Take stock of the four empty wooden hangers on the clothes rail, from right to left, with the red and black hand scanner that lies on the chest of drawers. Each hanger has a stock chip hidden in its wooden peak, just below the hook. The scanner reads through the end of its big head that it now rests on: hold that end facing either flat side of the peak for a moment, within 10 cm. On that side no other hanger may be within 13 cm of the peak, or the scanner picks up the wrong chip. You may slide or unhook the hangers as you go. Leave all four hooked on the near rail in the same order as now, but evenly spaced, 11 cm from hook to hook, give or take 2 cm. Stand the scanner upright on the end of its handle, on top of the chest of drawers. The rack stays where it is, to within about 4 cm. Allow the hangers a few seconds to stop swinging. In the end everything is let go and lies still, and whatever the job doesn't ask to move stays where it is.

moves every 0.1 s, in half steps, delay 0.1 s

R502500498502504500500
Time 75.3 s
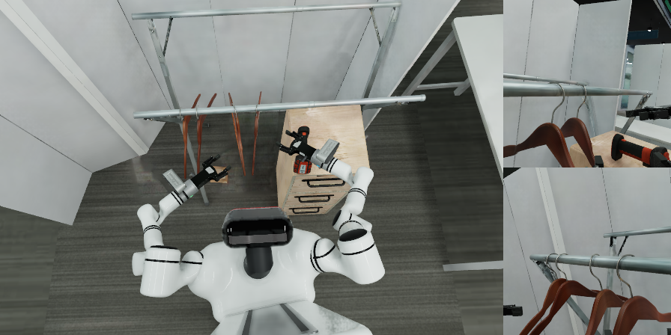C572 R520801381420519557560516579060e566761291 L465803358575507565566483426060e418766263

R506500498502508500500
R512504495506518500500 L506500508502496502500
R516506493508524498500 L511502517504494502500
R519510489510532499500 L526504535508488504491
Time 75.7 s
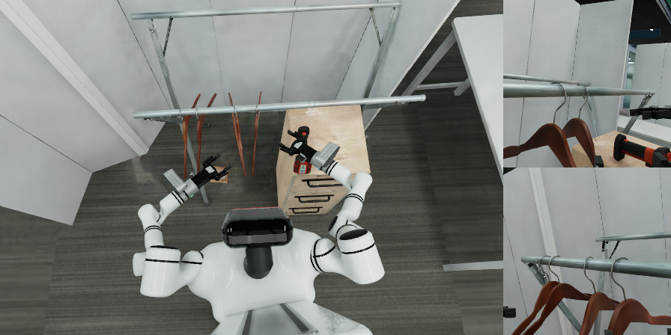C572 R522800380425517564566513574060e563763285 L465803359574507567567485427060e419766263

R521508489512536499500 L535506554510482506491
R523508487510536501500 L547504560512478507485
R535510488508536502500 L545504560510476508490e548510504
R530510492506528502500 L540502548506482504494e532504504
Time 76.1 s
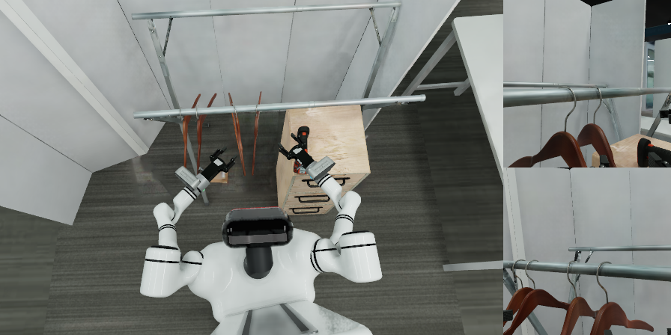C572 R524801379441511580581504559060e559766268 L472804369564506577577494436046e428768263

R528508491504530502500 L534502540500482506494
R530506492508536500500 L536508542494478510495
R533512488500536500500 L539504530484478509500
R535518488490532501500 L529506517476478509500
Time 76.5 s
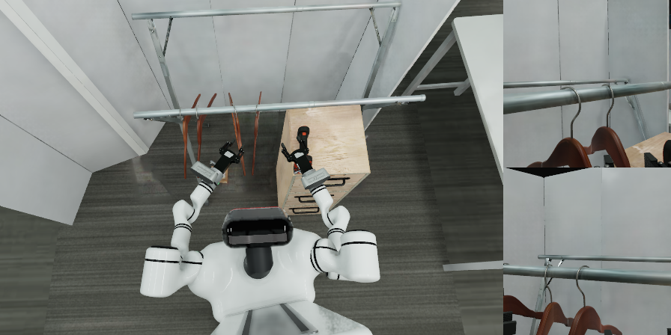C572 R528801377457506590590499543060e559766258 L478805378553509584584499446039e432769262

R529512489480524499500 L521502511473476511500
R527516487470520498500 L521504511471478511500
R527518487466516492500 L521502511473480513500
R527522485462514492500 L521502511473480515500e482486579
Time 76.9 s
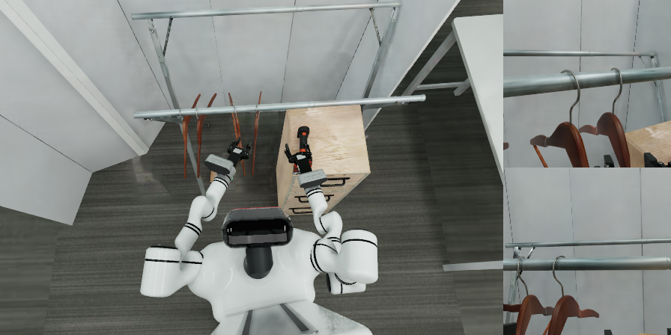C572 R533803375475520595597504525060e560764249 L484807381536532588593494464039e429768263

R527520487462514492500 L528502509473480511500
R527518489462514492500 L532500510472482509500
R523516489462512494500 L534500510472480509500e551476591
R519512489462512494500 L536496510474480509500e559466593
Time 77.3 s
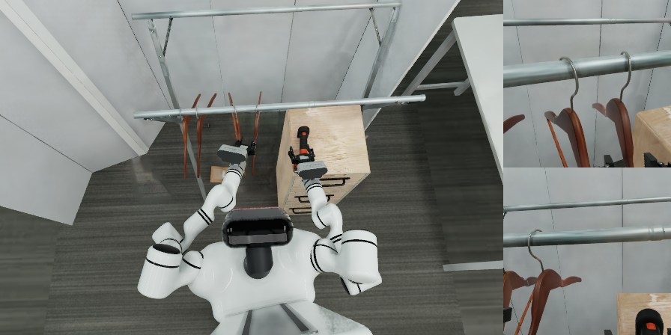C572 R538807373486546588599505513060e570763252 L488809383519552583598496480039e432766279

R517512489462512494500e520506575 L530498510478484509500
R514510491464512496500 L526498507480486507500
R508504496478506497500 L516500503488492503500
R504502498482504497500 L514498503494498502500e506474536
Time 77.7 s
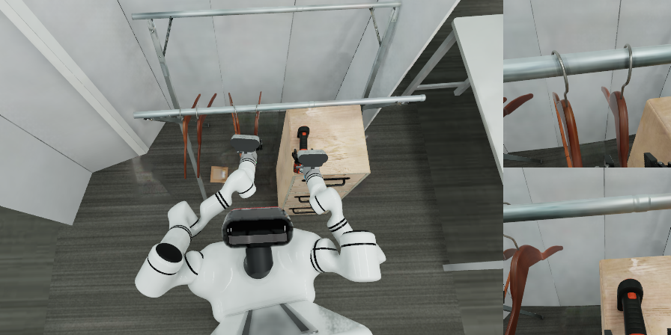C572 R542810370495567574600504504060e575763265 L492809385507565575600499492039e442759293

R508506494476508497500e510492571 L502504500494496502500e498474536
R506504494478508497500e512488575 L500498506496498504500
R508502498478506495500
R514508495476508497500
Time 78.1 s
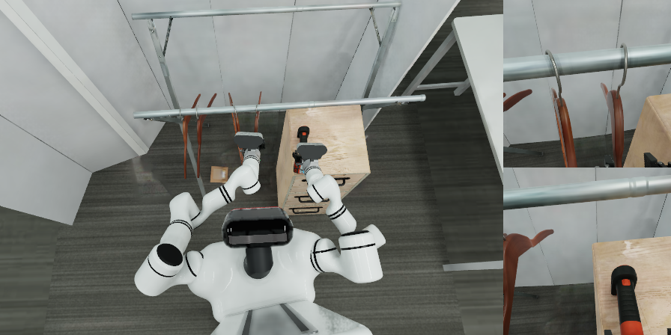C572 R543811369499578563600502498060e576762277 L494809385505568573600499494039e443755298

R506502498484504499500 Le487480525
R500502498490502499500e506486534 Le484474531
R504502498492502498500e510486533 L494496504
R506502498494500496500
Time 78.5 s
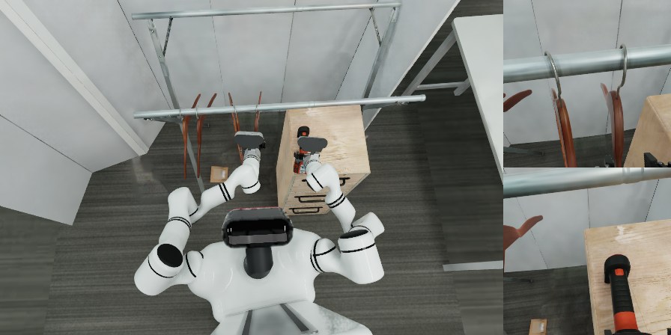C572 R544812368502584554600501494060e575760285 L494809385505568573600500493039e442753301

L500502496
hold
hold
hold
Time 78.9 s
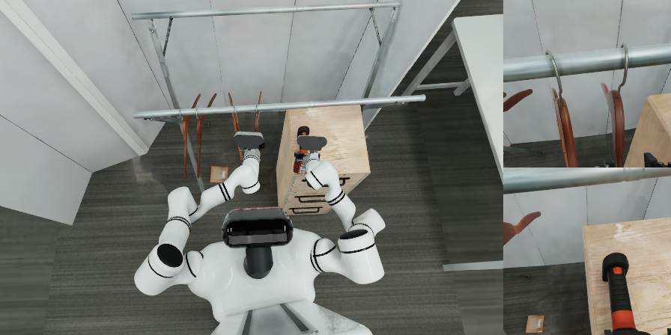C572 R545812368503585553600500495060e576759288 L494809385505568573600500494039e442753302

hold
hold
hold
R499506510 L502506508
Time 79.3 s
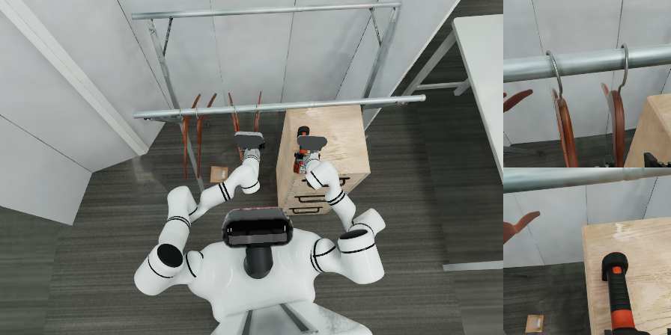C572 R545812368503585553600500494060e576759288 L493809385505568573600500494039e442752302

R499510518 L503510514
R498520538 L503516520500502500500
R497530554 L505520522e499476522
R497536560502498502500 L502524530500504500500e503472526
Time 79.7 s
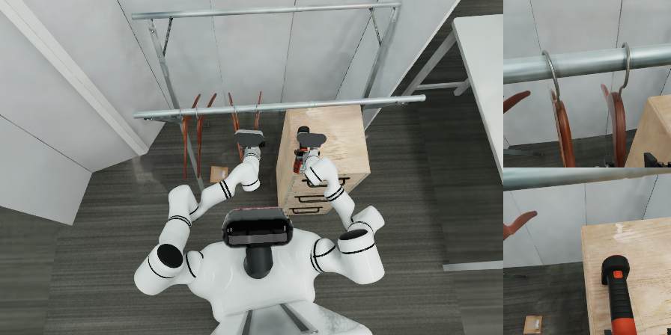C572 R546816373504585552600499494060e575758290 L494811388505568573600499493039e443751303

R495536558e498484534 L502522538502506502500
R496522534e503486524 L501514524
R499522526 L503516516
R497530524 L505518516e515482513
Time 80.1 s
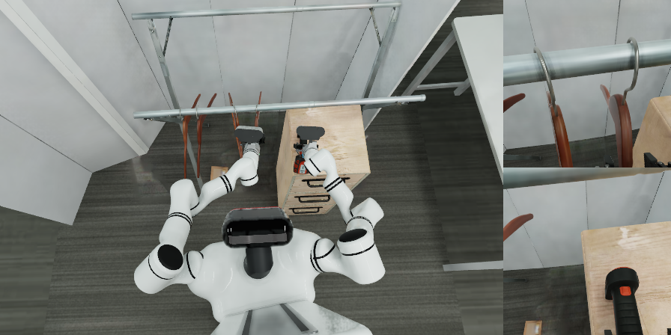C572 R546823382503585553600500494060e574756296 L494815393507568573600500491039e444747307

R497530520 L501518516e515480515
R493522518 L501510516
R495520514 L499508512
R495516512 L504508506
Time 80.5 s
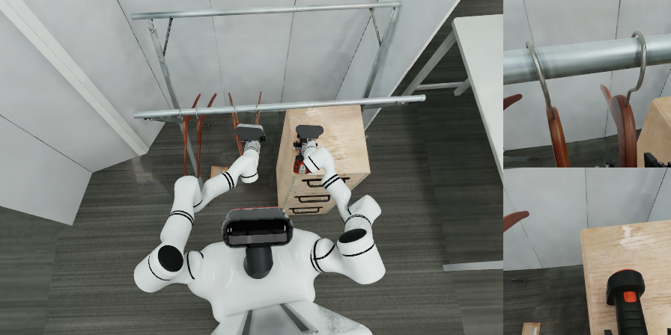C572 R546828386503585553600500495060e573756297 L495818397507568573600500491039e446745308

R495512512 L504508506
R496512510 L502508506
R496508506 L502506502e505486510
R496508506e505492510 L502506504e507484510
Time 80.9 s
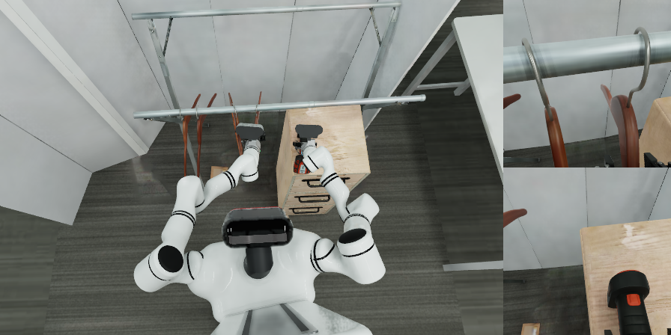C572 R546831387503585553600500495060e571756298 L495819398507568573600500491039e448745308

R496510508e503490512 L499504512
R500508508 L497506510
R500502506500498500460 L502504502500500500462
R496500502500498500460 L502502500500500500462
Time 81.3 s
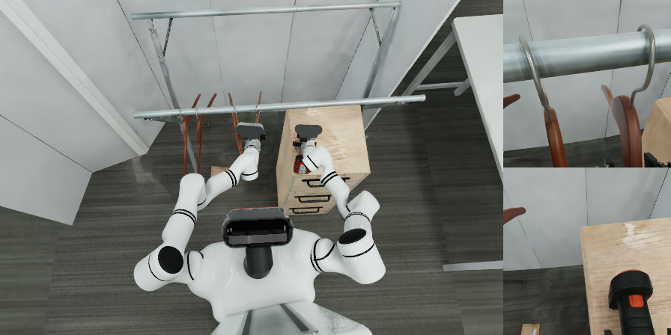C572 R546833388503585553600500495060e572755300 L495820399507568573600500491039e450743310

R498498502500498500460 L500502500500500500475
R498500502500498500468 L500502500500500500488
R498500502500500500468 L500502500500500500488
R498500502500500500468 L500502498500500500488
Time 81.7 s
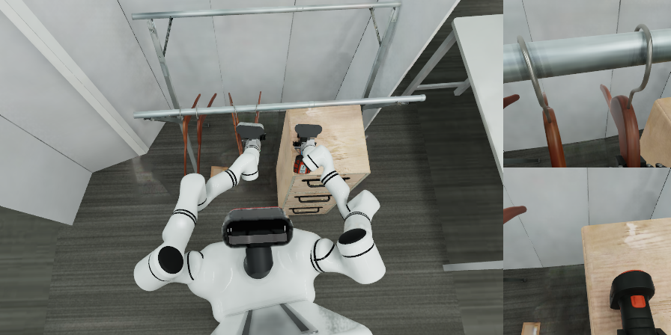C572 R546833389502585553600500495032e572754300 L495820399507568573600500491013e450743309

hold
hold
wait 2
R500494498 L500494498
R500488496 L500488498
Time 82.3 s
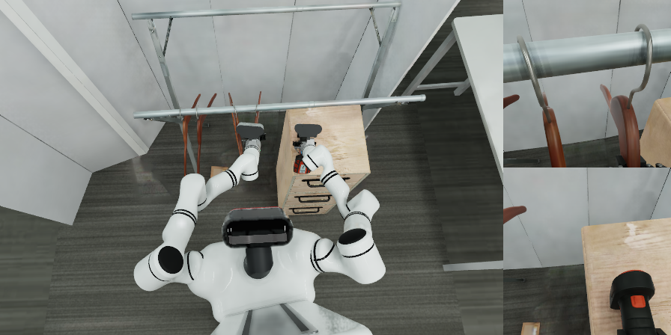C572 R545833389502585553600500496032e572754301 L495820399507568573600500491013e450743309

R500472494 L500474496
R504462490 L496462494
R507448482500506508490 L495458478
R511444473497510512490 L492460466e459486514
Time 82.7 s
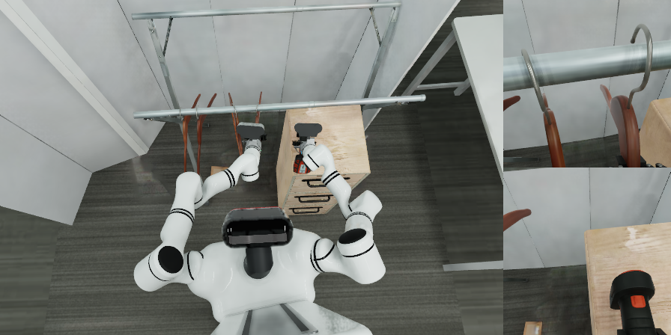C572 R545827387501585552600501496032e574754300 L496816396507568573600500491013e446742311

R514446463495514516490 L490460451498502500490e459484514
R514448459493516520490 L489460445496504502490
R514462467493514516490 L490468459
R514460465493516520490 L493454450492504504490
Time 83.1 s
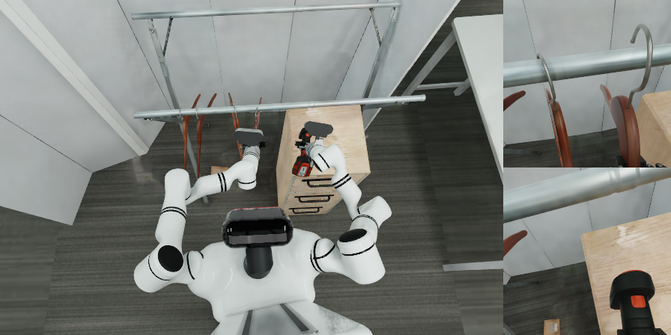C572 R546816380496587550598513486032e580754296 L495809386508570571599499489013e438739313

R510450454491520528490 L493436432486508503490
R512458463491520526490 L495426442486510501490
R509474474493516520490 L490432457488510503490
R505478480493514520490 L492434464490512503490
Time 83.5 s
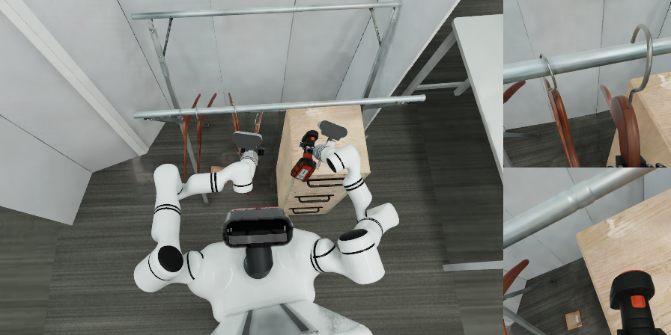C572 R547808373487588546592528473032e584753293 L493798372510577562599500484013e433734315

R505484488495508512490 L497458480496508500490
R504490492495510512490 L493456482494508502490
R500488494495514518490 L489444471490512503490
R502488494493514520490 L493434476492514502490
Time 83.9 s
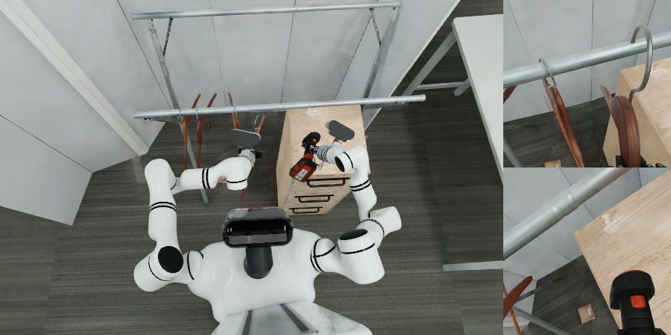C572 R548805371481588544586537464032e586753291 L492789365513582555597500477013e429728317

R502488492491518524490 L493450484494510502490
R502488492490522530490 L495458488496508502490
R500488492490522532490 L498474494
R500488492490524532490 L500486502
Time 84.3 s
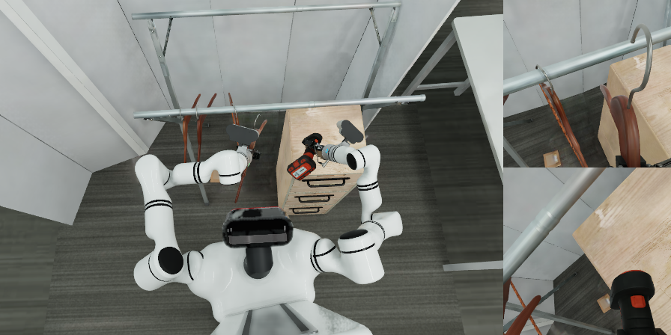C572 R548803370472586542574547453032e586754290 L491781361516585550595500470013e427721319

R498484494490524532490 L500496504
R498486492488522531490 L500494504
R498486492488522531490 L500494504
R498486492490522532490 L500494504
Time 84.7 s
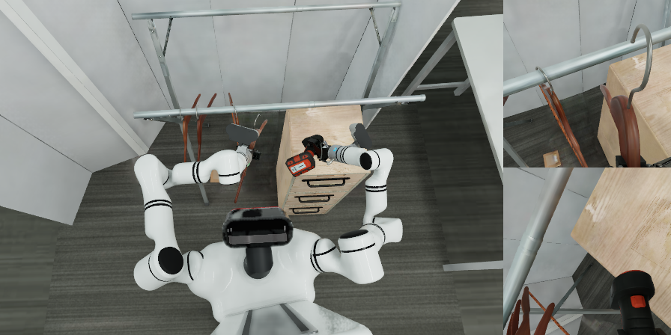C572 R548800369459581542550559437032e587755286 L491780361516585550595500469013e426721319

R498486492490522532490 L500496504
R498486492488524531490 L500498502
R494486496490522532490 L500498502
R488486495490522532490
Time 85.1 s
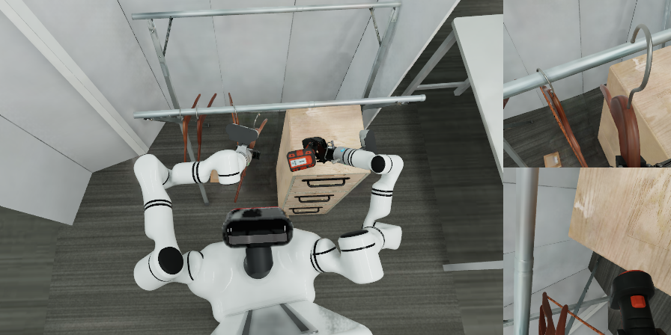C572 R548797368450575544529562427032e586756283 L491780361516585550595500469013e426720319

R472488503490524534490
R457490510490522534490
R443494515490520530490
R443494517493518526490
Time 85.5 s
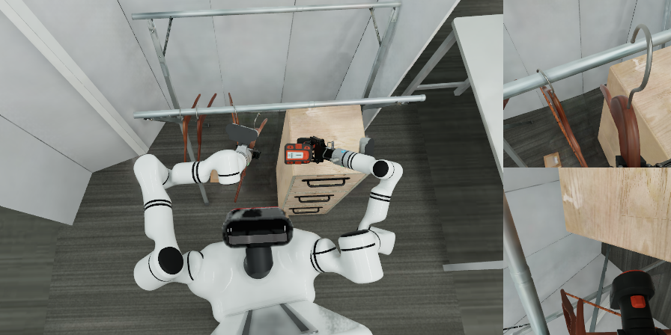C572 R542795369441565548499559419032e581759280 L491780361516585551595500469013e426720319

R447494515497512520490
R470496508499506510490
R476496507498506508490
R476496509497508510490
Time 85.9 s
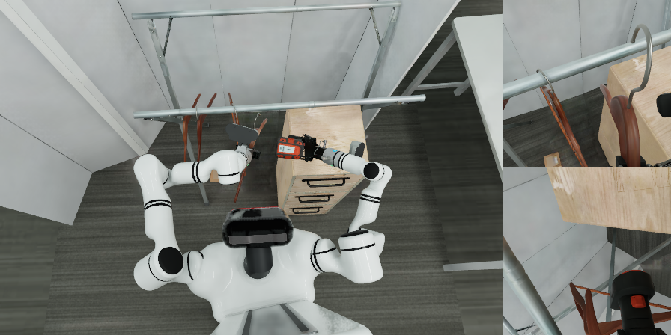C572 R534795371438559551485555418032e575762280 L491780361516585551595500469013e426720319

R472496509497506510490e500502494
R476496507498504508490e510498493
R486496505500504506490
R492498506500504506490
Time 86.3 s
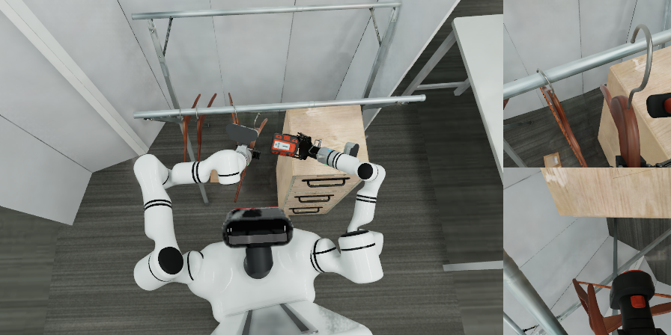C572 R529795373436557552479552417032e574762279 L491780361516585551595500469013e426720319

R488498503500504506490
R484496505500504506490
R484496505500504506490e512498495
R490496501e518496495
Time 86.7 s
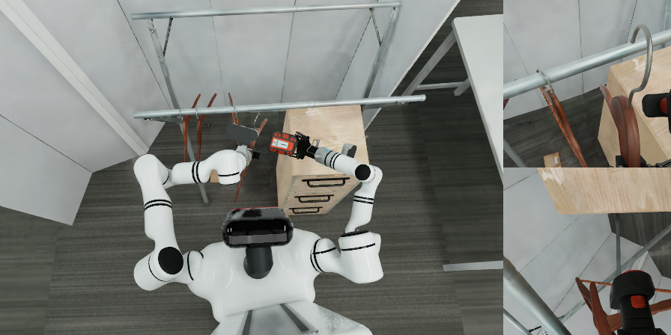C572 R526795373436555554474551418032e573763278 L491780361516585551595500469013e426720319

hold
R504498502
R500496500
hold
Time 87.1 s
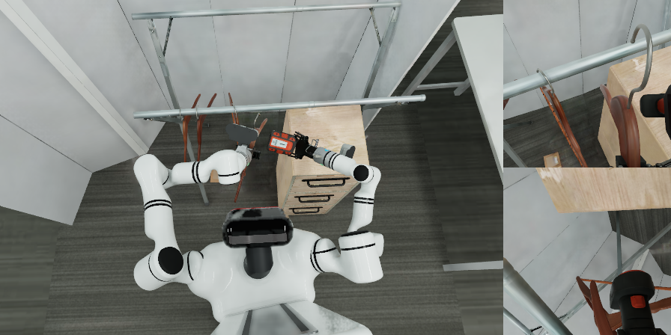C572 R526795374436554554473550418032e575763277 L491780361516585551595500469013e426720319

hold
hold
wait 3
R508500496 L508510506502498498490
R518500495 L513522513504496498490
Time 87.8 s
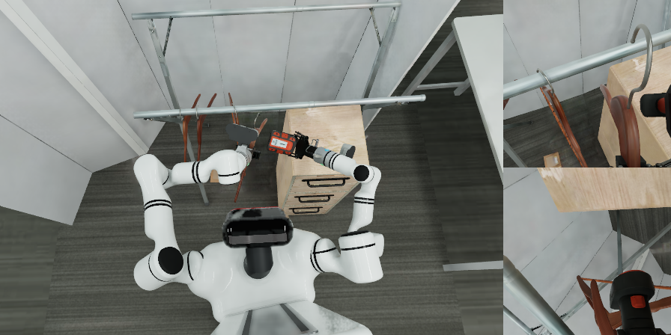C572 R526795373435554554473551418032e575762277 L491780362516584551595500470013e427721319

R537500490 L521542521508492498490
R549502486 L529554529510488497490
R545504486e535488488 L527550523508492498490
R551502485e537486486 L525550527508492498490
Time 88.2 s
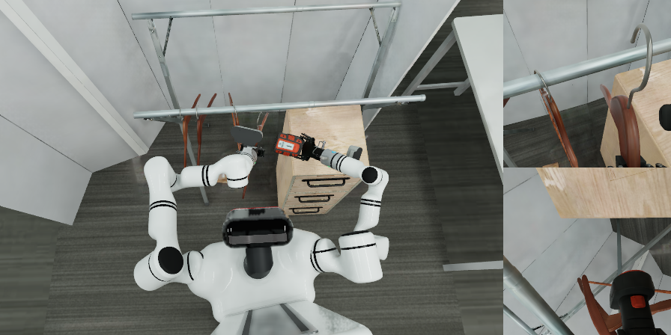C572 R533794371435554554474551418032e579761275 L495787367514581557597500476013e431726318

R561502483 L526552535512490497490
R569504481 L526556535512492497490
R557502481 L524554539512494499490
R549500484 L518552545512494499490
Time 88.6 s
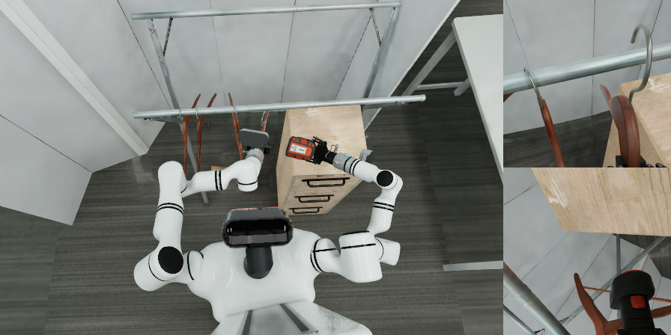C572 R542795368435554554474551418032e585759273 L499796374512576564598500481013e437732316

R545500486 L516550545512494499490
R535502490 L516546549510496499490
R524502493 L515544553508496498490
R516500495 L514532545508498498490
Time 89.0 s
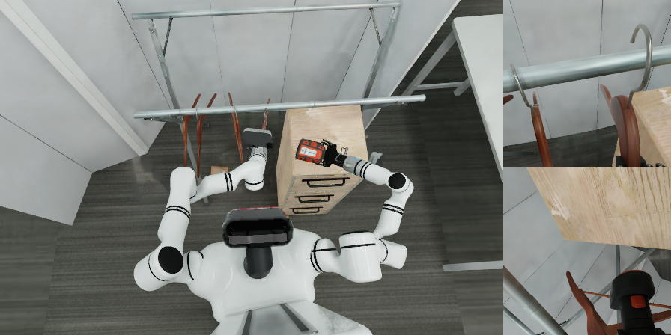C572 R551795365435554554474551418032e588757271 L502807386509570571599500487013e444738313

R510500497 L512528541
R504500498 L512524543
L508514532
L511516523
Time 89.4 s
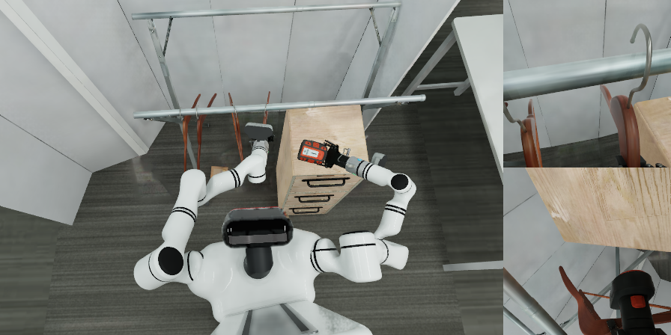C572 R553795365436554554473551418032e589757270 L503812394509568573599500487013e450739312

L509522518
L505520514e532492496
L508518508e526492497
L506514506
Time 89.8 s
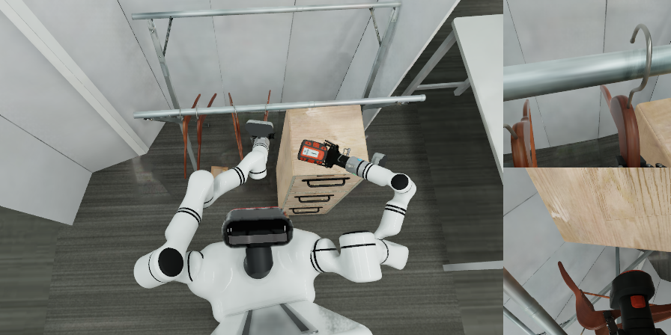C572 R553795365436554554473551418032e589757270 L504816399509568573599500487013e456738311

L504516502
L504516500
L504512498
L506510498
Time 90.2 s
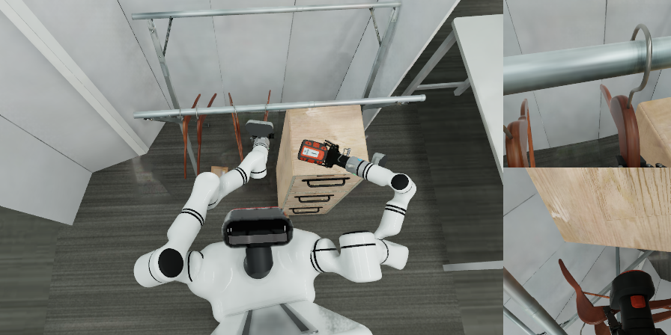C572 R553795365436554554473551418032e589757270 L504819400509568573599500487013e460738309

L504512498
L504508498
L504506496
L504504494
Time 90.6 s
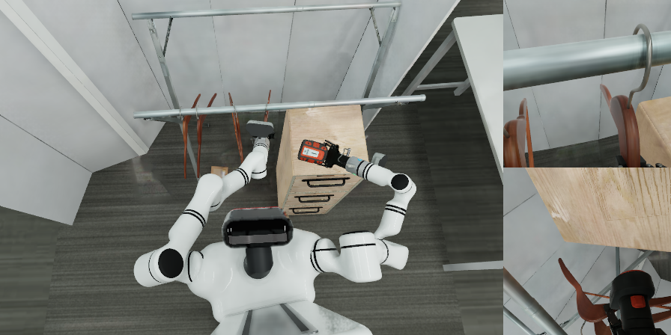C572 R553795365436554554473551418032e589757270 L504820401509568573599501487013e461739308

L504504494
L504504494
L502504496
L502504496
L502504496
L502504496
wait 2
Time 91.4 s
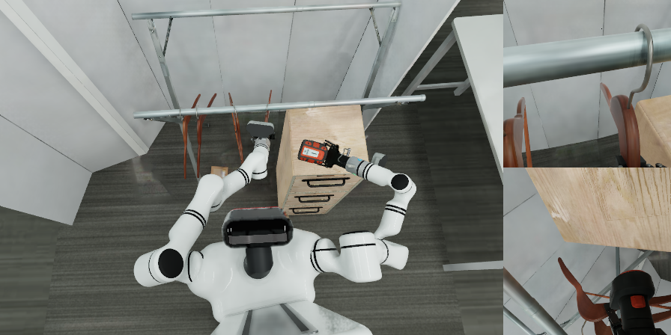C572 R553795365436554554473551418032e589757270 L505821400510568573599500487013e462739308

hold
L498500498500498500525
L498500498500498500525
L500500500500500500521
L500496504502500500505
L498496504
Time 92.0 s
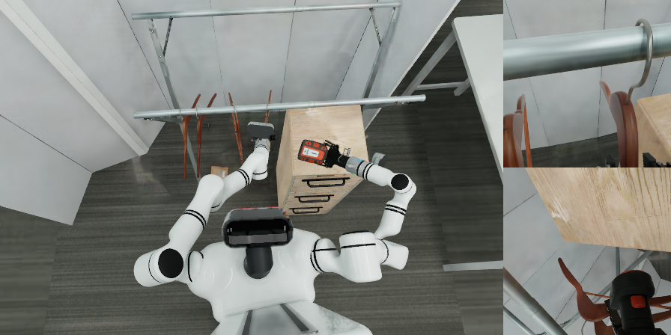C572 R553795365436554554473551418032e589757270 L505821399509568572599500487037e462739308

L498498504
hold
L500492494
L501484484
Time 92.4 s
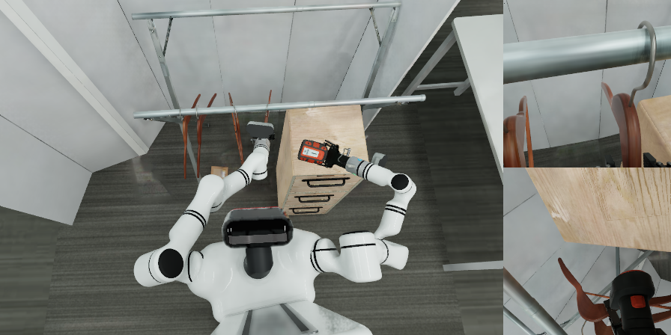C572 R553795365436554554473551418032e589757270 L505821399509568573599500488037e461739308

L490468469
L480456457
L460452454500496500500
L444454455500492500500
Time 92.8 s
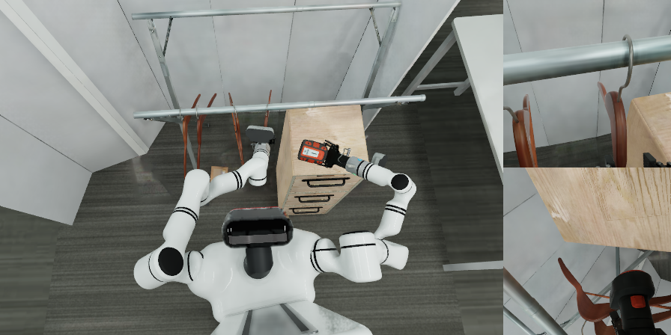C572 R553795365436554554473551418032e589757270 L504814392510568573599499487037e451738312

L429470470502482502500
L433486483502478502500e476492507
L448494489500482502500e488492505
L458494496500484502500
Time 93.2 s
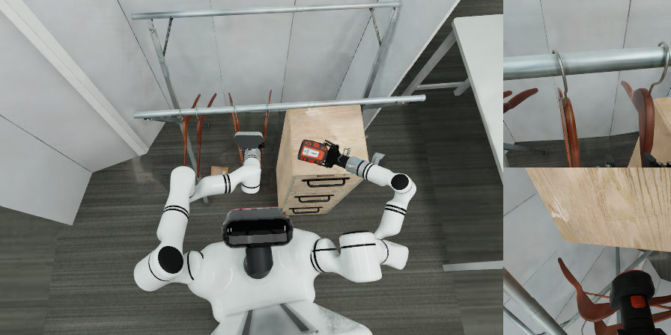C572 R553795365436554554473551418032e589757270 L492809386501568573600500499037e442737314

L464496498500484498500
L468500496500486498500
L474498499500488500500
L480498501500490500500
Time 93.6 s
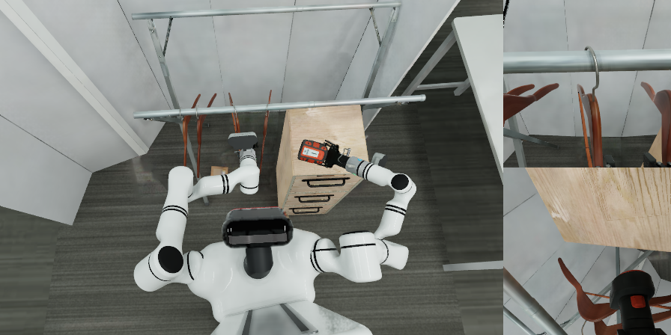C572 R553795365436554554473551418032e589757270 L485808385493568573600500509037e440737314

L486500499500492500500
L486500499500494500500
L484500499500492500500
L482500499500492500500
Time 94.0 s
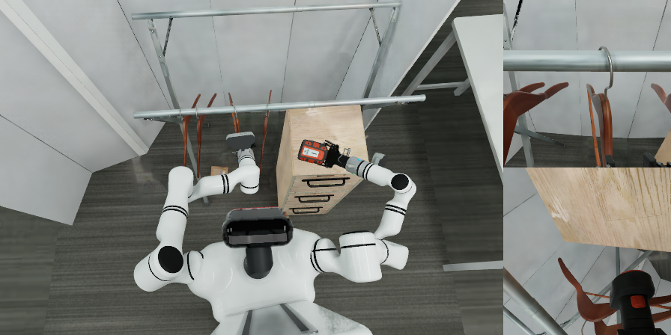C572 R553795365436554554473551418032e589757270 L482808385490568572599500514037e441738314

L486500499500494500500
L492502500
Le502492504
Le502490504
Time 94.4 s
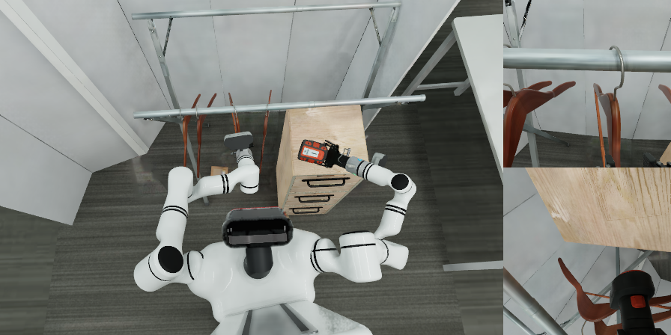C572 R553795365436554554473551418032e589757270 L480808384487568572599500517037e440738314

L502496502
hold
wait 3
L497508510
L493516520
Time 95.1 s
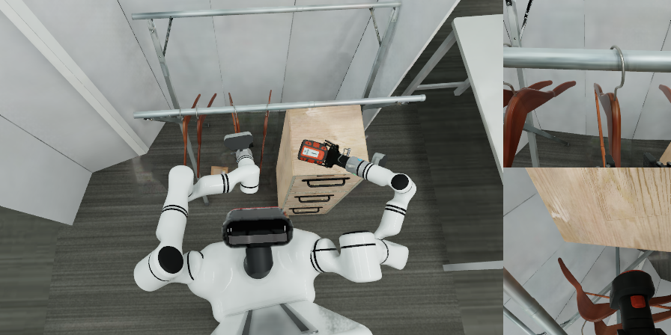C572 R553795365436554554473551418032e589757270 L479809385487568572598500517037e441737314

L490528532500498500500
L490534534
L493528528500498500500
L495524522
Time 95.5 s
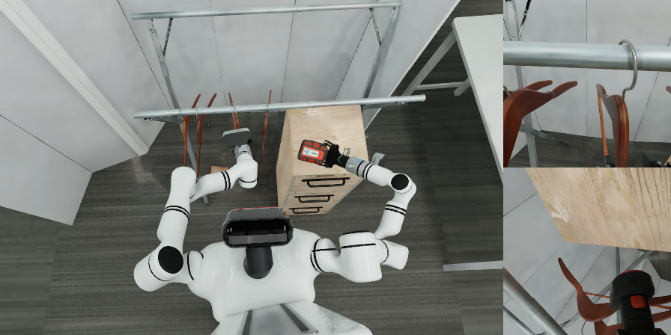C572 R553795365436554554473551418032e589757270 L477814391486568572598500519037e442738313

L497520520
L499518516
L499514514
L499512510
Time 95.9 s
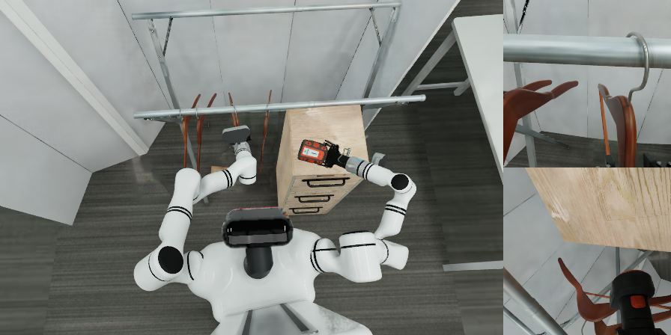C572 R553795365436554554473551418032e589757270 L477817395486568572598500519037e445739313

L500508506
L500510506e514492503
L500510508e516492503
L497508512
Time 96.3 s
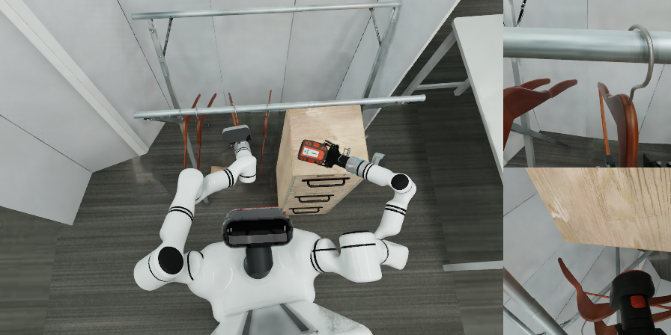C572 R553795365436554554473551418032e589757270 L477819396486568572598499519037e447739313

L498506508
L502506500500500500464
L502502500500500500464
L500500500500500500476
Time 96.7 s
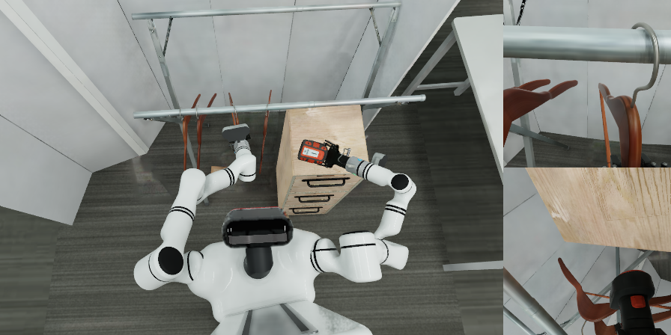C572 R553795365436554554473551418032e589757270 L476820397486568572598500519025e448738313

L498502500498500500488
L498502500498500502488
L500502500500500500488
hold
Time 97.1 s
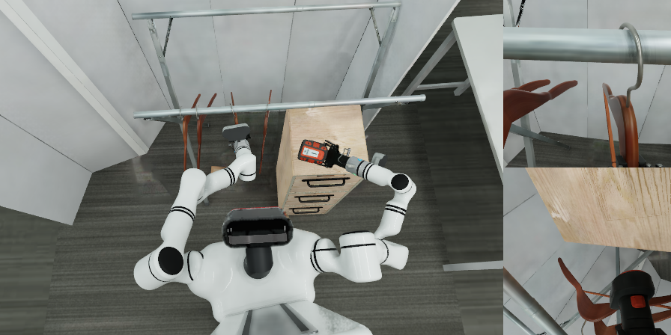C572 R553795365436554554473551418032e589757270 L476820398486568572598500519013e448738313

hold
hold
hold
L500494498
L500488498
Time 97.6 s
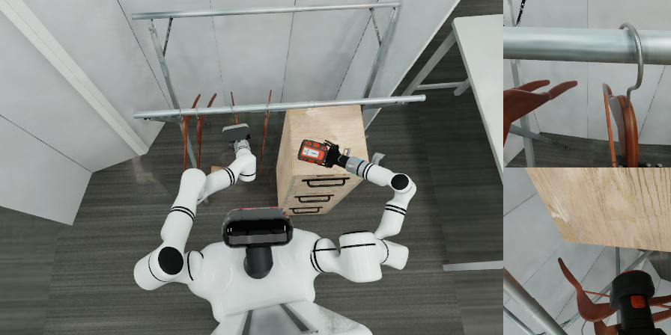C572 R553795365436554554473551418032e589757270 L476820397486568572598500519013e448738313

L500476496
L498464494
L501460480
L504460468
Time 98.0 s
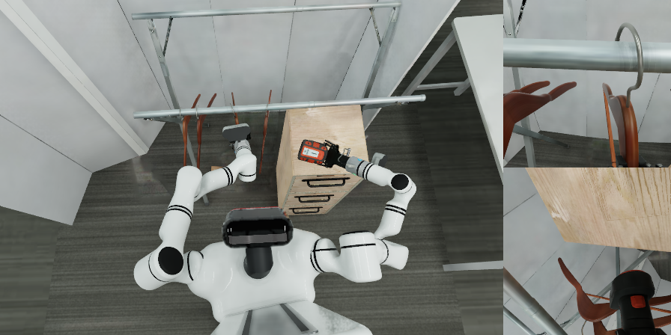C572 R553795365436554554473551418032e589757270 L477817396487569572598500519013e446737314

R490500499 L504460454500502500490
R482498499 L501458446498504500490
R484498499 L496470464
R474498501 L492466468496506502490
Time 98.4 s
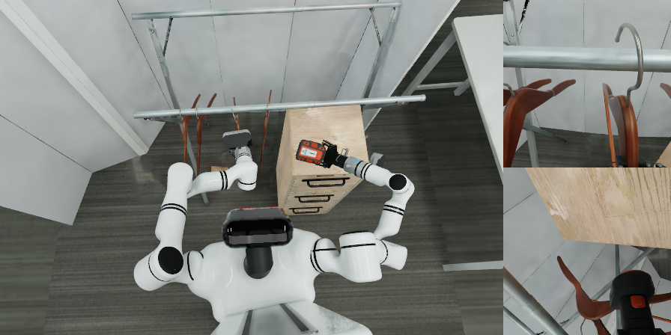C572 R551794365435554554473550418032e588757270 L479809386488570571599500517013e440734316

R458496500500504500490 L488454457492510500490
R450494499 L486450459492512500490
R444494499 L480448465492512500490
R434492499500504498490 L480446463492516500490
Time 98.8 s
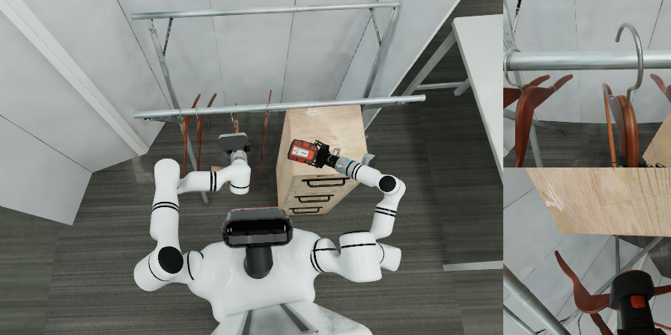C572 R543793365436554555472550418032e584760269 L477801376494574567600500509013e431728317

R428488498 L478446467492516500490
R430488500502504500490 L475450473494518500490
R430490500 L473450481494520500490
R430490500e480506495 L473454483494518502490
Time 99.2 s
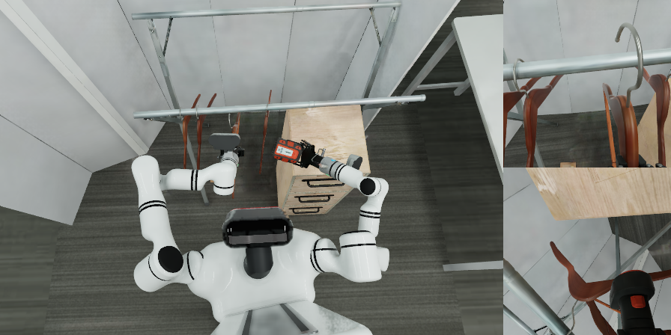C572 R529792364438555556470550419032e577763267 L474792368503579561600500495013e419720317

R432490505502502500490e490504501 L473450485494520502490
R433490509502504498490 L473450481494524500490
R443490509 L473456489496518500490
R445488511e497500516 L475462489496516500490
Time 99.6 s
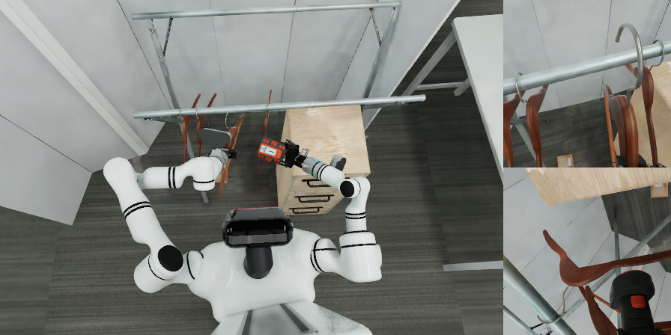C572 R517791364439555557468549419032e573764268 L470784364511582556598501480013e408711314

R451492516e509496520 L481462489496518500490
R459492516 L478464493498514500490
R475496513 L484474497500508500490
R476496509e513494515 L490484497500506500490
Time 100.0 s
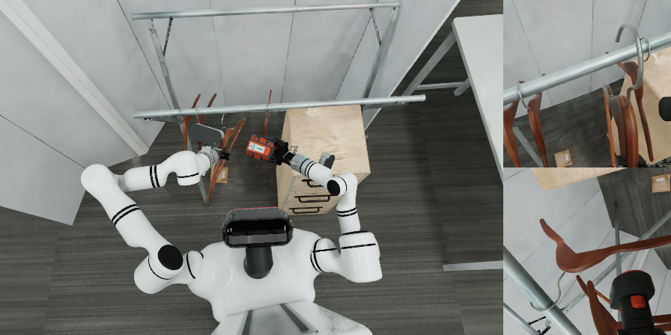C572 R507790366439555557468549419032e572764272 L465777360518584551594500467013e399702308

R477496511e523492519 L494488498
R483496513 L496488500500504500490
R487498511 L496490502
R486498507e513494515 L496490504500502500490
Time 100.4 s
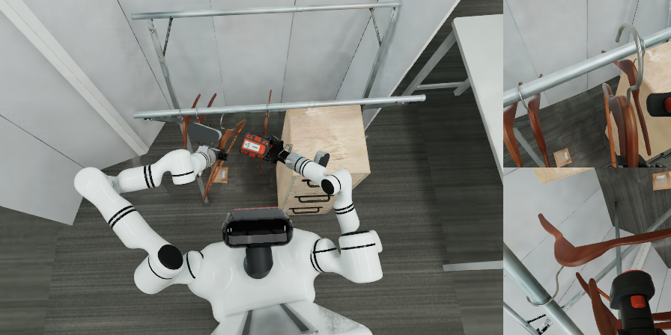C572 R503790368439555557468549419032e573763275 L464776359519585549593500464013e397700306

R490496505e523490513 L496492504
R494496508 L498494506
R492498510 L500494506
R488496507 L500496506
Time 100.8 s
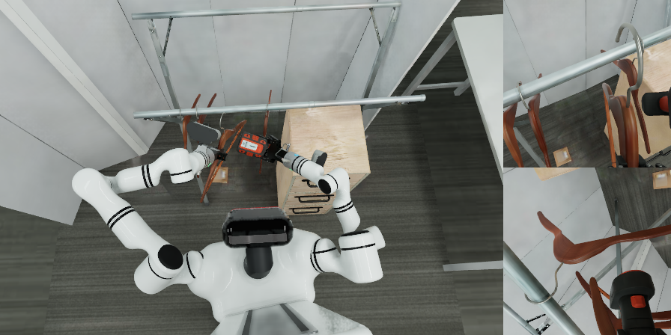C572 R501790369439555557468549419032e575762277 L464775359520585548593500463013e396699305

R492496504e512494509 L500496506
R496496502e516494507 L500496506
R502498504 L500496506
R502496504 L500498504
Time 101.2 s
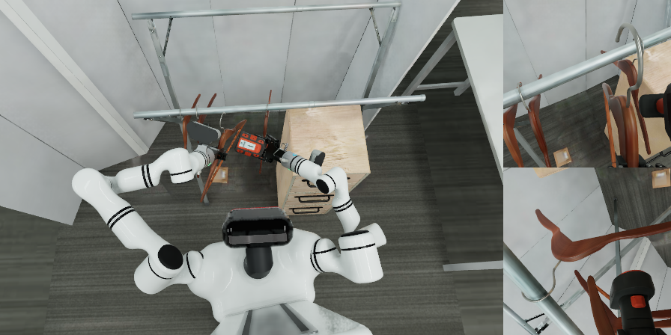C572 R499790369439555557468549419032e576762278 L464775359520585549593500463013e396699305

R500496502
R500496502
hold
hold
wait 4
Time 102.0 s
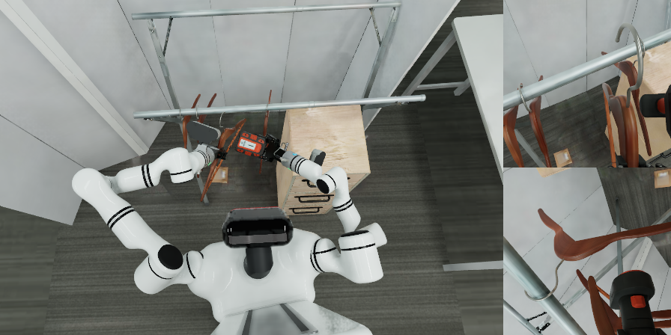C572 R499789369439554558468550419032e576762279 L464774360519585549593500463013e396699305

R508500496 L506508504502496500490
R518500493 L512518509504492498490
R539502484 L527538515506486498490
R553502481 L537552522508480498490
R545504486 L531538516506488500490
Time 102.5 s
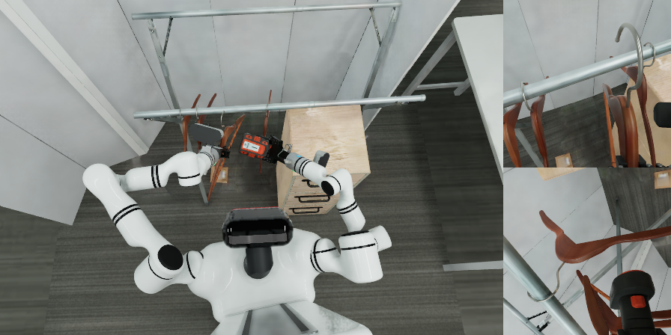C572 R504789367438554558469550419032e580761276 L466779363516583554596500473013e401705309

R549504482 L529538515506488500490
R559500475 L531546526508478498490
R567504477 L535550520506482498490
R559504479 L535548526508484500490
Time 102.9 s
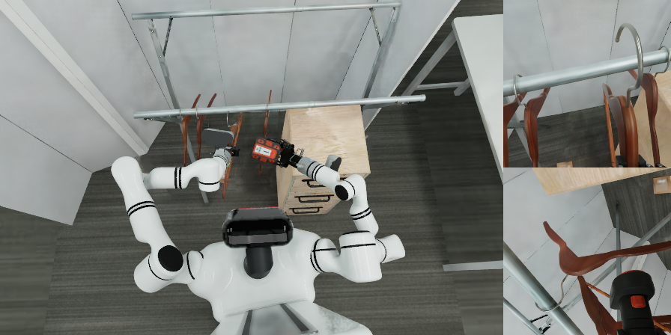C572 R514789363439554558469551420032e588758269 L472788368509579560599500485013e413715315

R551502481 L528552535512482501490
R545502482 L529550529510486501490
R533502488e529478479 L522550533508488500490
R522502491e523482485 L520550543510488501490
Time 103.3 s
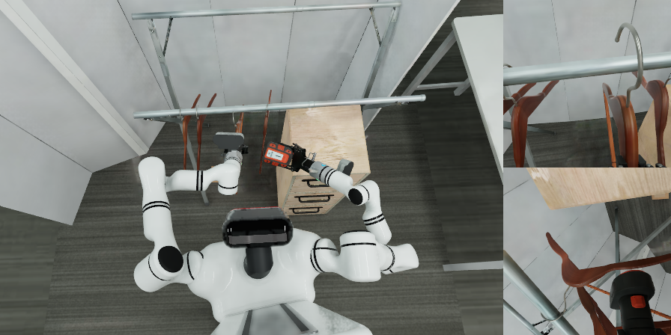C572 R523789360439554558469550420032e594753264 L478797375502575566600500497013e425725317

R516502493 L520550543512488501490
R510502495 L518548545510490501490
R506502498 L515546551508492500490
L510532543506494500490
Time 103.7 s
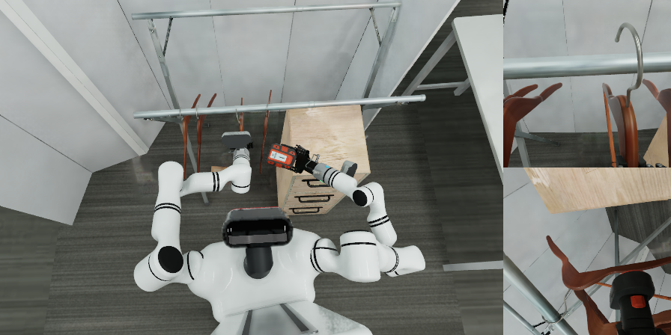C572 R525789359439554558469550419032e597751262 L481806383496570571600500505013e434732316

L506526540
L500524544
L496516534
L501518522
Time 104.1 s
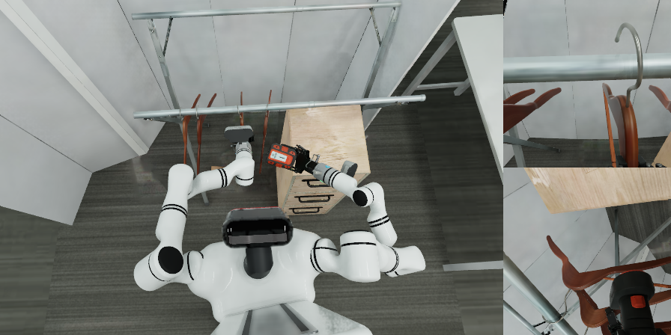C572 R526789358439554558469550419032e597751262 L482812392494568573600500507013e440735315

L501522518
L497522516
L499518510
L502516506
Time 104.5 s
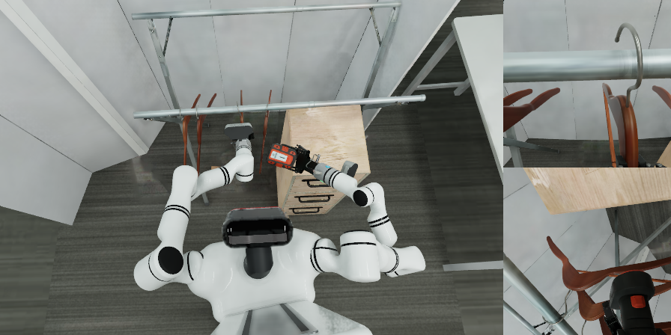C572 R526789359439554558468550419032e597751262 L481815397494568573600500508013e443736314

L502516502
L500516504
L498512502
L498510502
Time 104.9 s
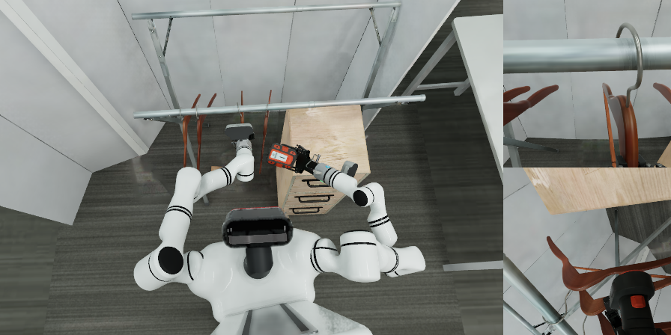C572 R526789359439554558468550419032e597751262 L482819398495568573600500508013e445738313

L498512500
L498510500
L500506498
L500506496
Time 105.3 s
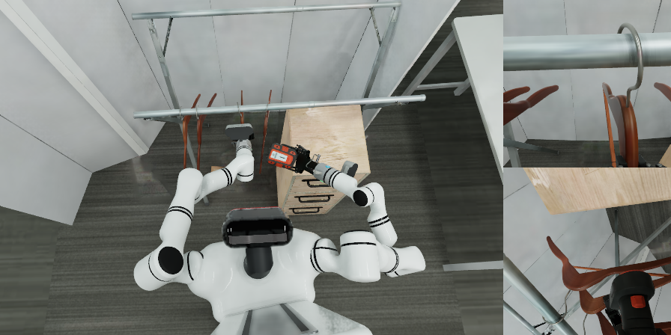C572 R526789359439554558468550419032e597751262 L481820398494568573600500507013e446738313

L500504496
L498504496
L498504498
L498504498
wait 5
L500500500502500500525
L500500500502500500525
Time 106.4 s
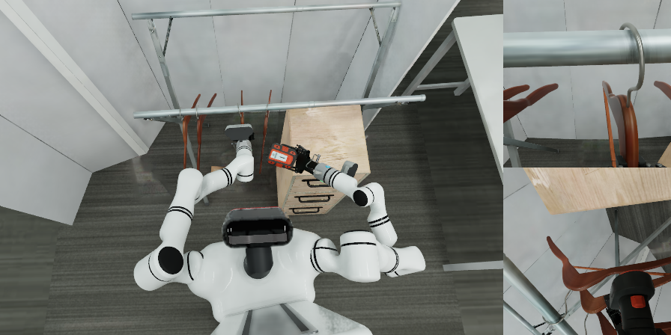C572 R526789359439554558468550419032e597751262 L481820398494568573600500508015e446739313

L502500500500500500521
L502496502500500500505
L502496502
hold
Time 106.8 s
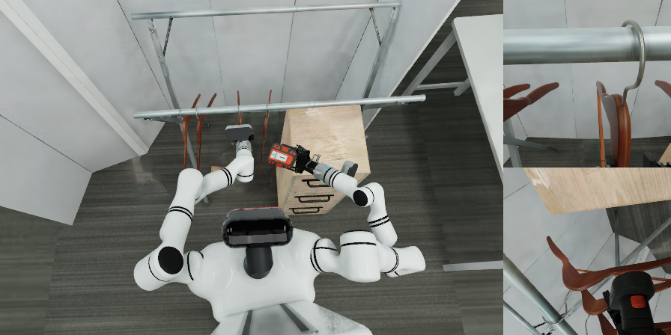C572 R526789359439554558468550419032e597751262 L481821398494568573600500508037e446739313

hold
L502492494
L503486486
L497474472
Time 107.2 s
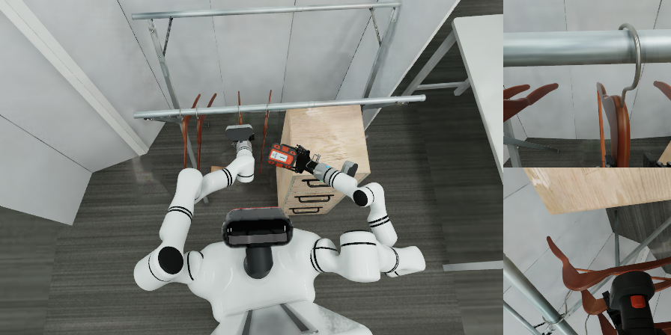C572 R526789359439554558468550419032e597751262 L482820397494568573600500508037e446739313

L492464462
L472460457
L454458456
L434470467500502502500
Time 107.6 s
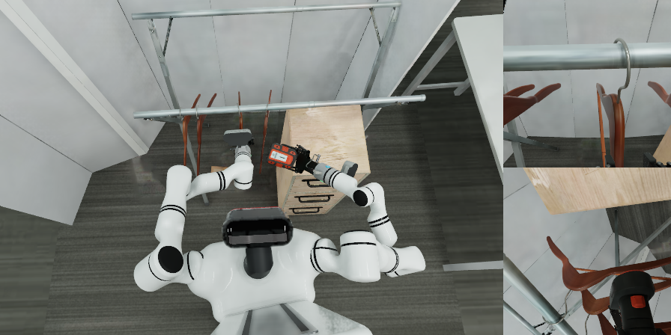C572 R526789359439554558468550419032e597751262 L480812389495568573600499507037e437736314

L427480478500506502500
L429488486500504502500
L430492492500506500500
L430498494500512500500
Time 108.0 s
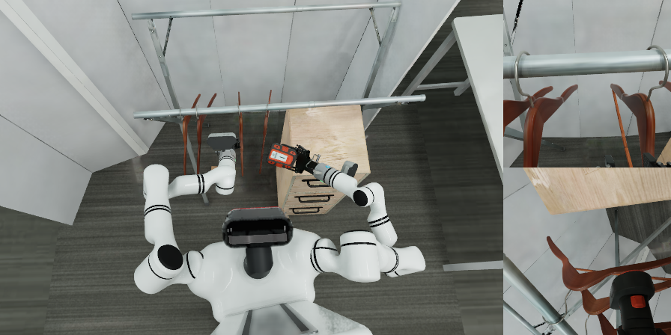C572 R526789359439554558468550419032e597751262 L467808384498568573600500503037e421732313

L422500496500512502500
L424500496500510500500
L424500496500512500500
L424502496500512502500
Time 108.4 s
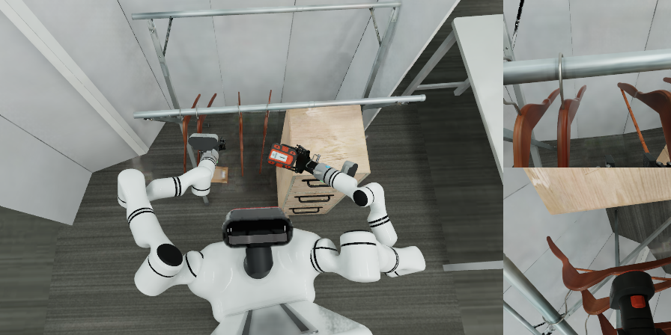C572 R526789359439554558468550419032e597751262 L456808384504568573600499496037e407728309

L454502498e461492472
L464500498500504500500e471496475
L468500496498506498500
L456502498498504502500
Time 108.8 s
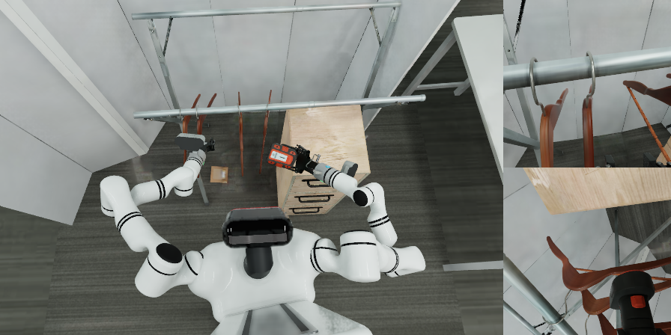C572 R526789359439554558468550419032e597751262 L445808383509568573599499489037e397724302

L466502498500504502500
L472502499
L474502499500504500500
L478502499
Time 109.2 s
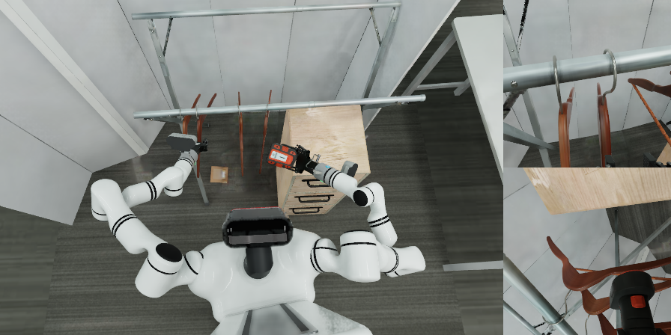C572 R526789359439554558468550419032e597751262 L439808383510568573599500486037e393722299

L478502499
L482500499500502502500
L482500501
L484502501500502500500
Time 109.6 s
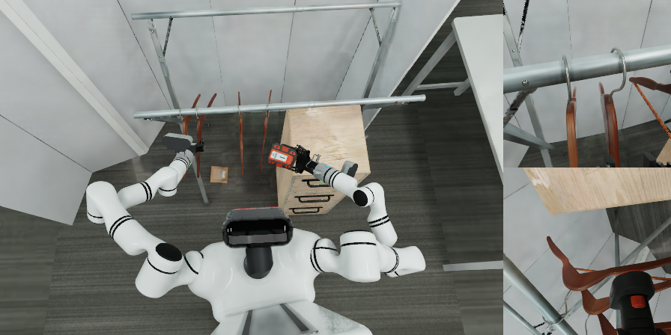C572 R526789359439554558468550419032e597751262 L436808383512568572599500484037e391720297

L490502499
L494500500
hold
hold
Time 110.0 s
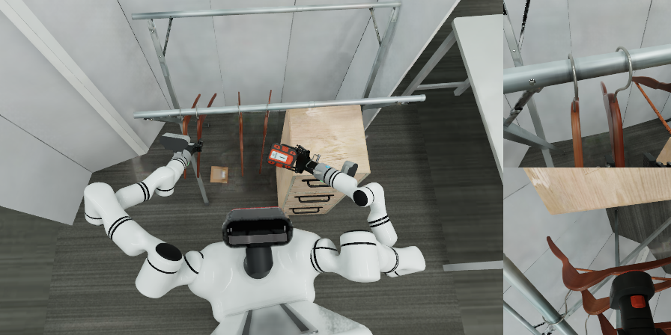C572 R526789359439554558468550419032e597751262 L434808383512568572599500484037e390720296

hold
L502510508
L505518516
L511530529
L514534533
L513530527
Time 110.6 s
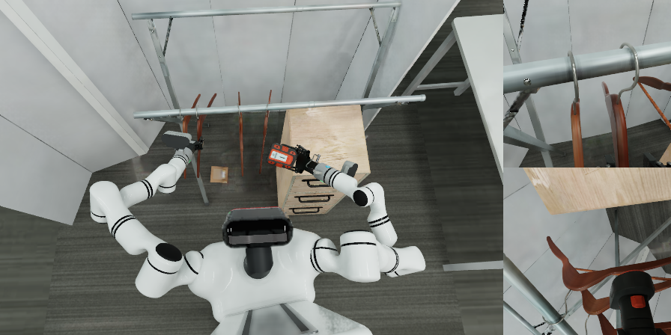C572 R526789359439554558468550419032e597751262 L435812387512568573599500484037e393723298

L511524521
L507520518
L507518516
L507516514
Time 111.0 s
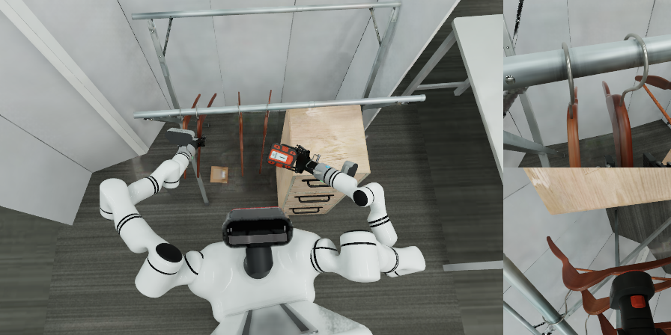C572 R526789359439554558468550419032e597751262 L436816391512568573599500484037e397727301

L505514510
L504510506
L504510506
L504510508
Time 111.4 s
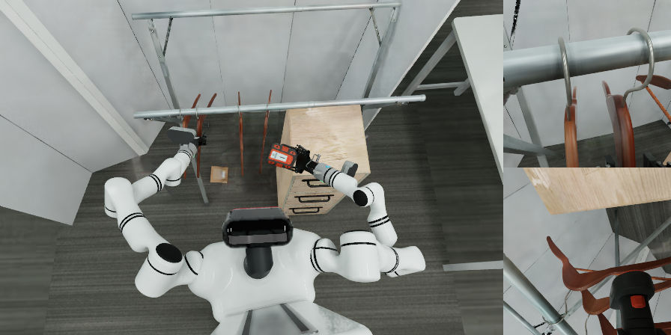C572 R526789359439554558468550419032e597751262 L437818393512568572599500484037e399728302

L503512510
L504508506
L502504500500500500464
L502502498500500500464
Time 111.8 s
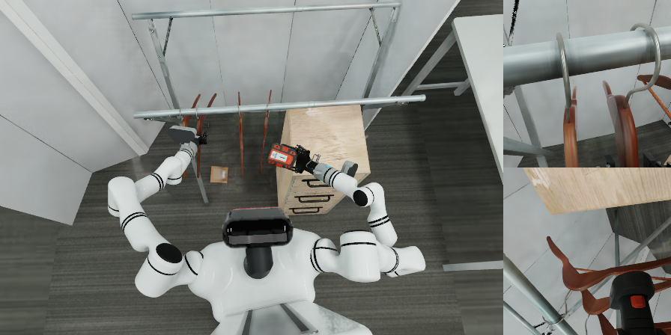C572 R526789359439554558468550419032e597751262 L437820395512568573599500484031e400729303

L502502500500498500476
L504502498498500500487
L502502498498500500487
L500502498500500500487e498506494
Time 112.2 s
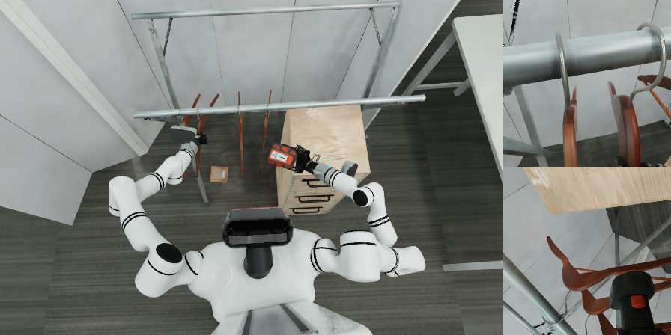C572 R526789359439554558468550419032e597751262 L437820395512568572599500484014e401729303

Le498508494
hold
hold
hold
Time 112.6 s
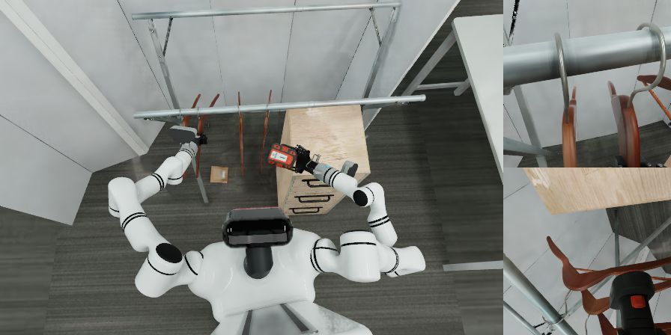C572 R526789359439554558468550419032e597751262 L437820395512568573599500484014e400730303

hold
L500494498
L500488498
R490500501 L498474494
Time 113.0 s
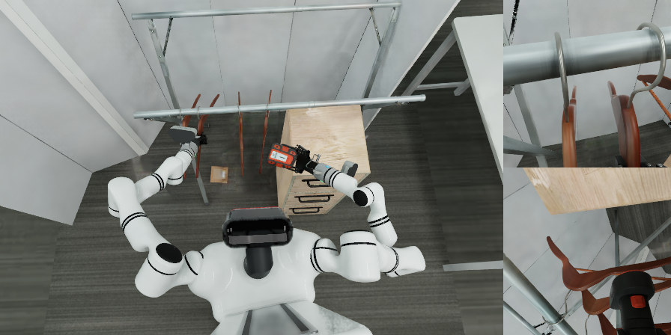C572 R526789359439554558468550419032e597751262 L437820395512568572599499485014e400730303

R478502503 L496460494
R450502507 L493456482
R431504511502496500490 L490458467
R448498507 L491472478
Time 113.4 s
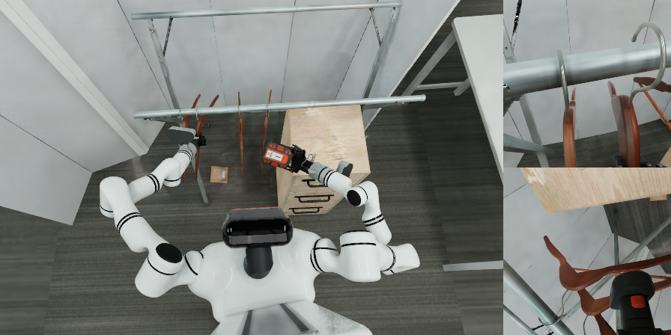C572 R520791360439555558468549419032e594754264 L437814390512569572599499484014e396724302

R450500507 L491472478500500502490
R439506511500498500490 L494468464498502502490
R421504510500494500490 L492466454
R423504512 L488458453494502502490
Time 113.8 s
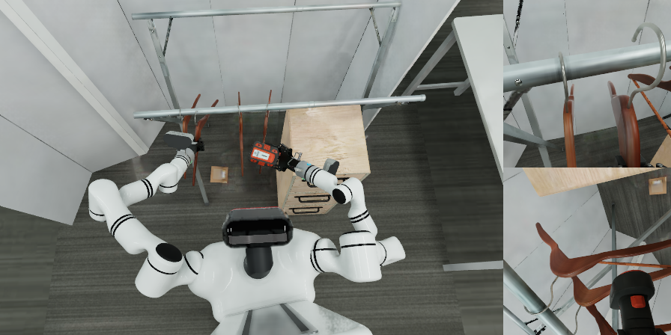C572 R511792361438555557469550419032e587758268 L437809384512570571599499483014e392720299

R421504510502494500490 L492448454490504503490
R421504510502494502490 L494442456492504504490e483428487
R425502512 L496440458492506504490e487426483
R427500512e468504538 L496438460490508503490
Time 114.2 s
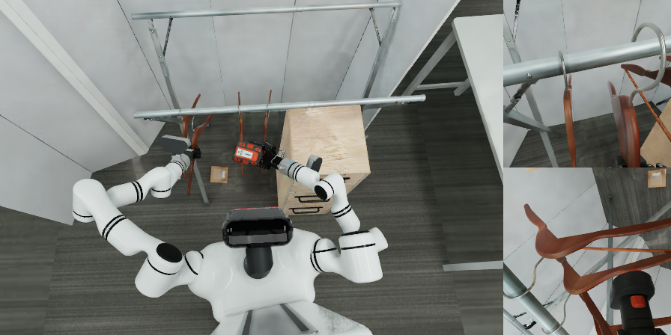C572 R496793363437555555472550418032e577762275 L436802372513575565598500481014e388708296

R429498512502496500490e476498545 L496430466490508503490
R459496510504496498490 L499452482496506502490
R461494512 L499452488496506502490
R457498512e486494533 L499452478492508504490
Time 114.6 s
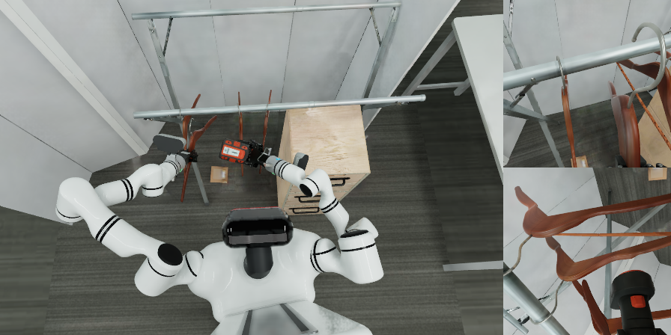C572 R484794366436555554473550418032e571763282 L435791363514581557597500476014e388691292

R453496510e492490540 L501442486496508502490e503444472
R465496512504496498490 L503452490498508502490e497464472
R482496509 L500474496
R480494505 L500480498500502500490
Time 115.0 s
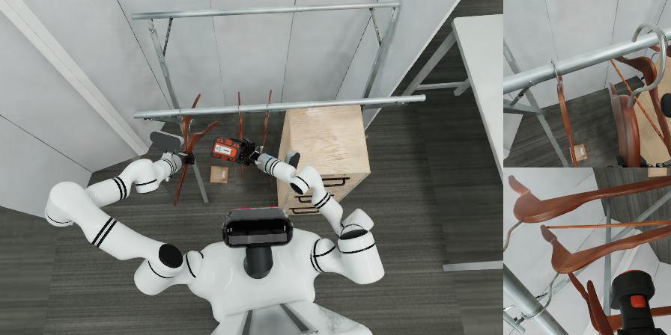C572 R477795367436555554473550417032e568762288 L434784359515584552596500471014e389681288

R478496507e499490524 L504478498
R476496507e502488530 L504478500500502500490
R482494509 L504482500
R486496509 L502482502500502500490e495500490
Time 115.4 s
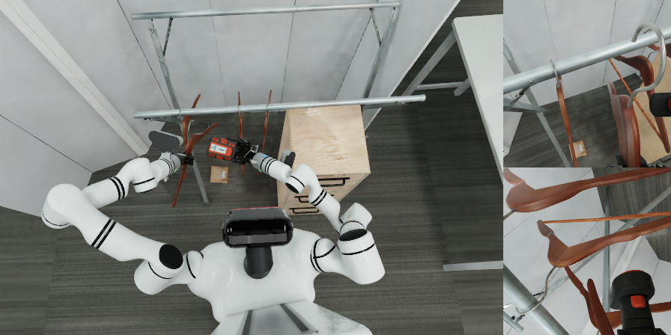C572 R473794368436555553473549417032e568760291 L434781357516585551596500470014e389678287

R488496505 L502486502e493504490
R486494505e505488522 L500492506
R486494507e507486526 L498494506
R490496507 L500492508
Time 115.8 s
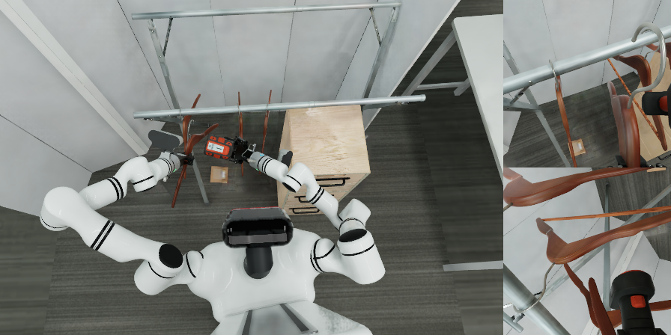C572 R471794369436555553473549417032e567759294 L435780356516585550595500470014e389678286

R494496506 L500494508
R496498500 L502494508
R496496500 L502494506
L502498504
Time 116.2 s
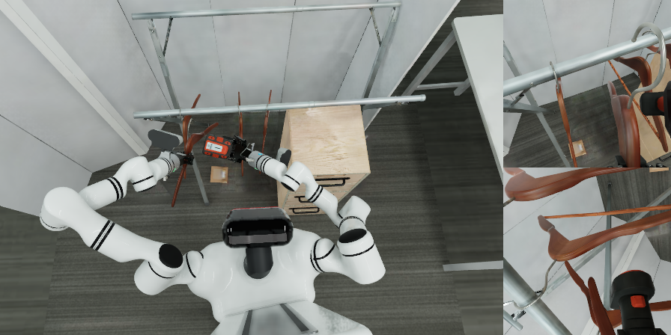C572 R470794370436555554473550417032e567758296 L434779357516585550595500470014e389678285

hold
hold
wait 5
R510500497 L506508506502496500490
R520500493 L513518513504492500490
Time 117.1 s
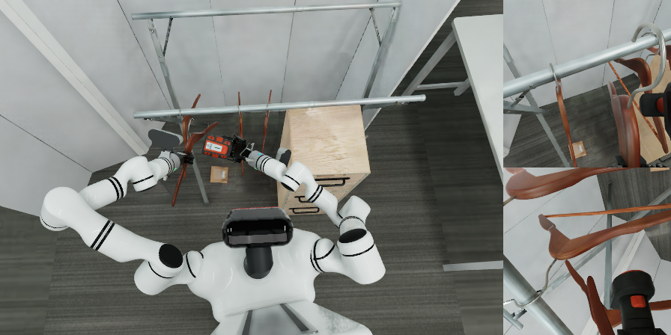C572 R470794370436554554473550418032e567758296 L435779357516585551595500470014e389678286

R541504488 L527540517506488500490
R553506485 L537554524508482498490
R549506488e551488489 L537548518508486498490
R557506487e559486485 L537546520508486498490
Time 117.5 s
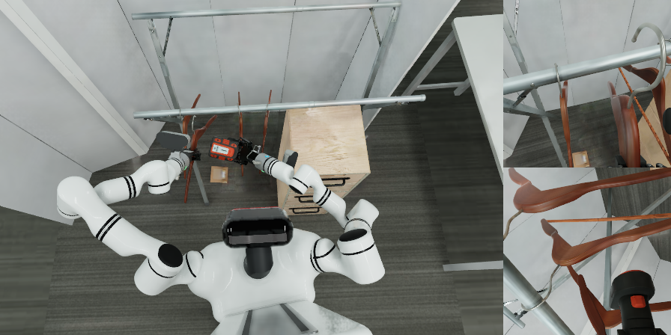C572 R476793367435554554473550418032e574758293 L439786363510581558598500482014e390692295

R567502481 L533550530510482501490
R573508482 L535552530510482499490
R563508483 L530554534510486499490
R555506485 L524554541510488501490
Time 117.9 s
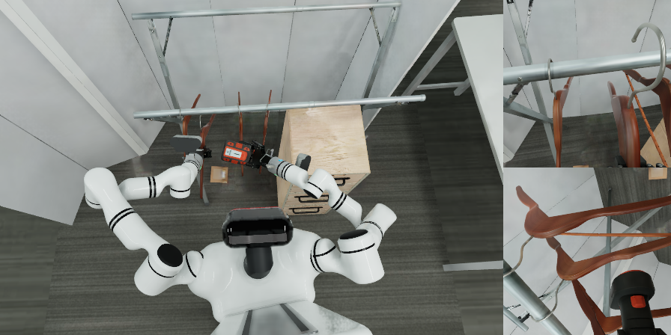C572 R488793363435554554474550418032e585755289 L446795370504576565600500495014e396709305

R551504485 L520554545512486501490
R541506488 L520550547512488501490
R530504492 L515548551510492503490
R520504493 L512542549508494500490
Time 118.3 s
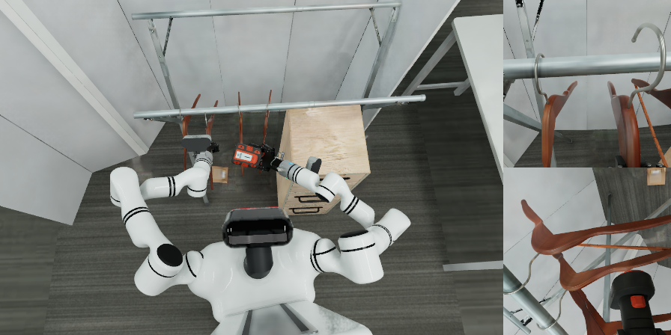C572 R495794361435554554473550418032e592752285 L449804379498571571600500503014e404723309

R512504497 L509534551504496500490
R506504498 L504530548
L500518538502498500490e518520501
L501520526e514522497
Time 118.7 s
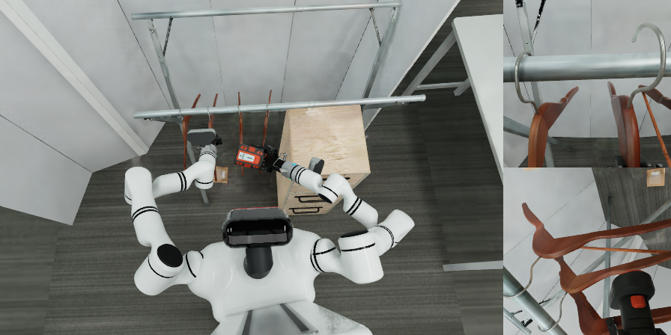C572 R498794360435554554473550418032e594751284 L450811390495568573600500507014e412730311

L499524520
L497522518
L499520514
L500518506
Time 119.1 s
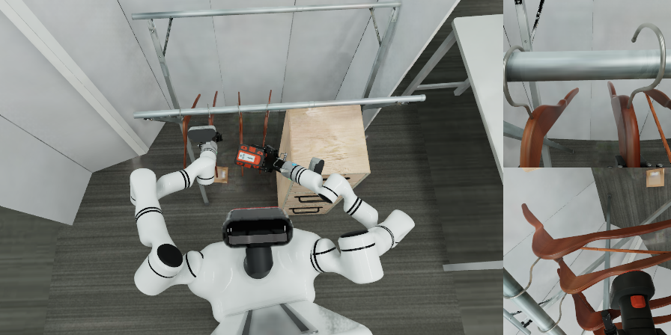C572 R498794360436554554473550418032e594750284 L450815395495568573600499508014e414733310

L500518502
L498516502
L498514502
L498514500
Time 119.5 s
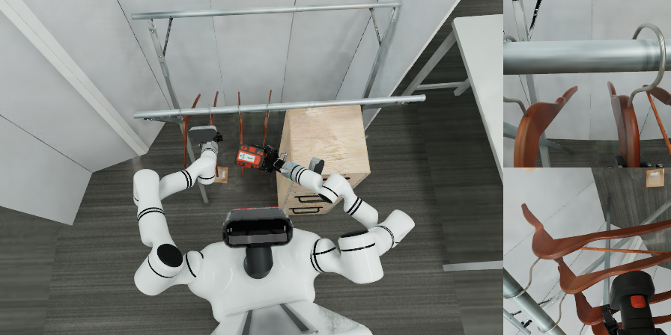C572 R498794360436554554473550418032e594750284 L450818396495568573600499507014e416734310

L498514500
L498510498
L498504498
L498504498
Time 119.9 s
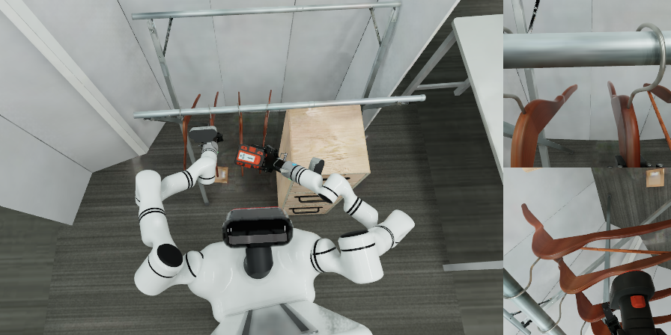C572 R498794360436554554473550418032e594750284 L450820396495568574600499507014e417736310

L498504498
L498504496
L498504496
L500504496
L500504498
L500504498
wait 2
L500502498500500500524
L500502498500500500524
L500500500500500500521
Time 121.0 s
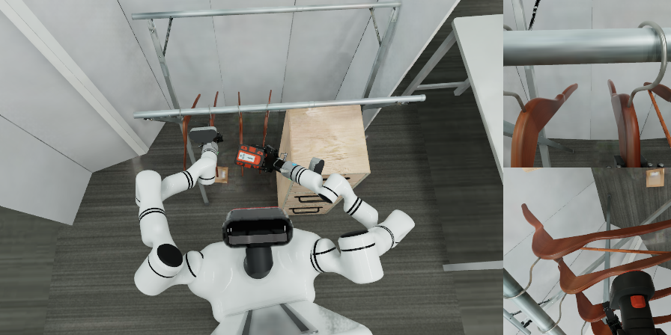C572 R498794360436554554473550418032e594750284 L450821396495568573600500507025e417736310

L502494504502500500505
L500494504
L500496504
hold
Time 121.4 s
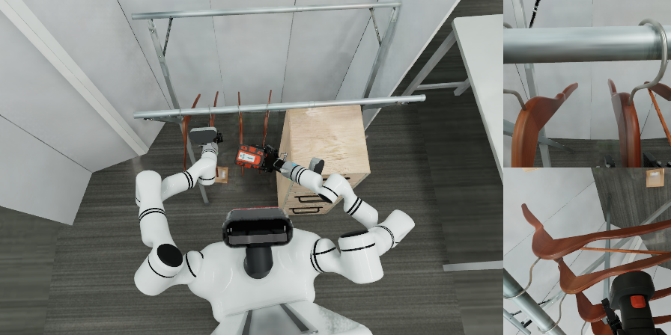C572 R498794360436554554473550418032e594750284 L450821396495568573600500507037e417736310

L500490494
L501484486
L498470468
L492458454
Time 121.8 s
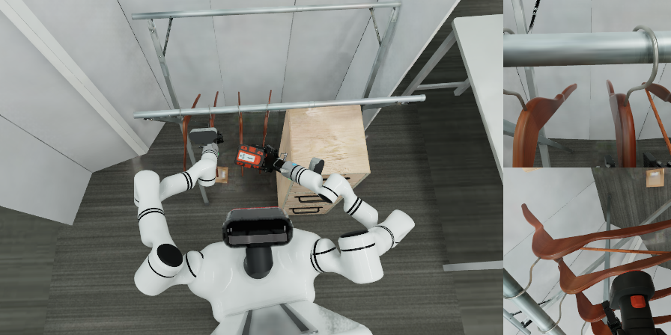C572 R498794360436554554473550418032e594750284 L451819394495567574600500507037e416735310

L470454450500502500500
L448454451500504502500
L426470466500506502500
L423484480500510502500
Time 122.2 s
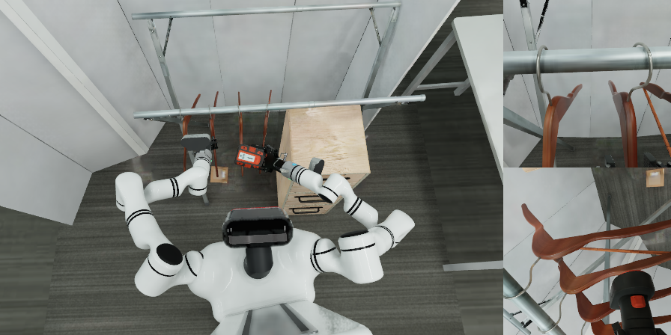C572 R498794360436554554473550418032e594750284 L445810384497568574600499504037e404729306

L421492486500510502500
L432494489500510500500
L444500491498510502500
L454502494498510502500
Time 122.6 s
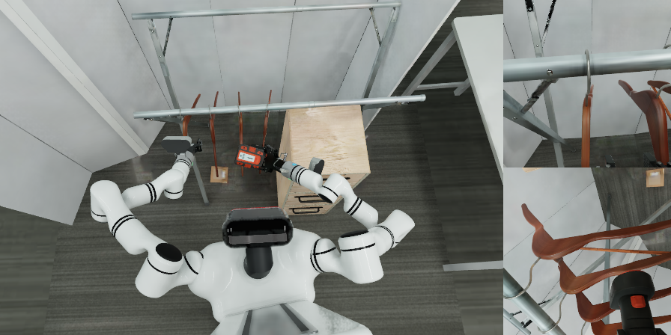C572 R498794360436554554473550418032e594750284 L432808381502568574600499497037e392722298

L462500498500506500500e475492471
L466500498500504502500e481496473
L476500497
L478500499500502500500
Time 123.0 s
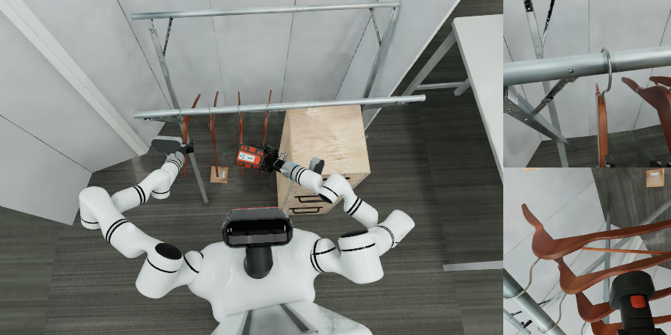C572 R498794360436554554473550418032e594750284 L425808381506568573600500492037e387719293

L480502499500504500500
L480500499
L482500499500504500500
L482500499
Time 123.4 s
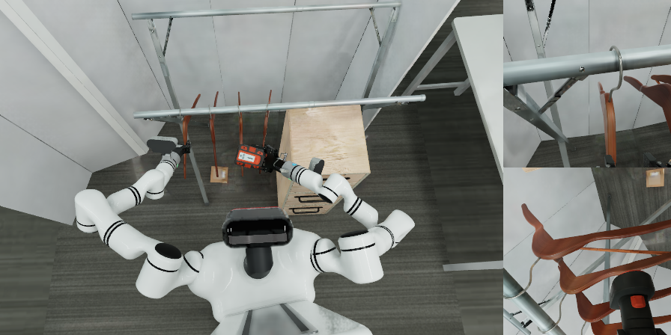C572 R498794360436554554473550418032e594750284 L422808381508568573600499490037e386718291

L486500499
L494500500
hold
hold
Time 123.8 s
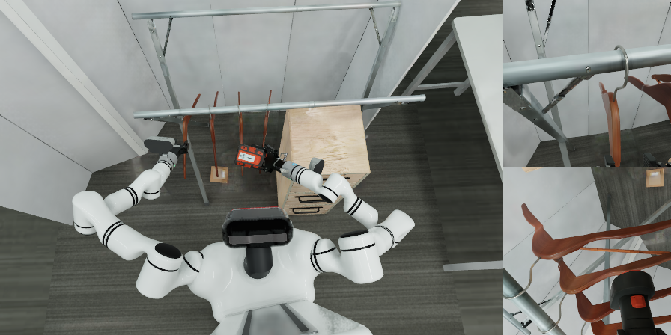C572 R498794360436554554473550418032e594750284 L421808380508568573599499489037e385717290

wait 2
L497508510
L499516518500504502500
L504530530
L506534534500504500500
L509530528
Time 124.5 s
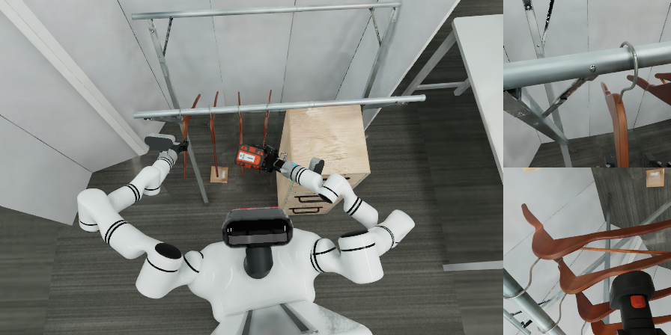C572 R498794360436554554473550418032e594750284 L419811385509568573599501488037e387720292

L509524522
L509520520
L507518516
L507516512
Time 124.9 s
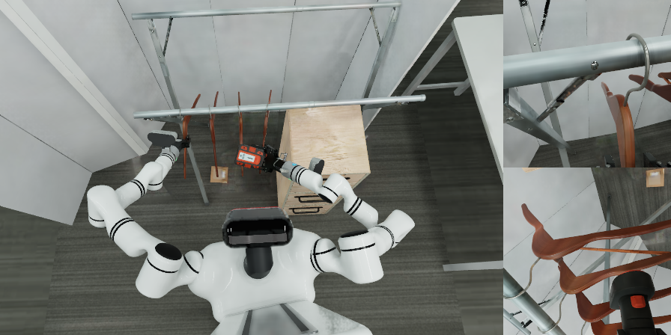C572 R498794360436554554473550418032e594750284 L420816390509568573599501487037e391724295

L505514510
L506510506
L506510506
L506510508
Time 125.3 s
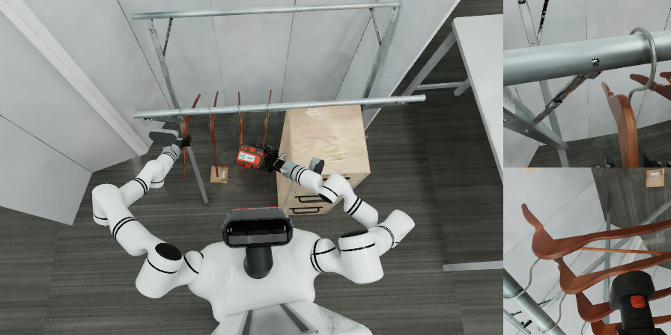C572 R498794360436554554473550418032e594750284 L420818392509568573599501487037e392726297

L505512510
L504508506
L504504500498502498463
L504502498500502500463
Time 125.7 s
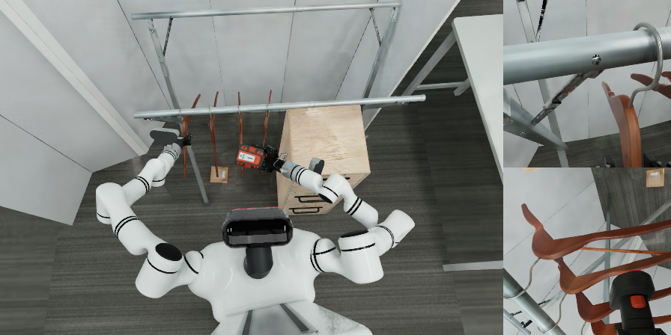C572 R498794360436554554473550418032e594750284 L421819394510568573599500487031e394727298

L500500500500500500476
L502502500500500500489
L504500498500500500489
L502500500500500500489
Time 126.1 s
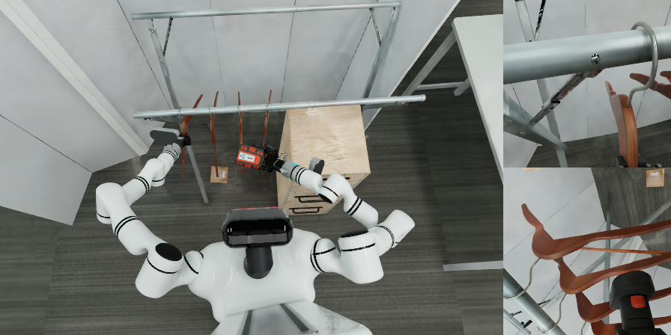C572 R498794360436554554473550418032e594750284 L421820394510568573599500486012e394727298

hold
hold
hold
hold
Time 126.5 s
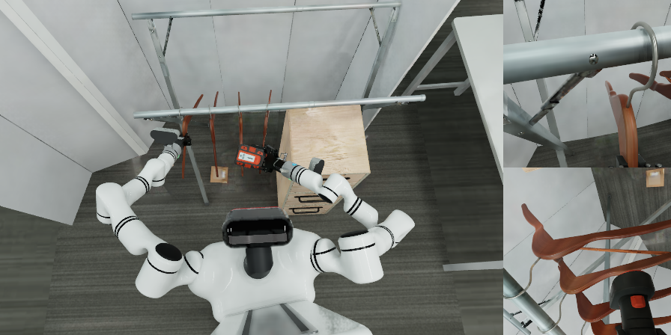C572 R498794360436554554473550418032e594750284 L421820394510568573599500486012e394727298

L500496500
L500490498
L498476494
L496466492
L493462480
L492464470
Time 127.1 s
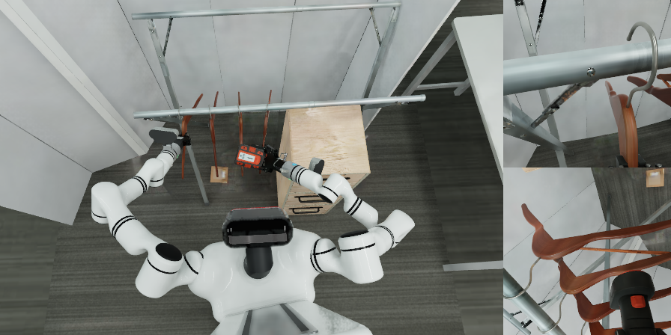C572 R498794360436554554473550418032e594750284 L421816392510568572599500486012e392724298

R488498501 L488466451498500500490
R476496501 L485462441
R480494501 L488476461498502502490
R466492500502502500490 L488472463496504504490
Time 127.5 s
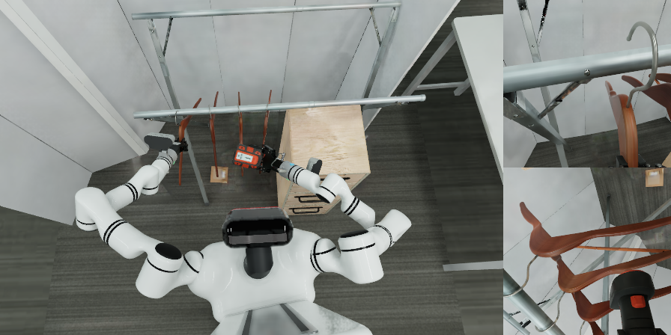C572 R496794360436555554473550417032e593752284 L421809383511569572599499486012e386717292

R450490501 L492458454492506502490
R438484499500502502490 L492456454492504502490
R436484501 L488452461492504504490
R430484500502504502490 L494450458490508503490
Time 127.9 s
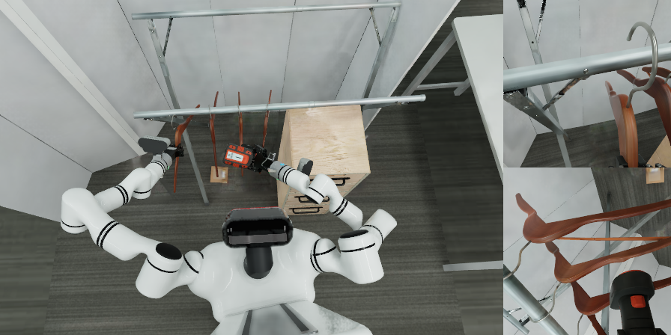C572 R488793360437555555472550418032e584757285 L419803375512572568599499483012e383706289

R422484498502504502490 L492442460490510503490
R446490497 L493462476494506504490
R446490499500502500490 L491456480494508504490e509442480
R440492505e446498533 L492446468490512503490e521418479
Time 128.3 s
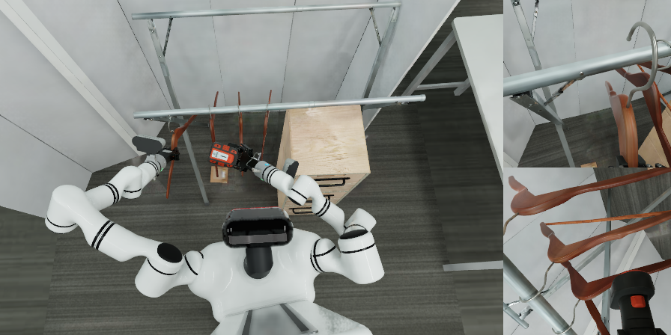C572 R475791361438554557470550419032e570761287 L418793366514578561597501477012e385688286

R424484502e446492541 L488434469492508500490
R431486509504500500490 L487434475496508504490
R460492506 L495460488494506500490
R464494504e480484535 L495466486490504496490
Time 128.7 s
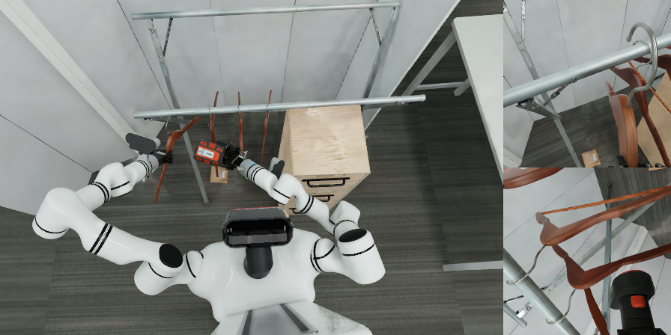C572 R463789362439554558468550420032e560761293 L416783360516581556595504468012e388675281

R463496510e482478547 L489464483488504495490
R465492510504498496490 L491460480490504494490e480504451
R469492510 L499466480492502494490e486500461
R474496509e486480531 L495480486494498496490
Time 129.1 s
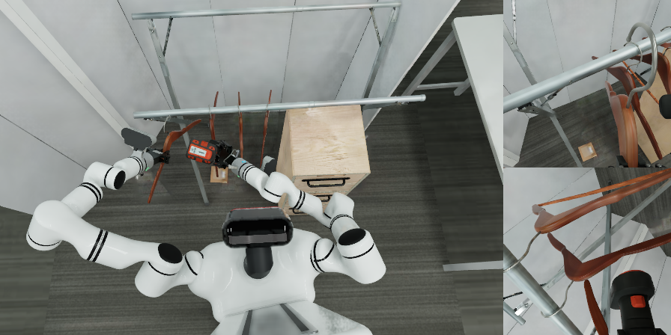C572 R457789363440554558468550420032e556758298 L415777358519583552593501464012e387674275

R478496509e494476538 L491490490
R482494509 L494490496498500500490
R484496507 L494492498
R486496503 L496492500500502502490
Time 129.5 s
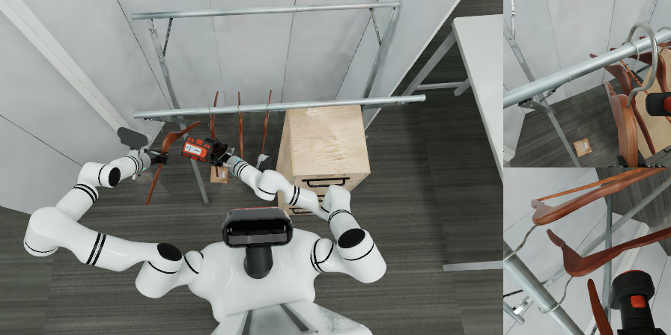C572 R453789365440555558468550420032e554754304 L414774356520585549593500463012e386674272

R486496503e500476532 L496494500
R486498505e500470538
R488496509
R494496506
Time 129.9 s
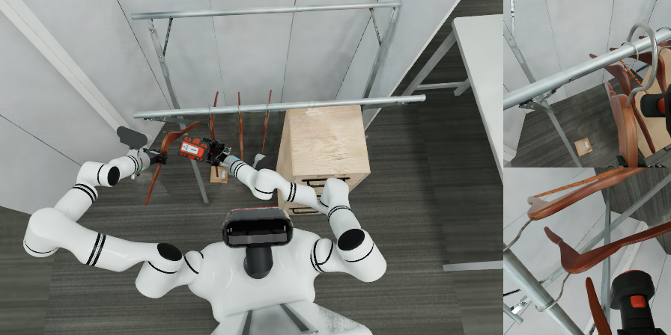C572 R451789365440555558467549419032e553751308 L414774356520585549593500463012e386673272

R496498500
hold
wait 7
R512500501500502502490 L502508504500498498490
R524500501498506504490 L506514506502494498490
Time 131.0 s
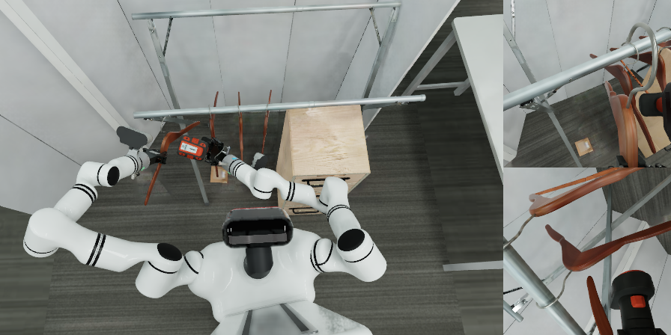C572 R450789366440554558468550420032e552751308 L414774356520585549593500463012e386673272

R550506503496512506490 L509522512504490498490
R570510506496516508490e555510487 L517526515506490500490
R558510505496512504490e544500498 L515518511504496500490
R560508507498512502490 L521516511506500502490
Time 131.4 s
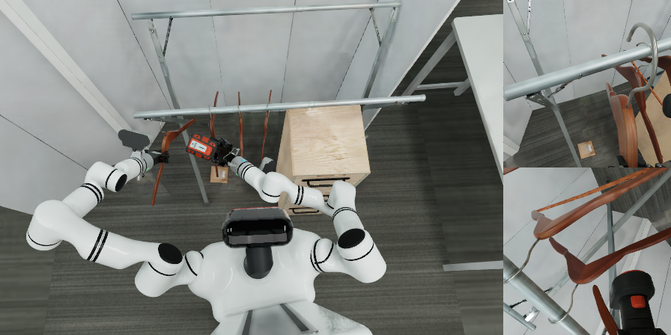C572 R457789366441553561459545421032e558753306 L414778358516584552596499473012e387674276

R566506503496516508490 L515524517506490498490e489530519
R582514504496518508490 L523532515506496502490e477554515
R554510505498512504490 L516522507
R552508503496512504490 L510528503502496500490
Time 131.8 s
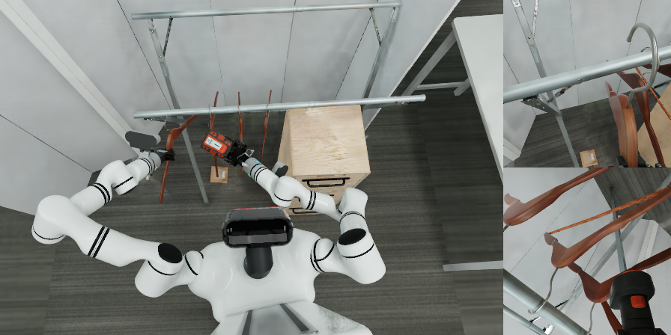C572 R471790367445552566449542425032e568755300 L417782361513581557597500478012e385680280

R562504501496514508490e541504472 L513530513506488498490
R582512506494520508490 L517538513506488500490
R554510503496512504490 L516524505502494500490
R550506501498512504490 L514524509504494498490
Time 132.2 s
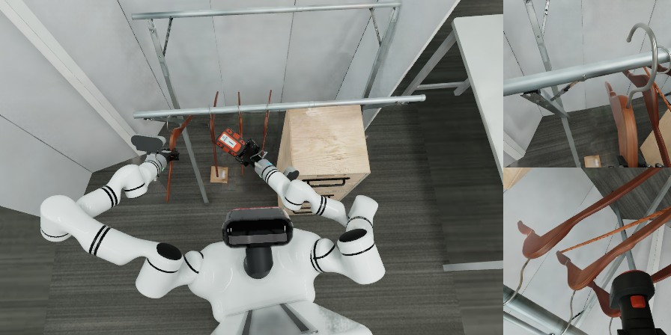C572 R482792367449551569440536429032e575757294 L419787364508579560599501485012e382691282

R564502503498514508490 L513530519506490498490
R580510504494518508490 L517540519506490498490
R554508505496512504490 L511524515504494498490
R550506503498512506490e520504461 L509524516504494498490
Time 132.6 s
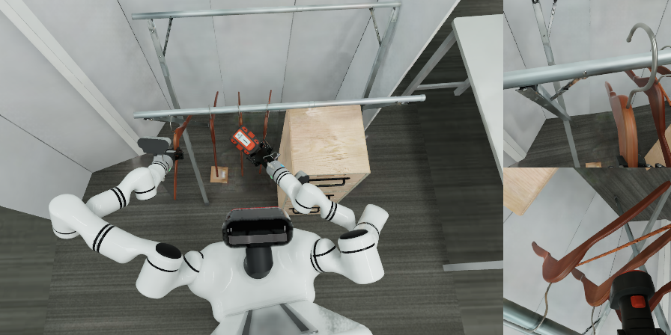C572 R494793368454551572432531434032e582757287 L421793367505577564600500492012e382702285

R562502501496514510490 L507528524506490500490
R582510502494520508490 L513536527508490498490
R552508501496512504490e518500463 L513524517504494498490
R548506500498510506490 L509524518504494500490
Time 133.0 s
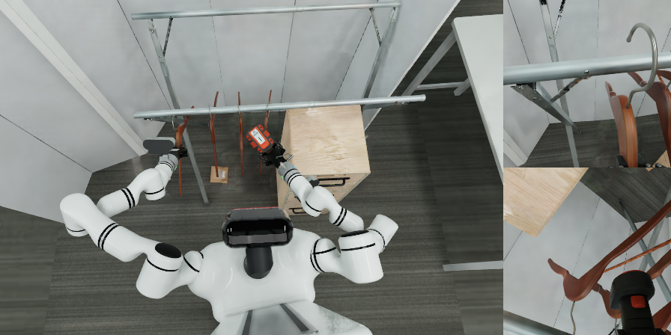C572 R506794369458551575424526440032e587757280 L422798371501574567600500498012e383712288

R560504501496514510490 L509528528508494500490
R580510502494520508490 L512536531508492498490
R550506499496512506490 L507526518504494498490
R546508500496510506490 L507520520504496500490
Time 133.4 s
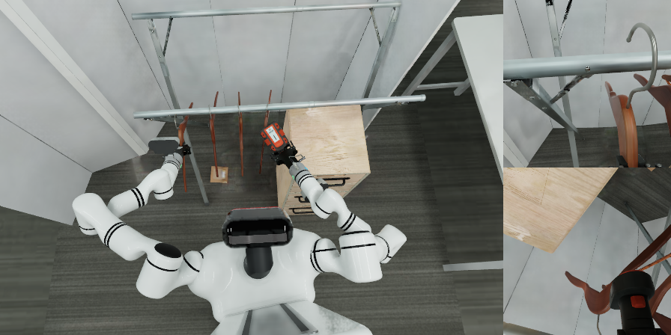C572 R516794369463551578418520447032e590756273 L423803376498571570600500502012e386721289

R560510503496514510490 L504520530506496500490
R576516506496518508490e514492459 L508524534506496498490
R570530510494518508490 L508522534
R561538515494516508490 L508518534
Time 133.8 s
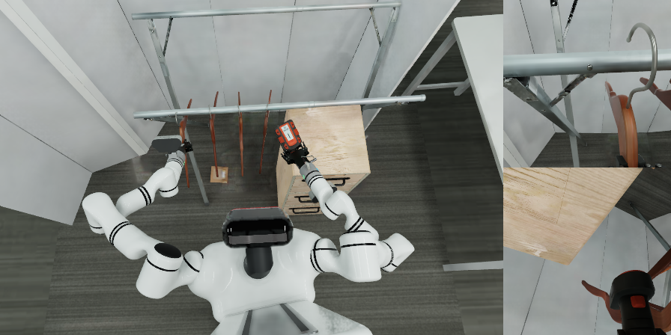C572 R529797371468551580411513456032e593754267 L423808382495569572600500506012e389727292

R553538515494514506490 L507514528502500500490
R543542520496512506490 L507514524
R537552526498512508490 L507514524
R535558530496512508490 L505514524
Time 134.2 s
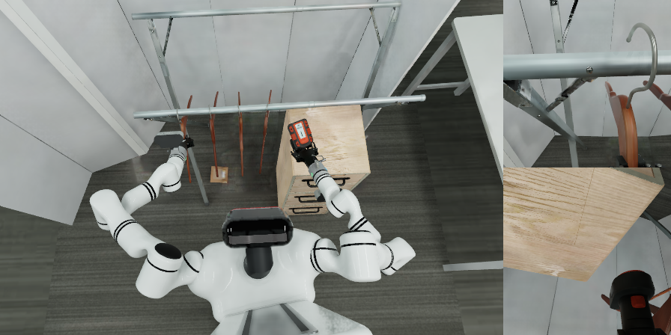C572 R539805375474552581407508465032e593755265 L423811388495568573600500507012e393730294

R529556529496510506490 L505516520
R525552529498510506490 L505516516
R521546525498508506490 L505514512
R509524516 L506508506
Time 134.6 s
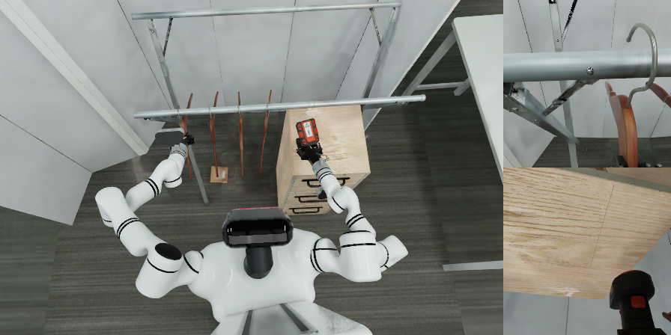C572 R545816380478554581404503471032e589757267 L423814391495568573600500507012e395732296

R505520512500502502490e482510503 L506510504
R505526510500504504490e478512503 L506512506
R508532506498506506490 L504512506
R504522508 L506510504
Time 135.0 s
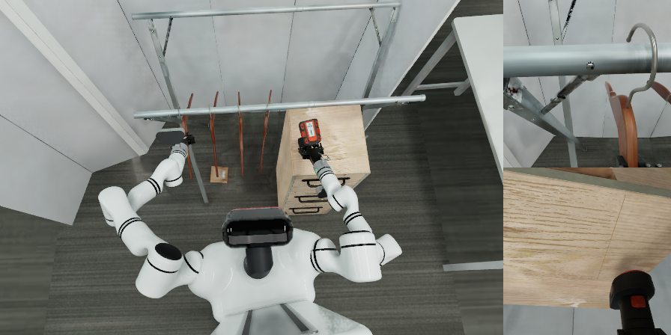C572 R548822383479554581403501475032e585759268 L423816392495568573600500507012e396733297

R502510506 L504506502
R500508502 L506506502
R500510502 L504508502
R500514502 L504508502
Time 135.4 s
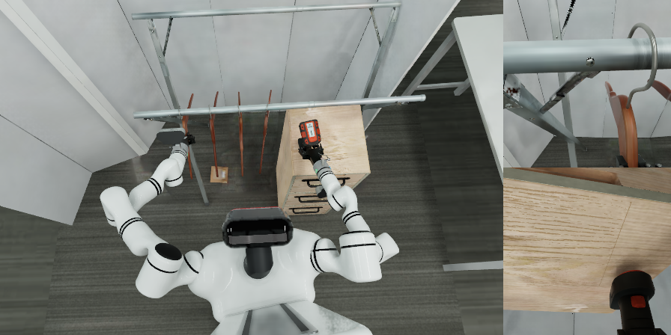C572 R549826383479554582403500475032e584760270 L423818393495568573600500507012e397734297

R498514502 L504508502
R498508502 L504506502
R498506500 L506508500
R500506500 L506508500
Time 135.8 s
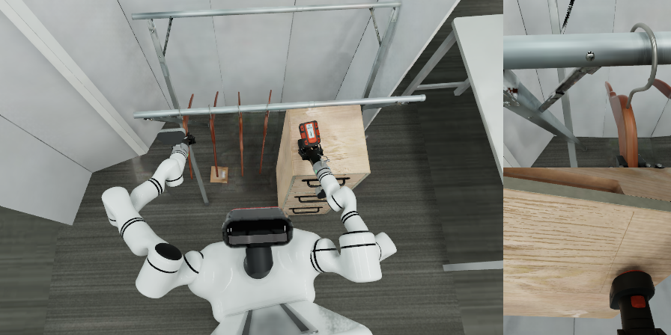C572 R549829384479554582403500475032e582761270 L423819393495568573600500507012e398735297

R500506500 L504506500
L504504498
L504504498
L504504496
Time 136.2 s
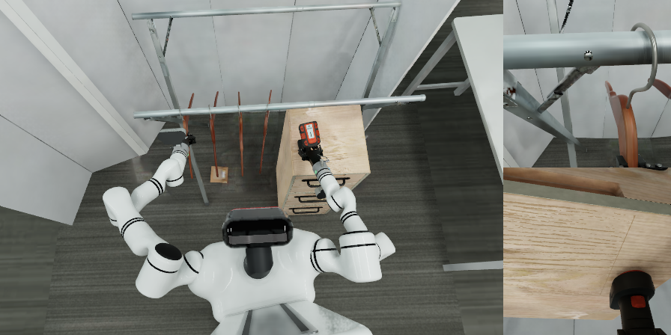C572 R549830384479554582403500475032e582761270 L423819394495568573600500506012e398735297

L504504496
L504504498
L502504498
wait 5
R500500500500502500528 L500502498500498500527
R500500500500502500528 L500502498500498500527
R500502498500500500525 L500498500500500500521
R504506496498500500508 L498492506502500500505
R502504496 L500492506
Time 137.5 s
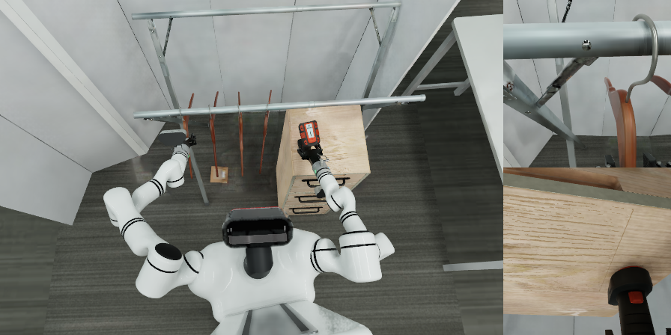C572 R548829384479553582403500475058e581761270 L423821393495569573600500507037e399736297

L502496504
hold
hold
R502498492 L498492494
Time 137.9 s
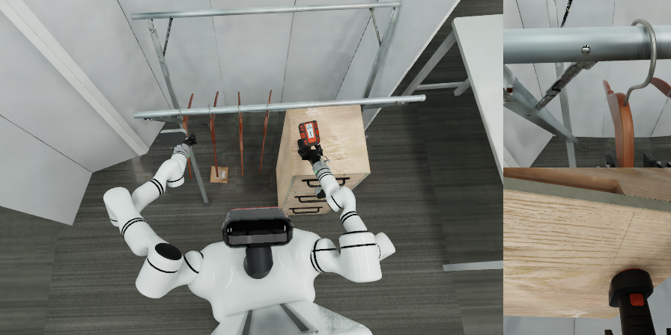C572 R549829384479554582403500475058e582761270 L424820393495568573600500507037e398736297

R505494486 L501486488
R510484468 L499474472
R514478455 L498462460
R521470437 L497448448500500502509
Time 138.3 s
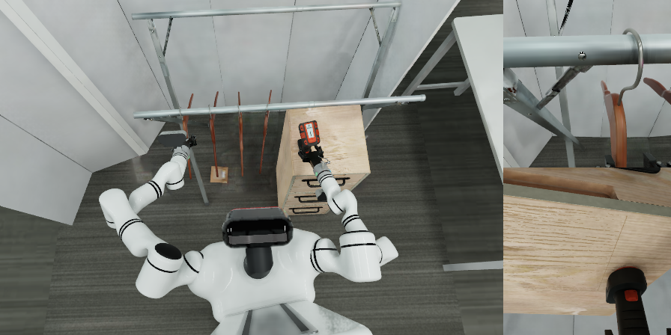C572 R549826380479553582403500475058e584760265 L425816389496568573600499507037e395734295

R526462429 L495440444500500502509
R524452429 L497438442500498500516
R524448431 L497438444500498500512
R519460451 L496454458500500500511
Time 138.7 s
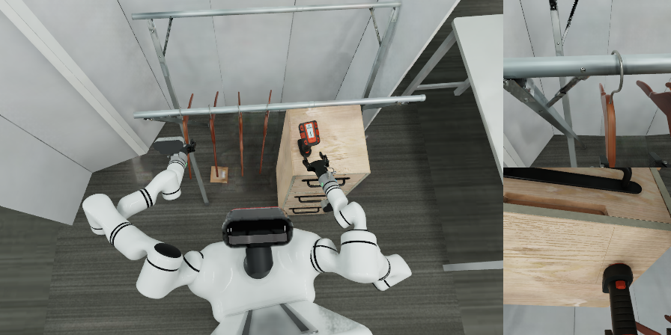C572 R552817367479553582403500475058e589755253 L425804378495568573600500507052e389728290

R516474467 L495470472500500502506
R507488484 L495488486
R502498494 L498496496
hold
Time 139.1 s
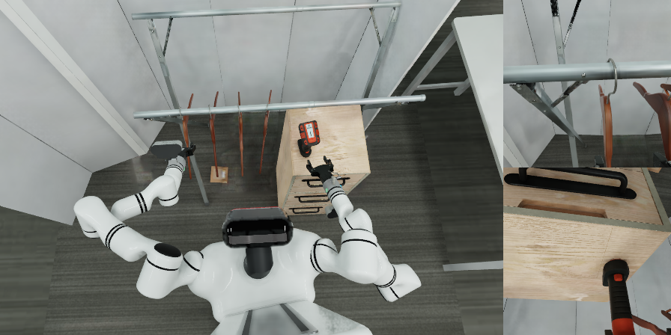C572 R554812361479554582403500475058e592751247 L425799373495568573600500506059e386724288

hold
hold
hold
hold
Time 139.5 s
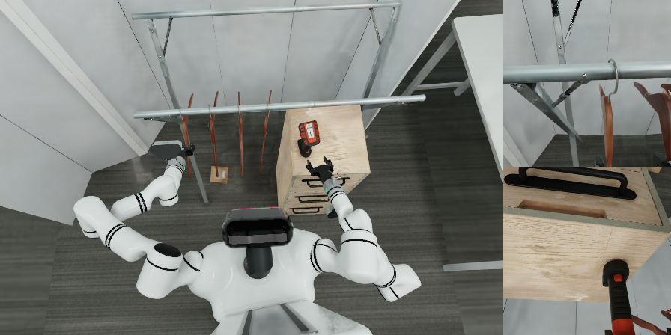C572 R554812361479554582403500475058e592751247 L425799373495568573600500507059e386724288

hold
hold
hold
hold
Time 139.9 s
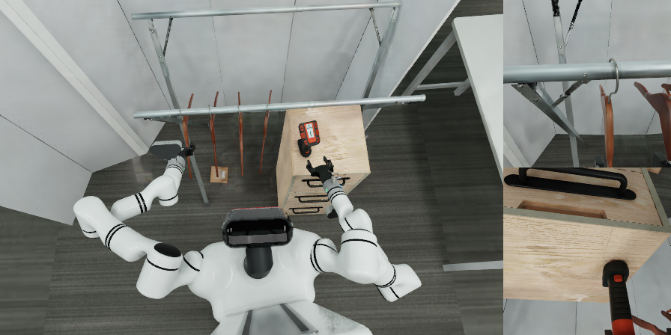C572 R554812361479554582403500475058e592751247 L425799373495568573600500507059e386724288

hold
hold
hold
hold
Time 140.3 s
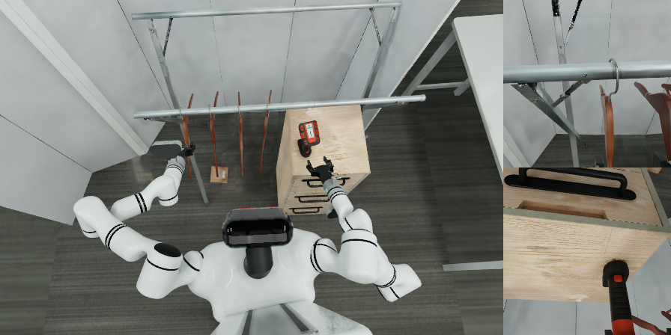C572 R554812361479554582403500475058e592751247 L425799373495568573600500507059e386724288

hold
hold
hold
hold
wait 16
done
